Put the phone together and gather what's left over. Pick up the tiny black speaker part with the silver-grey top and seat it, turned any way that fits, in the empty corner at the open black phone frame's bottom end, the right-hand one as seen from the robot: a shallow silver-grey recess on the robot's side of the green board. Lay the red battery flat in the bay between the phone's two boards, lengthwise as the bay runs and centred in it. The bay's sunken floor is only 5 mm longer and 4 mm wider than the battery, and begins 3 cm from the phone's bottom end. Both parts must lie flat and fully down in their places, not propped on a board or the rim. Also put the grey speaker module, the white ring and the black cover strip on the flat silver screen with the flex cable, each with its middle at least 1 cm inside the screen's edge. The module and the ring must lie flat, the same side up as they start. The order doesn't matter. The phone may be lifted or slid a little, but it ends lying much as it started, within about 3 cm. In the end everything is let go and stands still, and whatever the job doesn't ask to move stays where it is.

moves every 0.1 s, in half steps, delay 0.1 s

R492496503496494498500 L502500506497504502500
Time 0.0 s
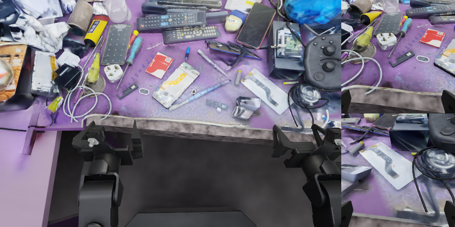C571 R580627291496541591600501504099e594620171 L466622291498537593600499503099e459621171

R485494506494488495500 L499500513492508503500
R469484519493478490490 L500500527486520508489
R455480527488468486490 L497494544481528511489
R441478534486458483484 L492490557476534517482
R433482537482452481490 L495494562471538518488
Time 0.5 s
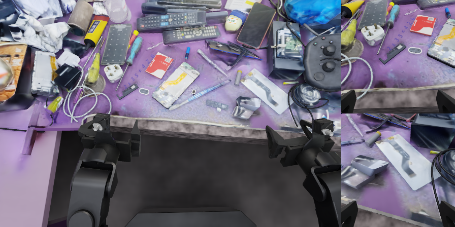C571 R572627292483551584597496522086e599619179 L468625294511551585599503485085e451618179

R431490541479452478485 L493496566471538521482
R434500542478454479491 L493500566469538519488
R432506539476452480486 L495502565468540518484
R436508538475452476492 L492504565467540519490
R439508541475454476489 L486508564465536520489
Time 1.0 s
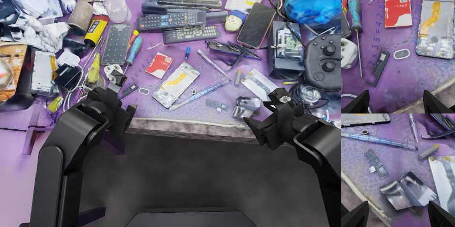C571 R552624300461570559577490563061e605613205 L472625307531575558584508446056e435607206

R437508540475454479494 L488512563466534517494
R439514538475456479491 L490520551470528514495
R435518536475456479494 L484526543475522513500
R442524529476462483494 L487532524480514507500
R457530526478470483500 L494532516487506502500
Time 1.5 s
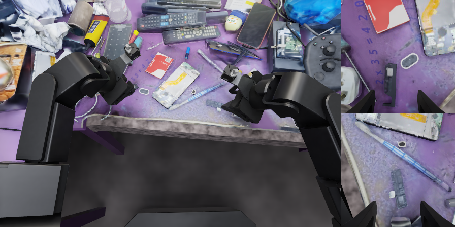C571 R535624308457586526541494591046e601600233 L471628318532590529563503422046e433590231

R479542515484484487500e483452556 L500528507493502500500
R490544507490492493500e494466536 L503522505
R504540499494494492500 L510510507
R514534502497500495500 L513502508
R511520505 L513498508
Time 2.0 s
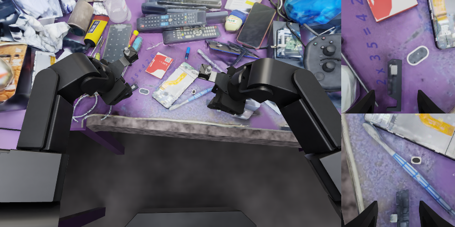C571 R528631310459590513529500596044e596591245 L468635319532592524562499422046e433587234

R510514503 L511494509
R508510501 L510492507
R508508501 L511492509
R508506501 L511492509
R508506501 L509492506
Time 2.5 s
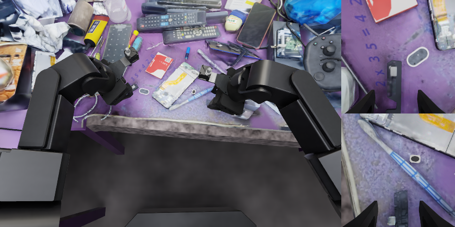C571 R529633310459590513529500596044e596591245 L469635319532592524562499421046e433587235

R508506501 L504496502
R508506501
R507502503
R505500504
R505500504
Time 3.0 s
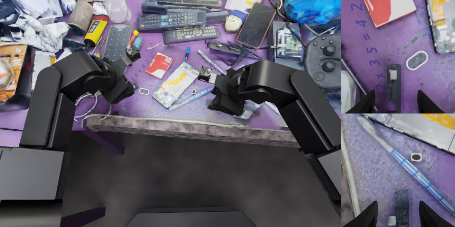C571 R529634310460591512529500596044e596591245 L470635320532592524562499421046e434587235

R504500502
hold
hold
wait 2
R504508495 L504506502
R509516491500498500500 L508514501
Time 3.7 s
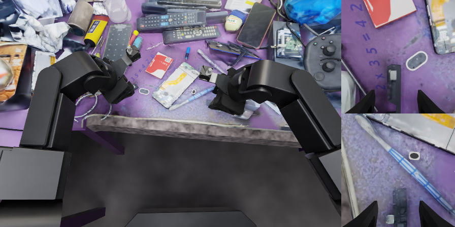C571 R530634311460591513529499596044e596591245 L470634320532591524562499421046e434587235

R509524489 L507520500500502503500
R508532487 L503526498
R501532484 L499524498
R501534484 L496520498
R500534483 L496516498
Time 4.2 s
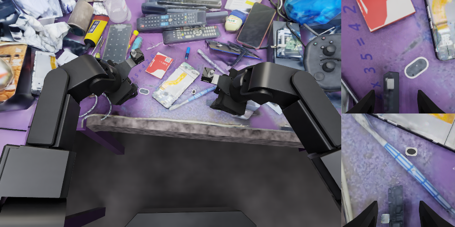C571 R531636311460591515529497596044e597590245 L472638320532591525561500421046e435587236

R500534483494500499500 L496514498
R499528481494500499500 L498510497
R497522482493500500500 L499506498
R494520482 L499506498
R496518483 L499506498
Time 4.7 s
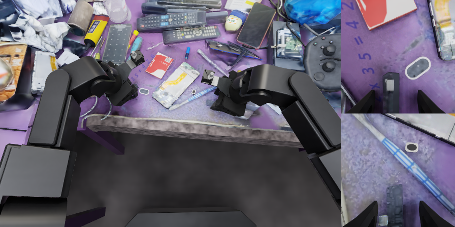C571 R532638311461591514529498596044e597590245 L472639320532591525561500421046e435587236

R494514485 L496506498
R491514484
R494514485
R496510491
R495502496
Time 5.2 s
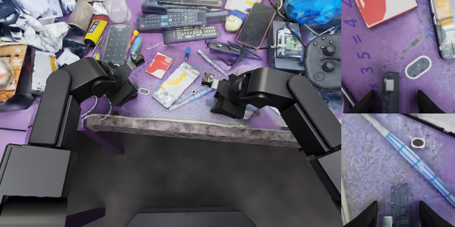C571 R532640310461591512529499596044e597591244 L471640320532592524561500421046e435587236

R495502496
R495502496
R496502498
R496502498
R498502497
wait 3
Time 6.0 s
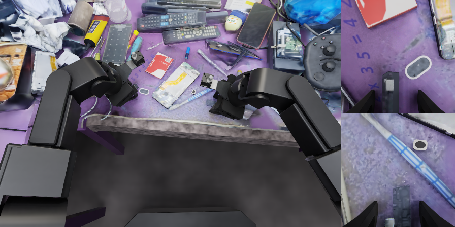C571 R531640310461591512529500596044e597591244 L471640320532592524561500421046e435587236

R502504499 L500502500500500500495
R502508499 L500506500500500500495
R502510499500500500495 L500504500500500500460
R503510498499500498495 L499504498500500500460
R504510499500500497460 L499504498500500500474
R506510501500502497460 L499504498500500500484
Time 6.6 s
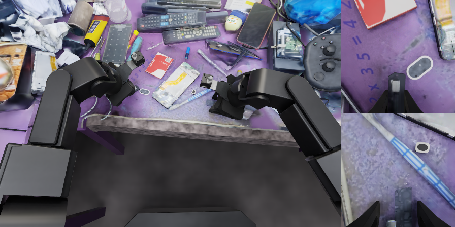C571 R530640309459590512528500596032e597591244 L472640320532591525560500420017e435587236

R508510501499502496475 L499504498498500501484
R510506497500502497485 L498504497498500501484
R510506497499502496485 L499496498
R509504499500502497485 L500488497
R506496498 L502476499
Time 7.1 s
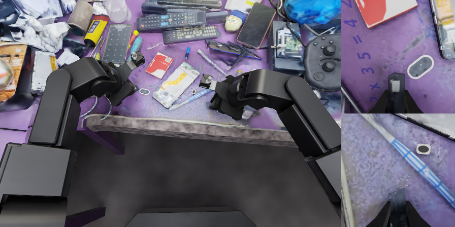C571 R530640309459591512528500596016e597592244 L471640320531592524560501420017e435587237

R506488498 L503466500
R504476499 L502462503
R506468501 L502464503
R505462507 L501472502
R505454514507500503490 L500478503
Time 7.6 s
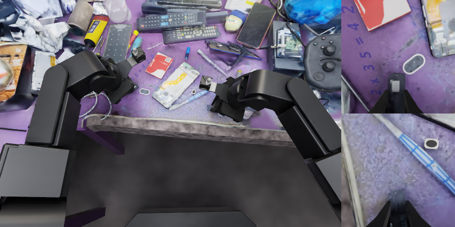C571 R531639307462592509528502596016e597592243 L472635320530593522560500420017e435587236

R507458517506500501490 L500486503
R507464517507500500490 L500490503
R504468519508500501490 L500490503
R505468521508500501490 L498490501
R507472520507502500490 L498490501
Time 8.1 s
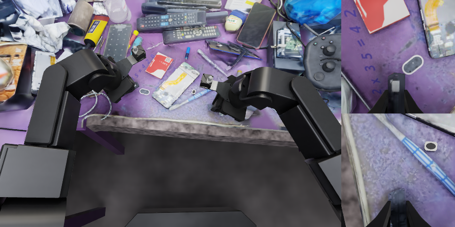C571 R531637306461592508528503596016e597593243 L472634320530593523560500420017e435587236

R507472520507502500490 L500490503
R507472520507500500490 L496496501
R506472518508500501490
R504476517506502501490
R503480515 L496500498
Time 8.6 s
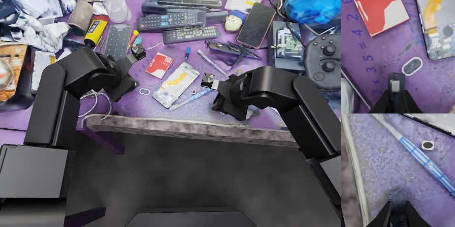C571 R531636307461592510528502596016e598592243 L473633320532592523560500420017e435587236

R498486511 L496500501
R499492506 L496500501
L494502499
L496504498
hold
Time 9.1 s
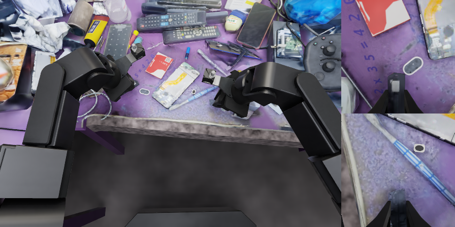C571 R532634308461591511529500596016e598592243 L472632320532592524560500420017e435587236

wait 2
R503494500500506500490
R508488501500512500490
R520482501501524502490
R530482498498534501490
R543492492498544501490e530526459
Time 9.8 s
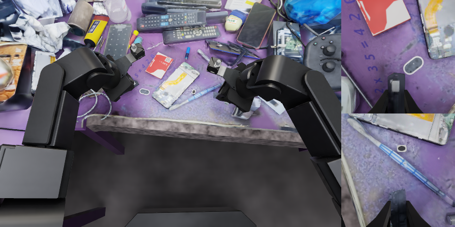C571 R534628312463591518542499591016e599593242 L472632320532592524560500420017e435587236

R549494492498550501490e530524459
R561500493499550498490
R557508497500550500490
R561514496498552501490
R562516498496554501490e512518469
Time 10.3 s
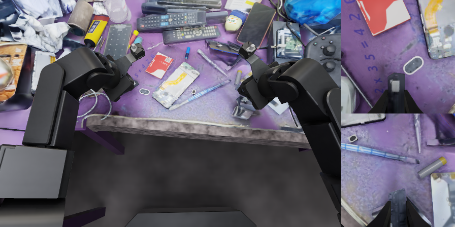C571 R549624315475591534580500560016e604598234 L472632320532592524560500420017e435587236

R560514499496554501490e511512477
R566514500498550497490
R561524496497552500490
R558530495496554501490
R543538494494550502490
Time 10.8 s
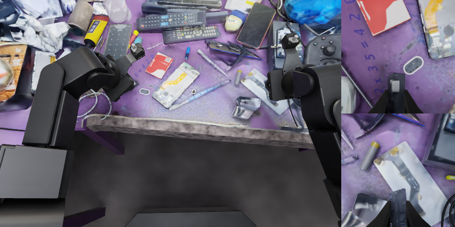C571 R568624318495590542599500512016e604601230 L472632320532592524560500420017e435587236

R539548497494550502490e478512496
R534564493493544500490e479510495
R533572491490534497490
R511570487490520500490
R502566486490512500490
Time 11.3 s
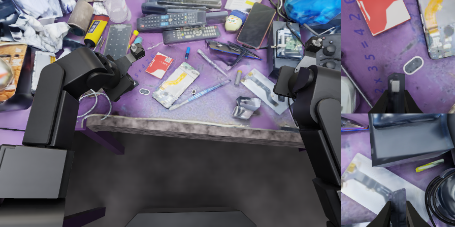C571 R577629320509590543596502474016e600603230 L472632320532592524560500420017e435587236

R506558484492506499490
R503556480492502499490
R501550480492502499490
R496546481490500500490
R494540482490500500490
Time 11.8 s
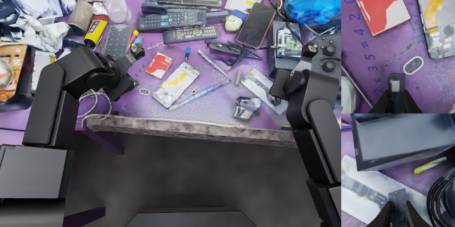C571 R578634321512590542595502470016e598604229 L472632320532592524560500420017e435587236

R497534482492500499490
R497532482493500500516
R496530483493500500516
R497530482493500500514e507500495
R497526485494500499500e509498499
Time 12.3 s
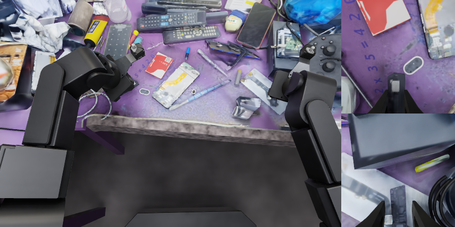C571 R578636320511591541595503469030e597604229 L472632320532592524560500420017e435587236

R503510493
R510498497
R509486499
R504474499
R502462503
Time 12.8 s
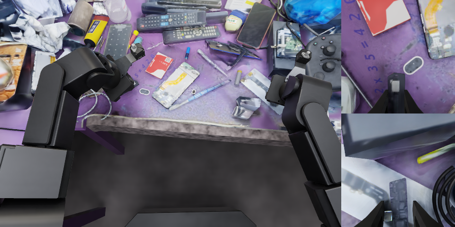C571 R578638318511592537595501469030e598604229 L472632320532592524560500420017e435587236

R500450510
R496452512507498500500
R496454515507498500500
R497460517507498500500e518480519
R498464521508500501500e516482518
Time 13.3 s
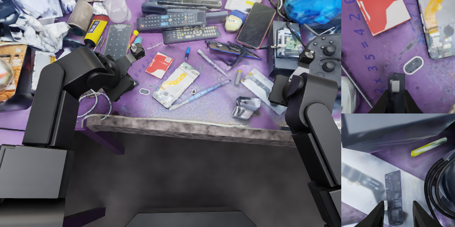C571 R578636316512593535595499469030e599603229 L472632320532592524560500420017e435587236

R499466520507498500500
R496468518508498501500
R496470515508498501500
R496470515507500500500
R496476512
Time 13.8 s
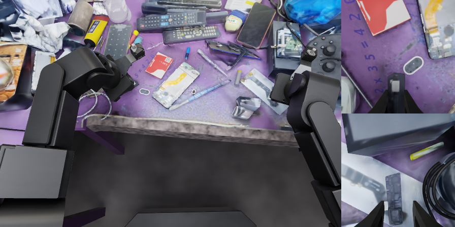C571 R578634317512592536595500469030e601602230 L472632320532592524560500420017e435587236

R497486510
R498496501
hold
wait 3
L513498498500496500490
L528496495500492500490
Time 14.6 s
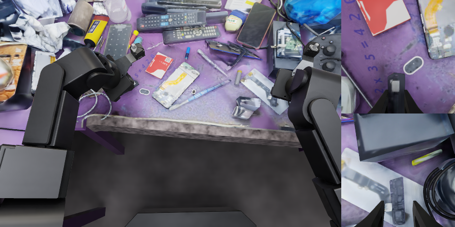C571 R578631318512592538595500469030e601601231 L472632320531592524561500421017e436588236

L567496487500486497490
L601498480501482494490
L647496476503480493490
L658492474504476495490
L662488473505476494490e598550487
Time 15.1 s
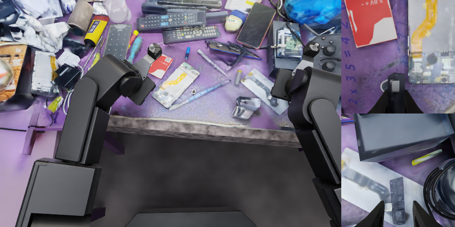C571 R578631318512592538595500469030e601601231 L486632318523593529577501436017e445596232

L658492471504474495490e601538490
L652498468502476499490
L657504465501476494490
L634512468501480494490
L608520472499484496490e572504498
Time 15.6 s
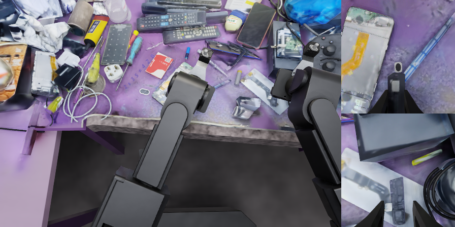C571 R578631318512592538595500469030e601601231 L518632313514591538592502461017e469605230

L565530481496490498490e535498505
L540540484496498501490
L526530491
L522526489
L519522489e494494509
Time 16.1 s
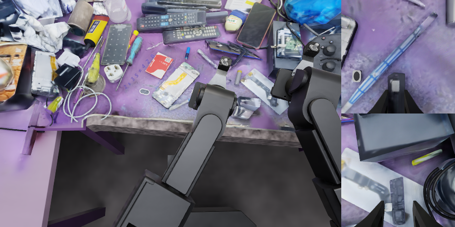C571 R578631318512592538595500469030e601601231 L528637312511591540595502468017e477605230

L516518488e489492513
L504510495499504506490
L487500506
L490498507501498502516
L495496506501500502516
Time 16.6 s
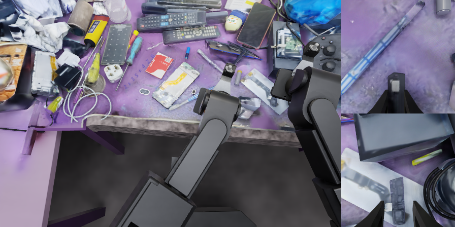C571 R578631318512592538595500469030e601601231 L532640309513592538594500467017e476605231

L496496505500500500514
L496496505
L500496503e483486517
L498494501e479484519
L492482506505502507500
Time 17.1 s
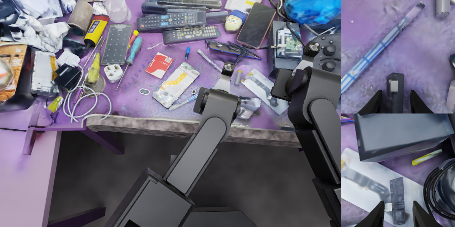C571 R578631318512592538595500469030e601601231 L532639309514592537595499468031e475604232

L501472502
L507464500
L508456501
L507462503e483482522
L505472504e479480522
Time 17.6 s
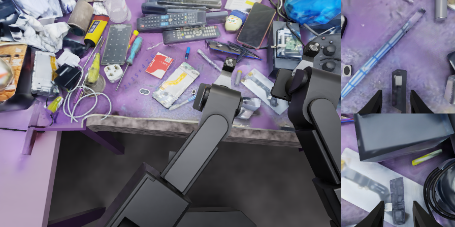C571 R578631318512592538595500469030e601601231 L531634309512592536595500469031e473601235

L498484504
L503492500
L508494497
L506496498
L508496497
L508496497
L506496498
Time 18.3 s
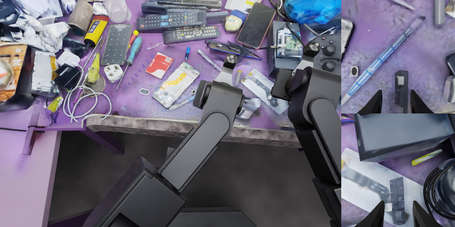C571 R578631318512592538595500469030e601601231 L530632310511592538595501468031e471599237

L503498498
L503498498
hold
hold
hold
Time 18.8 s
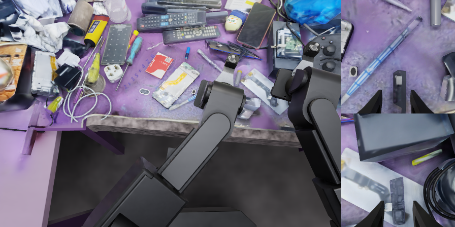C571 R578631318512592538595500469030e601601231 L531631310512591539595501468031e471599237

L487498502
L472494505497500500500
L434488515496496501507
L404484527497494502507
R489494498500498500500 L374480540498492504510e413470513
R478486496e505490511 L361482542497490502507e405464511
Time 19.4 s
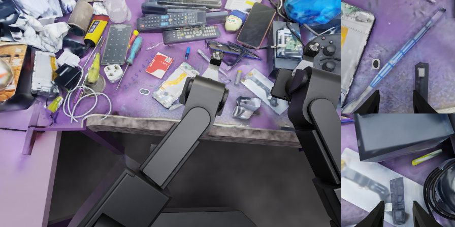C571 R578631318512592538595500469030e601601232 L520631311512593534595499468037e462598237

R446478489501494502506e492490516 L352486544497492507509
R424470490503490500506 L359492536495492503506
R394466492506490501508 L378500532495492503505
R361474488504486502506 L387506531495490503500
R350484482502484503507 L423516520497492502500
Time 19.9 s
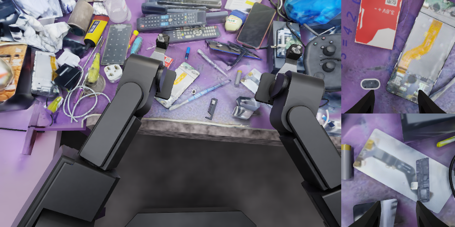C571 R563628314512592538596499473039e596601233 L489629319509595531596500471047e444590238

R360492479501486502500 L446522514497494502500e473480504
R388504484501490502500 L473524507e482484506
R406514488500492500500 L477522506499498506500
R448530493e468494510 L488518504
R471542494496498498500e483494507 L490516500
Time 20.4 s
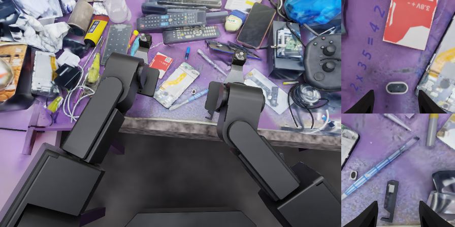C571 R533628309505591541598503483044e579602236 L481633322508595530597500474048e439587238

R494536502 L492514499
R502530503 L495510496
R504526499 L495510496e492488506
R500522497e504492509 L496508498e490486507
R499518496e504492509 L487502502
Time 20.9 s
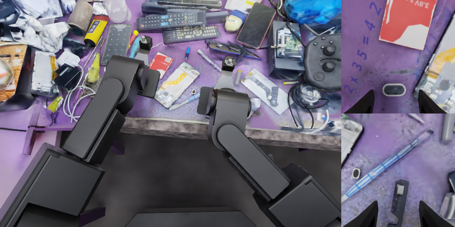C571 R530633308505591541599502484044e578602236 L482635321509595529596499474048e439587239

R507510503498500494500 L489494508
R514502510 L492496506
R513502511 L494500502
R513500511
R510500507
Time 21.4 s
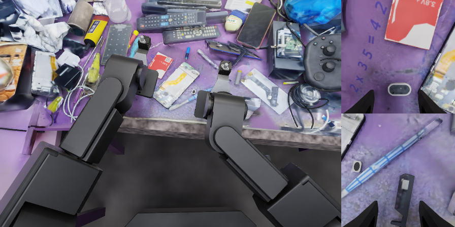C571 R529635307505592540599502484044e578602237 L480634321508595529597500474048e438586239

R505500504
hold
hold
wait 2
R500504503 L500508497
R501510504 L500514497
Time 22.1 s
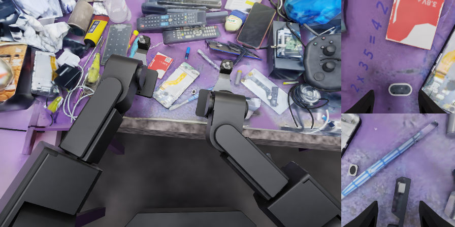C571 R530635308506591540599501484044e578601237 L480635321508595529597500474048e438586239

R501516502 L499520496
R499518498 L500526493
R497518495e505496507 L503524493
R495520493e506494505 L504522492
R500512497 L509522491
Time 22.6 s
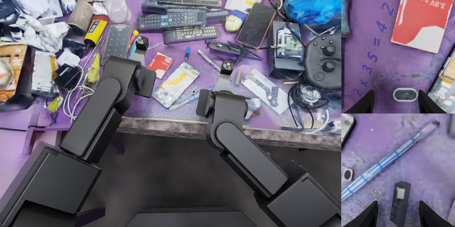C571 R531638309506591540599501483044e578601237 L479636323507595531597501475048e438586239

R500510500 L510522490
R498508497 L512522489e501500502
R497506495 L514524488e501500502
R495504496e506492508 L505516489
R495504496e506494508 L498508494
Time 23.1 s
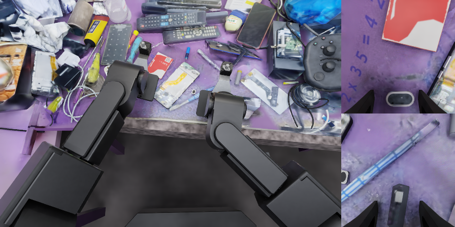C571 R531639309506591540598501483044e579601238 L480640322508595530597500474048e438586239

L499504496
L500504497
R498502497 L502506496
R498502497 L502504496
L502504496
hold
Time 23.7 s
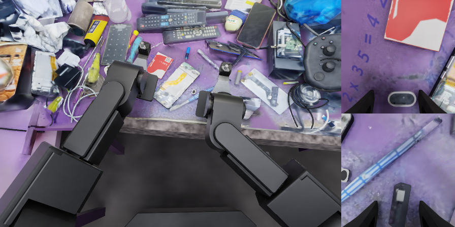C571 R531640309506591540599501483044e579600239 L480640322508595530597500474048e438586239

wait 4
R500500500 L502506499
R500504500 L502508499
R500504500500500500487 L500510497
R499506498500500500487 L502510496
R499506498500500500462 L502510496498500501464
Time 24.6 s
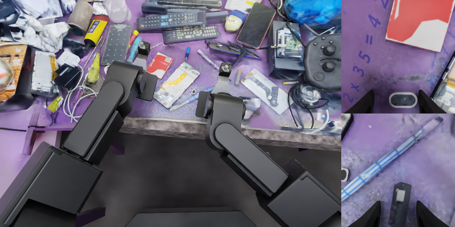C571 R531640309506591541599501483034e579600239 L480640322507595530597500475048e438586239

R499506496498502501470e506492508 L502510496498500501464
R499506496498502501483e506492508 L505508497499500498477
R502506496498498497483 L505508497499500498483
R499506496499498498483 L504508495498500501483
R499506496 L501508494498500501483
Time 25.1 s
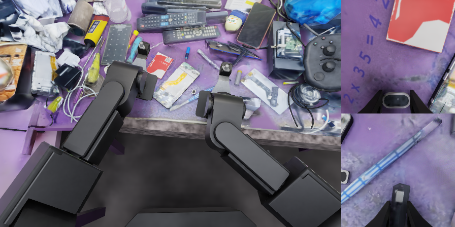C571 R531640309506591541599501483017e580599240 L480640322507595530597501475029e438586239

R499496496 L500502497
R500488497 L499498496
R499476498 L500492497
R501468502 L503484498
R500460507e517472527 L504478499
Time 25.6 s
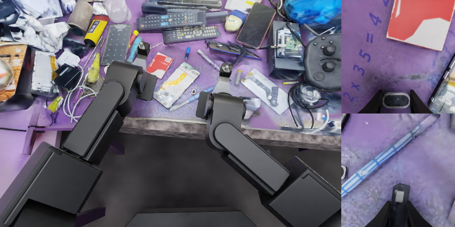C571 R532639308507592538598500482017e581598241 L479640321507595529597500475030e438586239

R496454512506498501490e518466532 L504470502
R498458514507496500490 L502466506e486482508
R494470509 L499464508e484478509
R494482502 L493466510
R496486505 L496460515507502500490
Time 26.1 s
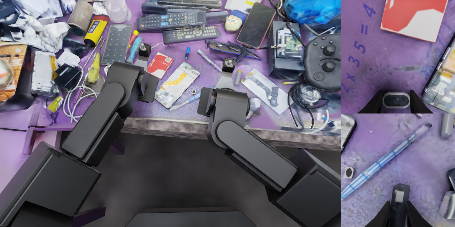C571 R532634308507592539598500482017e583594244 L480639319507596527597500475030e437585239

R497484507e509482516 L499466516506502498490
R497484507e509482516 L496472515
R500480510 L495474513
R497482510 L493474515
R495490503 L493474515
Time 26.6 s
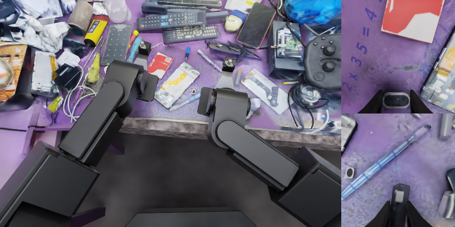C571 R532634308507592539598499482017e584593246 L480637320508596528597500475030e436584239

R500494503 L496478512
L501490504
L503496500
hold
hold
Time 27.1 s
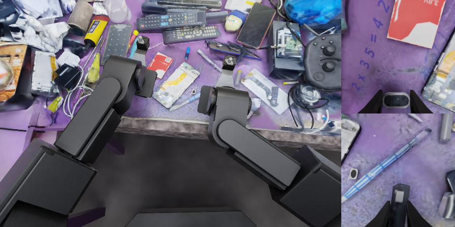C571 R531632309507591540599500483017e584592246 L480635321508595529597500475030e436583240

hold
R513496508 L512496496
R524494517 L525492494500498500490
R557492538 L560490484500498500490
R577490553500500500490 L591490477500498500490
R607494568e566472510 L641494466502502499490
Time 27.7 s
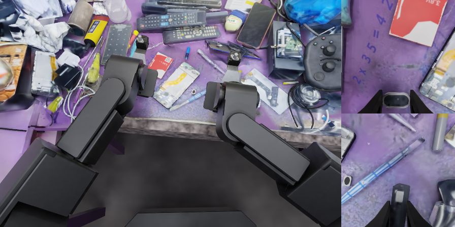C571 R536631313505591540599501486017e588591247 L482632320505596529598501480030e438583241

R622500575500502500490 L665498459502504496490
R619516567 L665510449499504496490e592522518
R605530555498508497490 L649520448498500497490e593518517
R566542531495506496490 L625524458498500501490
R543542519494504499490 L607524468
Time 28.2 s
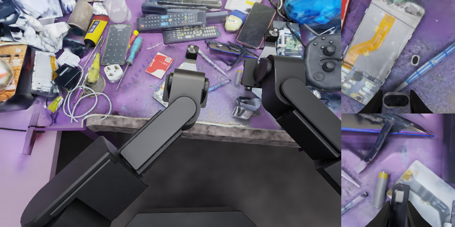C571 R559632329504590543599501488017e601585248 L513631312505595531599500484030e454587245

R523538508 L574540472
R517534500496506498490 L541550478496500501490
R509530496496504498490 L516548481
R501526494 L514540485e513504498
R499524491 L516528488e510498503
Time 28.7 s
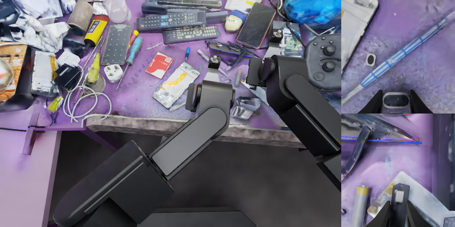C571 R563636331505590543599500487017e601585248 L524637310505595531599500485030e464590245

R497522490 L512520489
R499520491496502501517 L508508497
R499520491496502501517 L508506497
R499520491496502501515 L508504497500498500516
R500516493 L508504497500498500516
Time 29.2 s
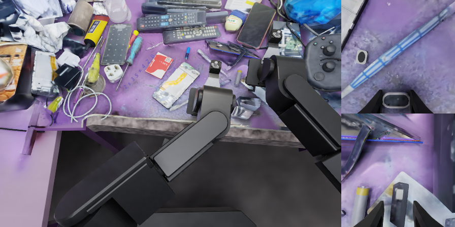C571 R563637331505590542599500487032e600585248 L525640308505595531599500484030e465590246

R501510492 L510504497500502500513e504490509
R501504492 L512502496e503488510
R499492496 L504494499
R499480496 L500492500
R502468499 L501482502
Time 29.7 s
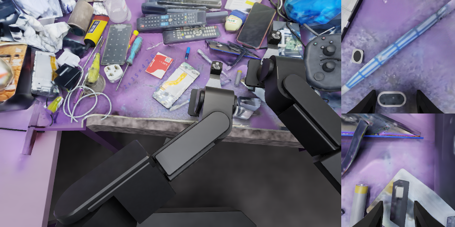C571 R563637330506592540599500486033e600585248 L526640308504595530599500484044e465588247

R498456504 L501472502
R500460507 L502460506
R501462512504498499500 L499454508
R502466513506498498500 L499462508e486468522
R503470515507498500500 L496474508e485468520
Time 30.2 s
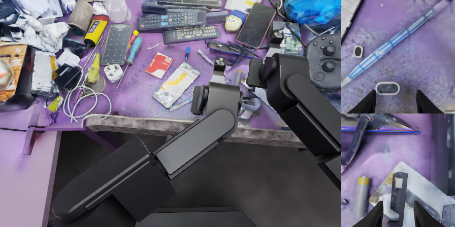C571 R563634329505593538599500485033e601585248 L528635307505596529599499484044e465586248

R503476510506498498500 L486486508
R501478509 L480494507
R500478510 L482500503
R500478510 L485500503
R501480509 L487500502
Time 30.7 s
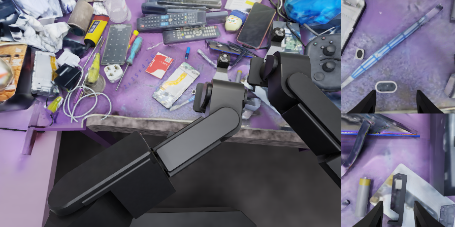C571 R563633329505592539599500486033e602584248 L528632308505595530599500483044e464583250

R502488506 L487500502
R501496502 L488496504
L495496503
hold
hold
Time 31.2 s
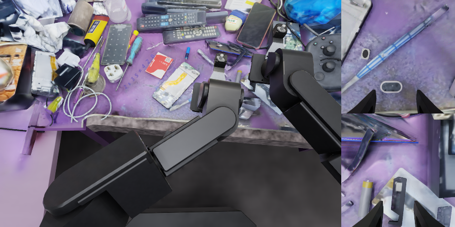C571 R563631330506591540599500486033e602583249 L526632308505595531599500484044e463583251

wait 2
R493498497500494500500 L490496510502502499500
R488494494500486500500 L481492521503504498500
R476492487498474501500 L454486545510508497512
R469490480498466501500 L435484564514512495512
R459492473501456502500 L407488583517514496516
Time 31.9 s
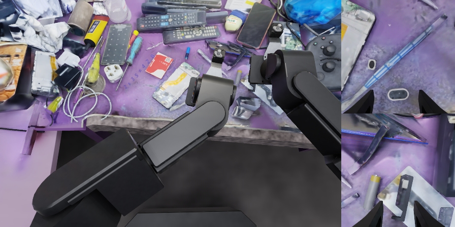C571 R560629329501591541600499499033e605583248 L523630313510593535597499475051e458581251

R448494468500446503500 L393492598519514496511
R446502462498444501500 L383498601517512496513
R449506463497446500500 L381502599515512497509
R447504464498446501500 L395510587513510498508
R449498470500446500500 L407516573509506499505
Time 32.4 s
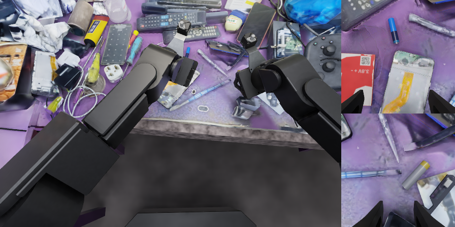C571 R547629321481592536588500547033e610580247 L503627335524585547589499455071e445574251

R451494473500448500500 L435528546504500499500
R450494474501448502500 L450532530501496502500
R453500475500448500500 L480536509
R454504474497450500500 L491530504
R459510480496452498500e470484524 L509522499
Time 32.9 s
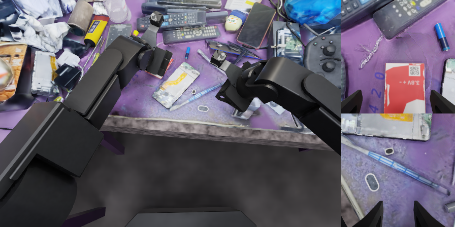C571 R533626312465591523553499585033e610576251 L489632344526582551589500454074e444570253

R453508479497452500500 L518518497
R457514484497462500500 L521514495
R471518491498472497500 L519512496
R484524499498484497500 L518510494
R491530501499492498500 L519510496
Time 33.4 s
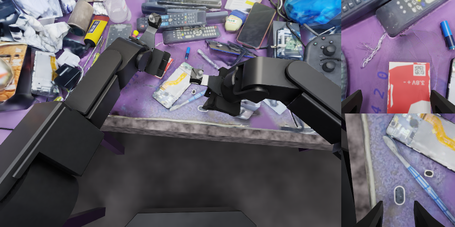C571 R523628306459591508517499599033e603572256 L488633344526582551589500455074e444570253

R498530501 L521510495
R501528502 L521510495
R499524498 L515508494
R498524497 L505508497
R497520495 L499504498
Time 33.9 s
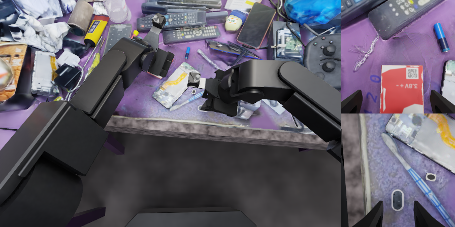C571 R523631307459591508514498599033e601571257 L491634344527582551589500454074e446570253

R497518495 L499504498
R498516494
R498514494
R498514494
R497514495
R497512495
R499510496
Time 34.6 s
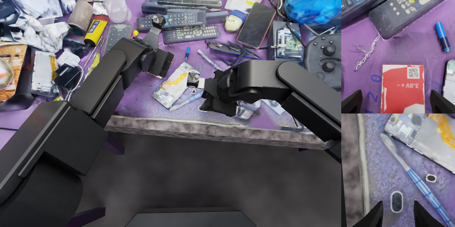C571 R522632307459591508515498599033e600572257 L491634344526582550589500454074e446570253

R501508494
R501508494
R499506496
R500504497
hold
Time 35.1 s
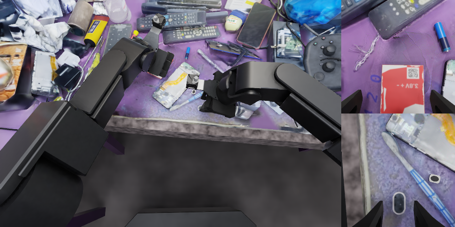C571 R522633307459591507515499599033e600572257 L491634344526582550589500454074e446570253

hold
R502508499 L502508496
R503516498 L505516494
R508524497 L507520493500502500500
R507526495 L505522494
R503522498 L500518497
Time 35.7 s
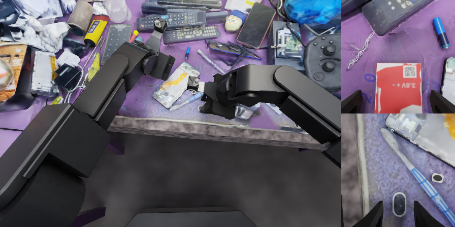C571 R523636306459591507515499599033e600573256 L492637343527582550588500453074e447571253

R500518500 L499516498
R499514498 L499514498
R500512500 L500512500
R502508499 L500506500
R502506499
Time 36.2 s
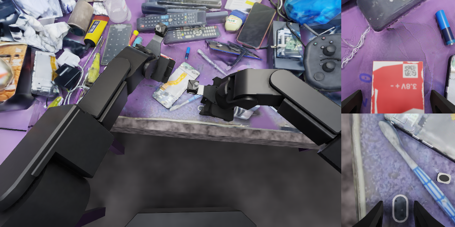C571 R523640306459591507515499599033e599574256 L492640343527582550588500453074e448572253

hold
hold
R500504500 L500500500500500500464
R500506500 L500500500500500500464
R500506500 L500500500500500500477
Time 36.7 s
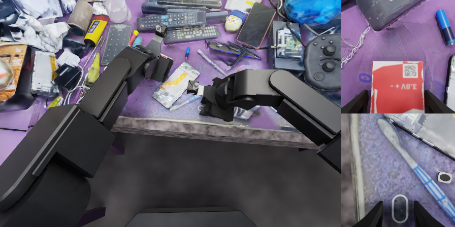C571 R523640306459591507515499599033e599574256 L492640343527582550588500453059e448572253

R499506498 L500500500500500500482
R500506500499500498467 L498500501500500500482
R500506500499500498467 L498500501500500500482
R502506503499502498481 L497492500
R504506502499502498484 L500484500
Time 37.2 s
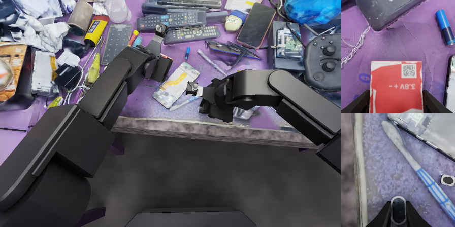C571 R522640306459591506514499599016e598574256 L492640343527582550588500453056e448572253

R504506502499502498484 L500472500
R504506502499502498484 L497460502
R504498502 L495456506
R504490502 L483458510
R502478503 L478466511
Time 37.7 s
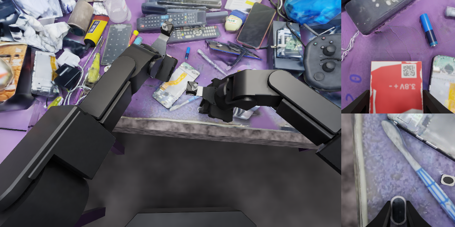C571 R523640306459591506514500599016e598574256 L495637341526584548587500451056e447572253

R502464506 L481466511
R500458507 L486468512
R500456510505500504490 L485472513
R498456511505500504490 L482474513
R499460513505500504490 L482474513
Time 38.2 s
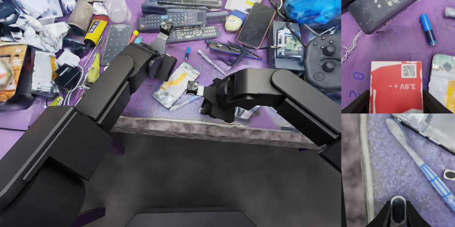C571 R523638304461592504515502599016e599574256 L495636341526584548587501451056e446572253

R498464514505498504490 L482474513
R499468516507500503490 L480474514
R500470517507500503490 L482480513
R499470516507498503490 L494484509
R502470516507500503490 L502494503
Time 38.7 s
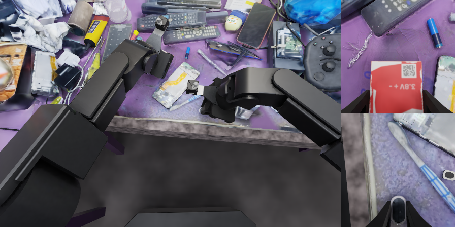C571 R523637304461592504515502599016e600574256 L492633342526583549588501453056e445571253

R502470516507500503490
R500476514
R499486508
R498494501
hold
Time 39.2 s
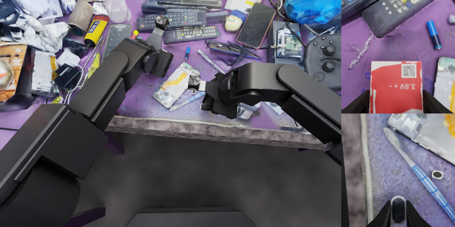C571 R523634306460591506515500599016e601572256 L492633343526583550588500453056e445571253

hold
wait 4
R508492504500502500490
R517482507500504500490
R544472518498510501490
R563466526500512500490
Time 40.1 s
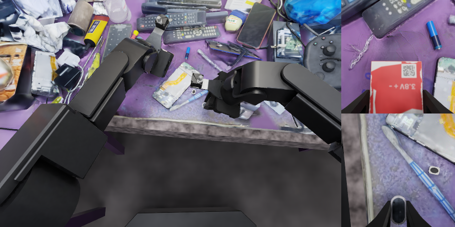C571 R526632306460591506517501599016e603572255 L492633343526583550588500453056e445571253

R592470540502516499490 L509498491500504500490
R607476544503520500490 L516494481500508500490
R620490548502522499490 L535494460500516500490
R624502547500522500490 L541500444500520500490
R611516546497522500490 L546514433498520501490
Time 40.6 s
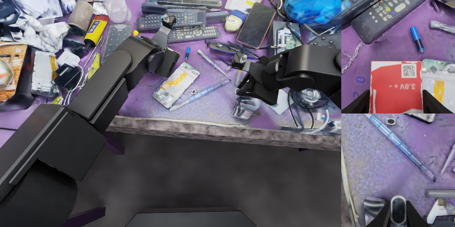C571 R546626314461591513529499596016e616567252 L497629341529582549586500448056e444570252

R610530544498522497490 L548530426497522502490
R585542533498518497490e505506494 L539536441498518501490
R565546522496516498490e498512497 L520536456498512501490
R533544508496512501490 L500538473498506504490
R515550494493504497490 L492540481498502504490
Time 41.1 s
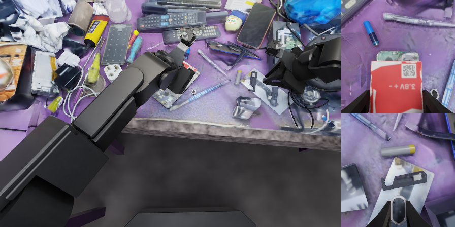C571 R568630325462590520542497590016e620565251 L508630330538581545577499436056e441574249

R498542487494500499490 L489536488
R497540485493502497490 L489536488496500505490
R500536483493500497490 L489532488496500505490
R500536483493500497490 L492528486
R500534483493500500490 L497526485
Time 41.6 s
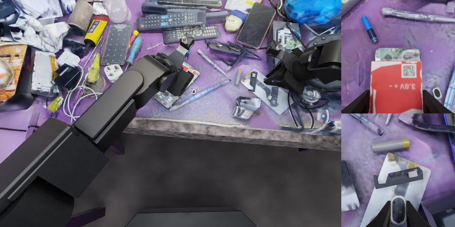C571 R569632326462590521543497590016e619565251 L508632329538581545577499436056e442575249

R500532483493500500490 L497526485
R501532484493502497490 L497526485
R501532484493502497490 L497524485
R498526487 L497520490
R501512494 L498508497
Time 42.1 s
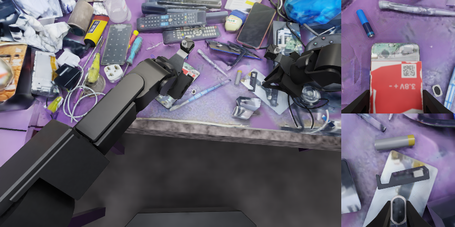C571 R569635324462591519544499590016e619566251 L507635328537582544577499436056e442576248

hold
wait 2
R500504500 L497502500
R500506497 L494504499
R500510497 L494508499
R499514496 L493510497
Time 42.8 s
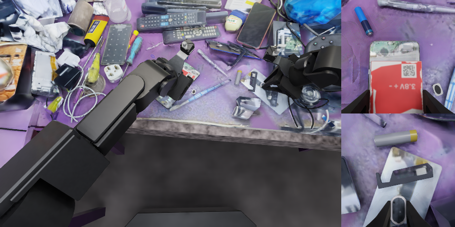C571 R569636324463591519544499590016e618567251 L507635328537582544577499436056e442576248

R499516496 L493510497
R499516496 L496510498
R499512498 L497508500
R499510498 L497508500
R499508498 L500504497
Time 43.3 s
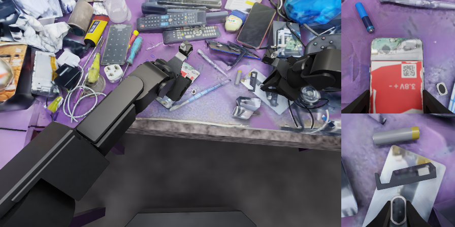C571 R569638324463591519544499590016e618568251 L506637328537582544577500436056e442576248

R500504497 L500504497
R500504497500500500516 L503502498
R499502498500498500516
R500502497500498500514
hold
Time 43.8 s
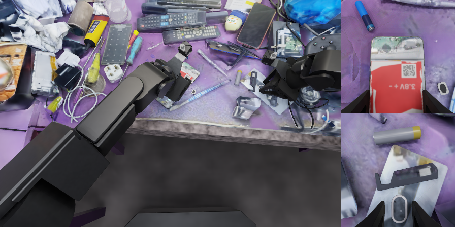C571 R569639323463591519543499590030e617568251 L506637328537582544577499436056e442576248

R500496500
R500492500
R500482500
R497472500
R500462503
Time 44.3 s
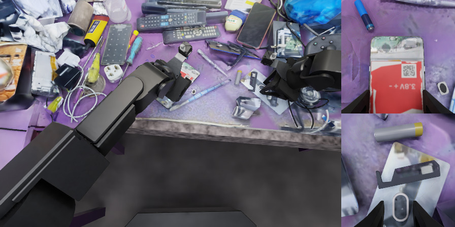C571 R569639323464592517544500590031e618568251 L506637327537582543577499436056e442577248

R496452505
R495456506
R494460509505498504500
R494468509
R497474510
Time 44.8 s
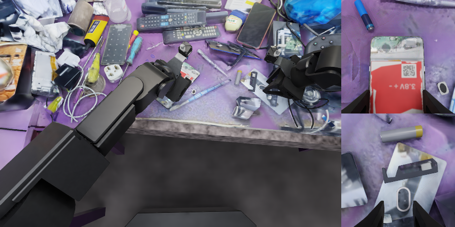C571 R569635322464592516544501590031e620567250 L506637327537582543577499436056e442577248

R497476510
R497476510
R497476510
R497476510
R500480510
R497484510
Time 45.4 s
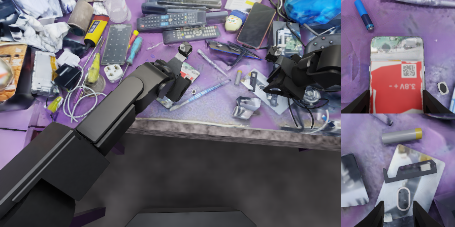C571 R569634322463591517544501590031e620567250 L506637327537582543577499436056e442577248

R499486508
R498490504
hold
hold
hold
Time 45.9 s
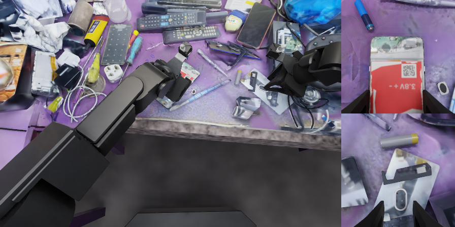C571 R569632323463591518543500590031e621566250 L506637327537582543577499436056e442577248

L500500500500498500515
L500500500500498500515
L500500500500500500513
hold
L500496500
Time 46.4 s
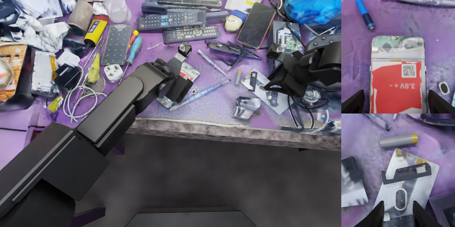C571 R569632323463591518543500590031e621566250 L506638327536582544577500437069e442577248

L500492500
L501480502
L503470500
L500460503
L493454507
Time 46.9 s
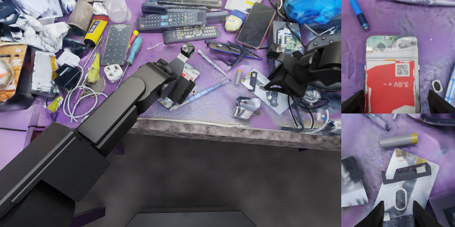C571 R569632323463591518543500590031e621566250 L507636326536583542576500435069e441577248

L488458511
L492460513
L493468515
L495474513
L492478513
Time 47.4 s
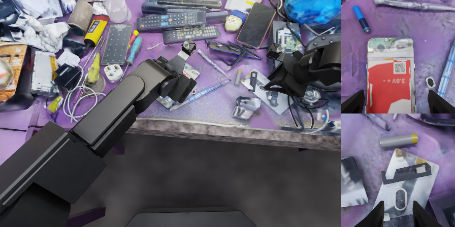C571 R569632323463591518543500590031e621566250 L507633325536583542576500435069e440576248

L492478513
L492478513
L492478513
L493482510
L496492505
hold
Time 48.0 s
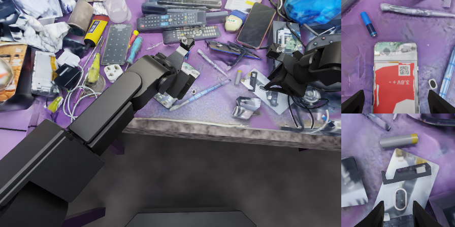C571 R569632323463591518543500590031e621566250 L506630327536583543577500436069e439575248

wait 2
R486498500499506498500 L489494491500498500500
R473492500498510497500 L478490483
R428492492495514496500 L455484461500494500500
R398498487491522494500 L439488442500490500500
R349506477489524495496 L425492416499492498500
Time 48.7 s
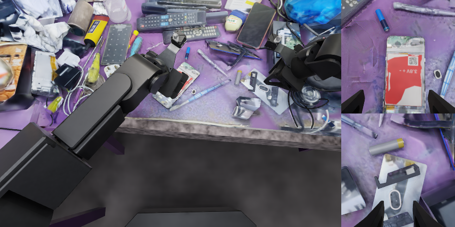C571 R566628326471593521557499582031e618567251 L499625325533582546580501440069e432574244

R332518467487526495500 L418494401497492500500
R332522467487528495500 L413488402499492498500
R343522472487530492500 L416486403500492497500
R367528475487526492500 L427490412499492498500e431500409
R386536478487522492500 L438496419497494500500e444498417
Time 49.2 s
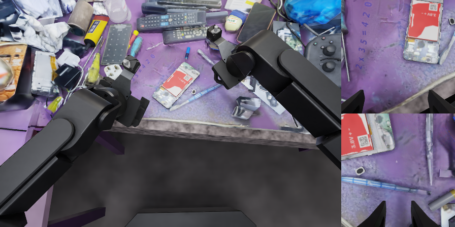C571 R530625323483596521579501562027e595574257 L476621305528582549586501449069e411573225

R440550488489520491500 L461500445
R474552494491514491500 L473504458500498500500
R502548499495510493500 L488506476
R507546495497504495500 L502510482
R503538490497500495500 L505512489
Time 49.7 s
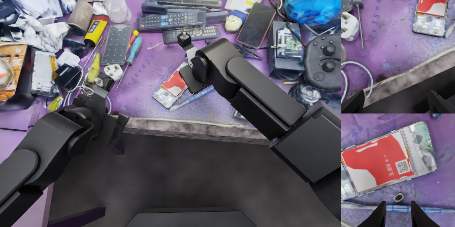C571 R517631322487598518585502552027e578575259 L467619296527582551588501452069e402571213

R500534490497500495500 L503512490
R498530487e491498501 L503512490
R498528487e494498502 L503512490
R506522491498500494500 L503510493
R507512500 L502506496
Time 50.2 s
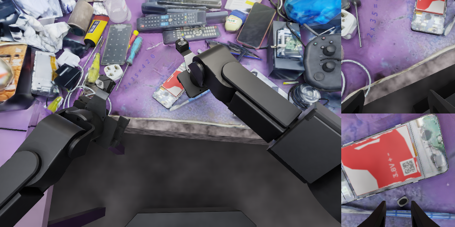C571 R516635320488598516585502553027e577575259 L467620295527582550588501452069e402571213

R507510500
R504510499
R504510499
R504508499
R500506497
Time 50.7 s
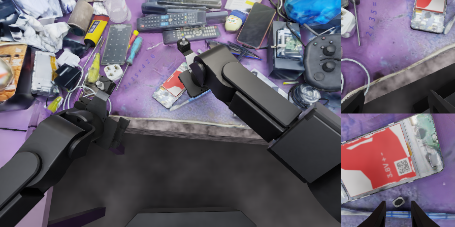C571 R517636321489598517586501552027e577575259 L467621294527582550588501452069e402572213

R498504497
R498504497
R498504497
R498502497
R498502497
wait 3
R499504498
R499510498
R500514497
R502518496
R504518495
R503520493
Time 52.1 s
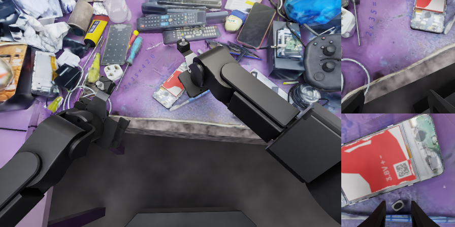C571 R517637322489598518586500552027e577575259 L467621294527582550588501452069e402572213

R501520492
R503522490
R501522492e498496501
R503522490e498496501
R508510497
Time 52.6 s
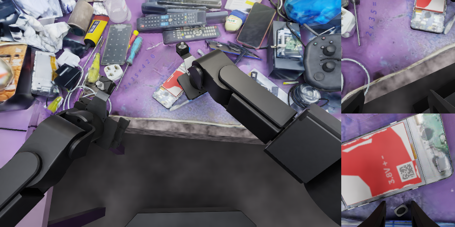C571 R516640320489598517585501552027e576575259 L467621294527582550588501452069e402572213

R508502501
R508504501
R507502503
R507502503
R507502503
R507502503
R507502503
R507502503499500498488
R507502503499500498488
R506502501500500500488
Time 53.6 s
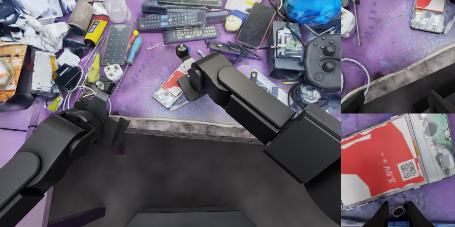C571 R516641320489598516585501552018e576575259 L467621294527582550588501452069e402572213

R503502500500500500493
R503502500500500500493
R502500499500500500494
hold
hold
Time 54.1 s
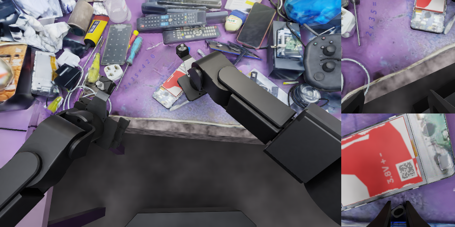C571 R517641320490598516585500552015e576575259 L467621294527582550588501452069e402572213

hold
R500496500
R501492502
R503488500
R503482500
R502476503
R495470503
R492466506e508480511
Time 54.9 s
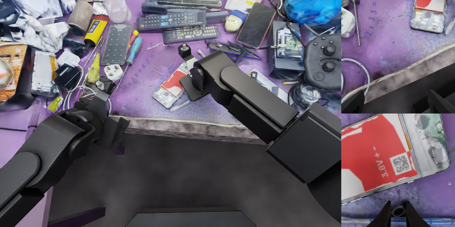C571 R518640320491598515586500551015e577574259 L467621294527582550588501452069e402572213

R491466509e508476511
R498470514
R494478509
R493486505
R493486505
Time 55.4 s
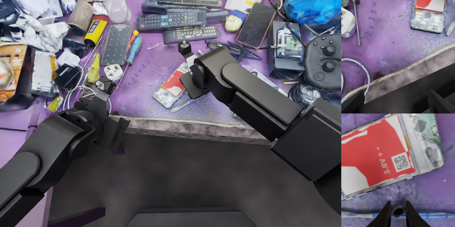C571 R518637320491598515586500551015e578572260 L467621294527582550588501452069e402572213

R496486505
R498490504
R500494503
hold
hold
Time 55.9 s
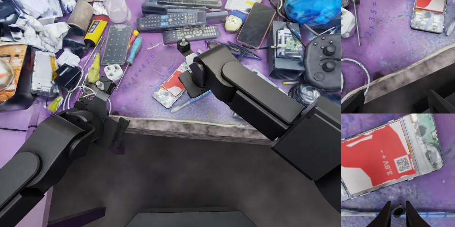C571 R517636320490598516585500552015e579572260 L467621294527582550588501452069e402572213

R504500495500494500490
R509500491500486500490
R517502483500474500490
R526504474499464498490
R534504466499454498490
R537506462500448500490
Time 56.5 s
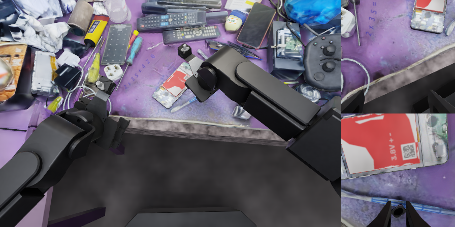C571 R521635317486598513572501569015e585571260 L467621294527582550588501452069e402572213

R534508466502454499490
R532508472502460499490
R518510480502470499490
R512514489502482499490
R504520492500490500490
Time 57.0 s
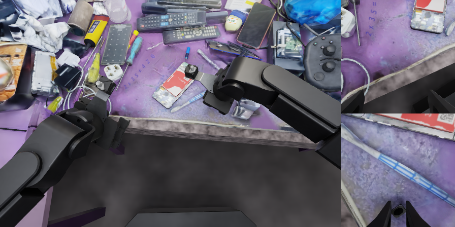C571 R528637310482598508545500589015e596570259 L467621294527582550588501452069e402572213

R506524498
R507522500
R506524498
R509522499
R507520495
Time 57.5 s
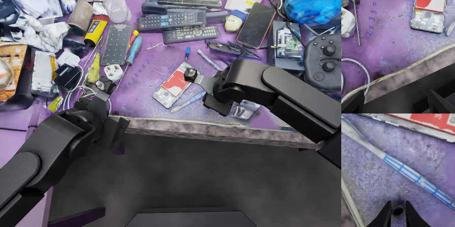C571 R527638309480598509540500592015e596569259 L467621294527582550588501452069e402572213

R504518495498500497514
R504516495498500497507
R504516495498500497513
R504516495498502497506
R502508496499502498505
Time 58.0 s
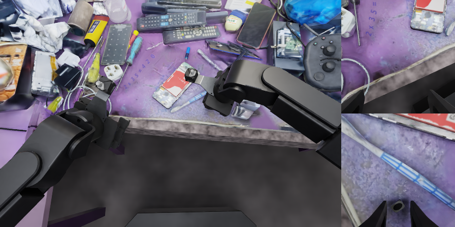C571 R528639310481598509540500591027e596569259 L467621294527582550588501452069e402572213

R498502494
R498496494501510502500
R498490494505520504500
R494490487510530510500
R494494482510540515500
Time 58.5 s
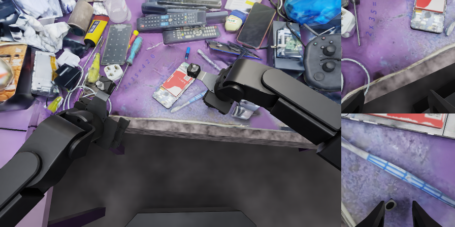C571 R529638312483597515553496585029e597571258 L467621294527582550588501452069e402572213

R495498479513546518500
R491496480516550518500
R489494478516550518500
R486492480514548520500
R484492482513544518500
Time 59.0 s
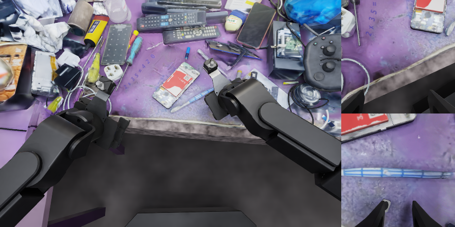C571 R532637312486592537587494549029e601583250 L467621294527582550588501452069e402572213

R477492482512538516500
R476494483508526514500
R482498486505516511500e481532477
R490498490502508506500e493522483
R491502487497502507500
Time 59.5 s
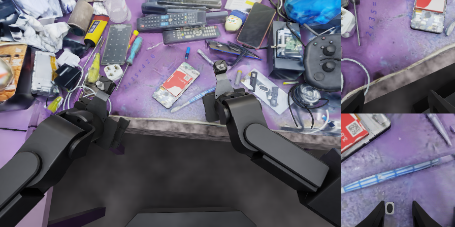C571 R531636311490587549597498523029e597591245 L467621294527582550588501452069e402572213

R491498491
R493498490
R493500490
R493500490
R496502491
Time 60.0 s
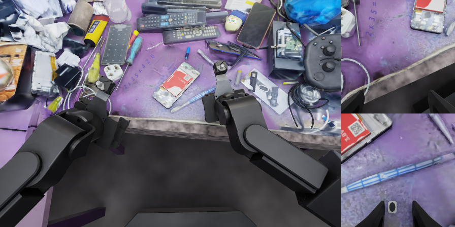C571 R530636311489587549597499522029e596592244 L467621294527582550588501452069e402572213

R497500495
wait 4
R494504499
R492510499
R492516499
R494522499
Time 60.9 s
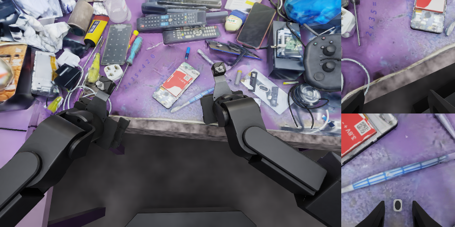C571 R528636310487586549597501523029e596593243 L467621294527582550588501452069e402572213

R502522499
R507524500
R508522501
R508522501
R507516503
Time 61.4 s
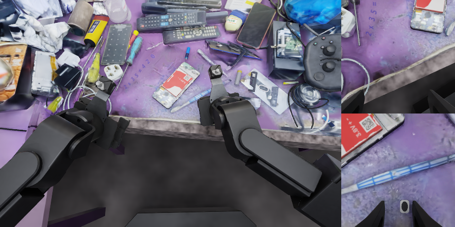C571 R527638310487586550597502524029e595593243 L467621294527582550588501452069e402572213

R508514501
R508512501
R508512501
R508512501
R508512501
R506510501
R503506500
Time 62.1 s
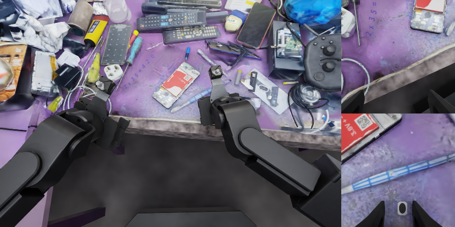C571 R528639310487586549597501523029e594594243 L467621294527582550588501452069e402572213

hold
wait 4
R500502500
R503504500
R503506500
R503506500
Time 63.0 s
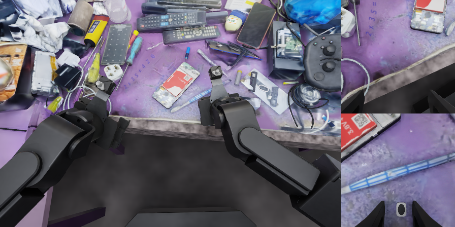C571 R528640310488586549597501523029e594594242 L467621294527582550588501452069e402572213

R503504500500500497470
R502504499499500498470
R502502499500498500484
R502502499499500498492
R504502499500500497492
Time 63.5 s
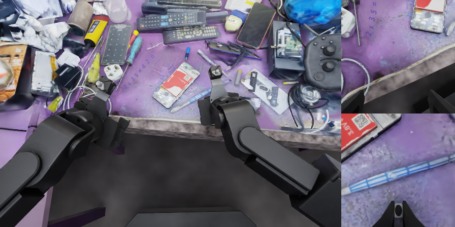C571 R528640310487586549597501523008e594594242 L467621294527582550588501452069e402572213

R504500499502500499492
R503494498
R500486497
R500472500
R501462502
R502456506
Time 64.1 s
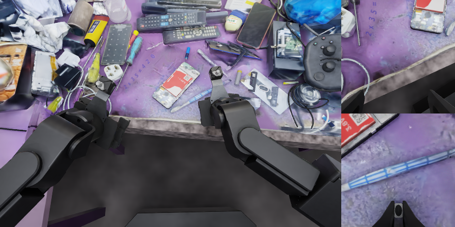C571 R528640309489588547598501522008e594594242 L467621294527582550588501452069e402572213

R498450514507498500492
R494448519508498501492
R492450520510496503492
R494460516508498501492
R499466516507498503492
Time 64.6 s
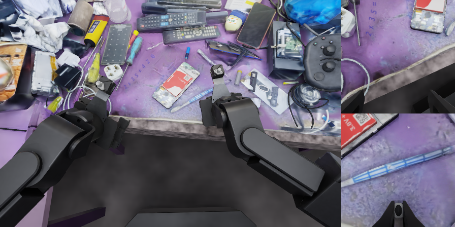C571 R529637308489588546598500522008e595592243 L467621294527582550588501452069e402572213

R497466517508498501492
R497466517508498501492
R494466516508498501492
R494466516507498503492
R498474514506498501492
R500488507
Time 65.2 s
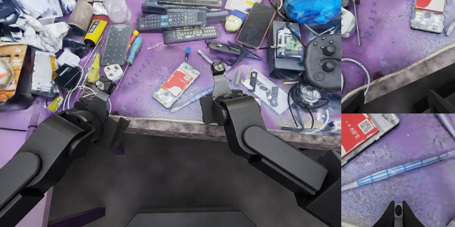C571 R528634309489587548597500523008e596591244 L467621294527582550588501452069e402572213

hold
hold
hold
R497496510501494502492
R491492519504488502492
R490490541504476502492
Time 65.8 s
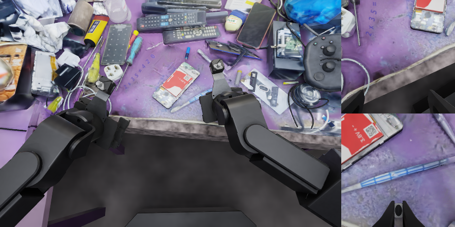C571 R527632310486586548596500527008e596590245 L467621294527582550588501452069e402572213

R488490563505466504492
R500496590508464501492
R505506600507460500492
R507514596503464498492
R507520589502468496492
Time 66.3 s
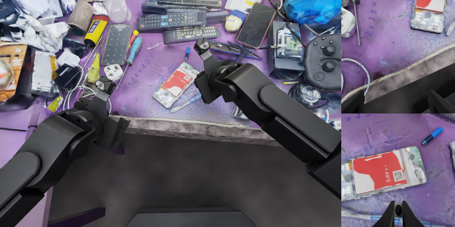C571 R519628325461580545577501564008e596580253 L467621294527582550588501452069e402572213

R497532558500476497492
R506540543498490497492
R512546521495498496492
R515542511495504496492
R507528503
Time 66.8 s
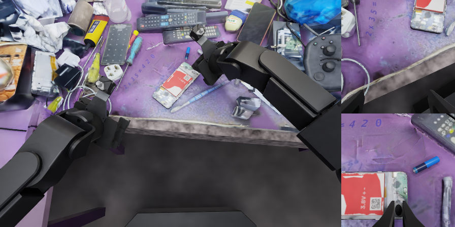C571 R518632336453579539564500577008e587571260 L467621294527582550588501452069e402572213

R503520500
R500516500
R499514498
R499510498
R499510498
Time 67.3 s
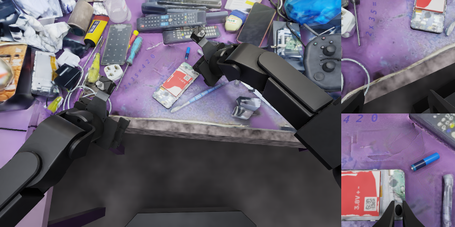C571 R518634337453579539564500577008e586571260 L467621294527582550588501452069e402572213

R499508498
R499510498
R500508500
R500506500
hold
hold
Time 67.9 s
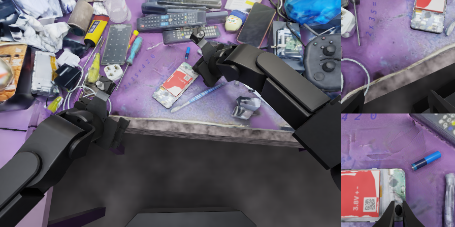C571 R518635337454580539565500576008e585571260 L467621294527582550588501452069e402572213

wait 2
R499502498
R502504499
R502506499
R500510497
R500512497
R499512496
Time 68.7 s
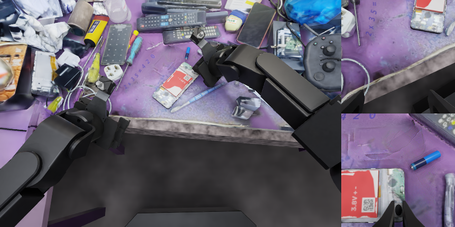C571 R518636337454579539565500576008e585571260 L467621294527582550588501452069e402572213

R500512497
R502512496
R502510496
R500508497
R501508494
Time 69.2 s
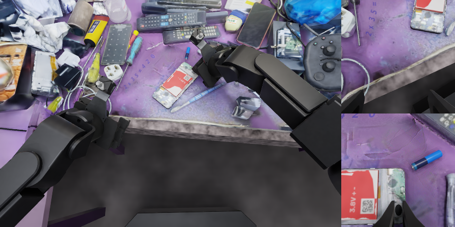C571 R518637337454579539565500576008e584571261 L467621294527582550588501452069e402572213

R502506496
R499504496
hold
hold
hold
R500504497
R500504497
R500504497
R500504497
R500504497
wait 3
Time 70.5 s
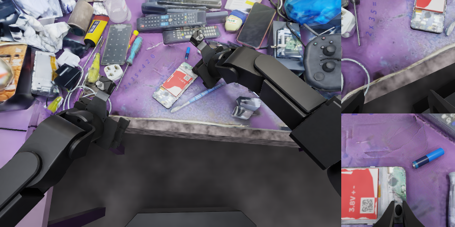C571 R518637337454580539565500576008e584571260 L467621294527582550588501452069e402572213

hold
R501500502500498500516
R501500502500498500516
R500498503502500499513
R502496503
R498492501
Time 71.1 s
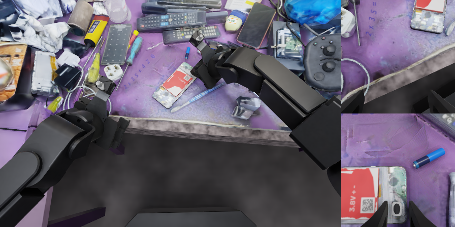C571 R518637337454580539564500577023e584571260 L467621294527582550588501452069e402572213

R498490501
R501480502
R500468503
R495450503501498502532
R493438505502498503532
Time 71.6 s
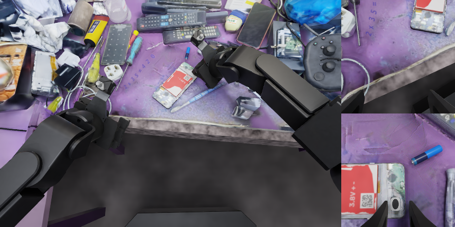C571 R519636336456581538564499576029e586571260 L467621294527582550588501452069e402572213

R490426510505498507519
R492422513505500504500
R494430516507500503500
R490440514506498505500
R494458512505498504500
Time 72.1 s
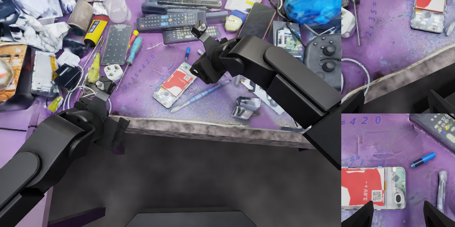C571 R519628335456582537564500577054e590570260 L467621294527582550588501452069e402572213

R498470511
R498472511
R498472511
R498472511
R498472511
R498478511
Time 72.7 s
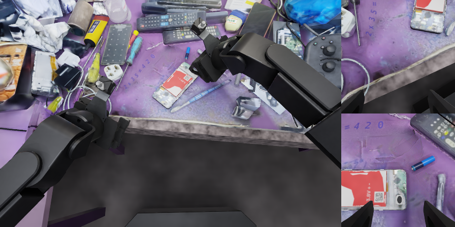C571 R519625336455581537564500577054e590569260 L467621294527582550588501452069e402572213

R497486507
R498496501
hold
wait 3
R498500487
R498500472
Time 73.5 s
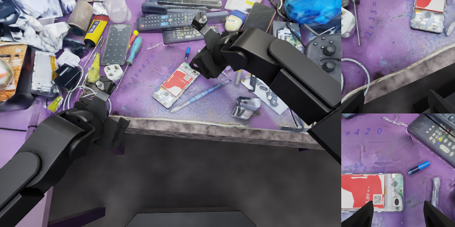C571 R518623337455580539564499577054e591569260 L467621294527582550588501452069e402572213

R490504438
R486518407
R479528385497494502500
R476520387497494502500
R477508413498494501500
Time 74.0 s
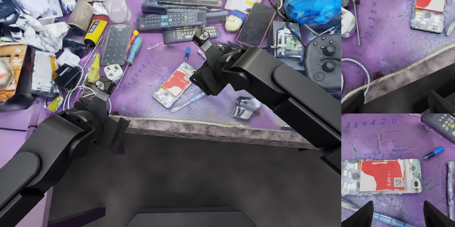C571 R518622323456580540566499575054e599575255 L467621294527582550588501452069e402572213

R482506440501494502500
R490510465e504524482
R499520478e501522484
R502522486
R499520488
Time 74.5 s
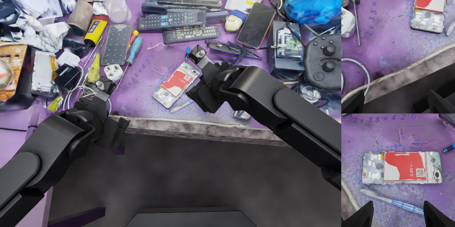C571 R515620314454579540565499576054e602580251 L467621294527582550588501452069e402572213

R499518488
R499518488
R499516491
R499510496
R502504499
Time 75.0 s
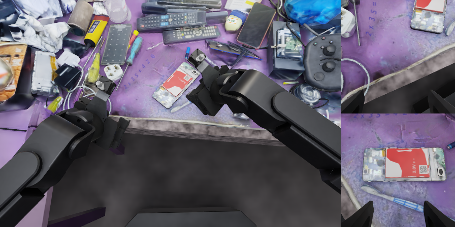C571 R516622313454580539564499577054e602581250 L467621294527582550588501452069e402572213

R502504499
hold
hold
hold
hold
hold
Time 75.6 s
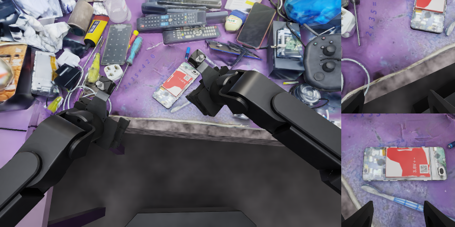C571 R516623313454580539564499577054e602581250 L467621294527582550588501452069e402572213

hold
hold
hold
hold
hold
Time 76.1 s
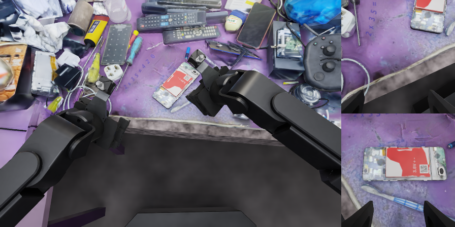C571 R516623313454580539564499577054e602581250 L467621294527582550588501452069e402572213

hold
hold
hold
hold
hold
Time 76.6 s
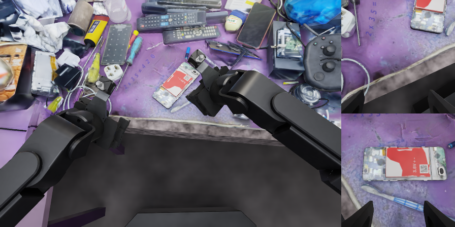C571 R516623313454580539564499577054e602581250 L467621294527582550588501452069e402572213

done
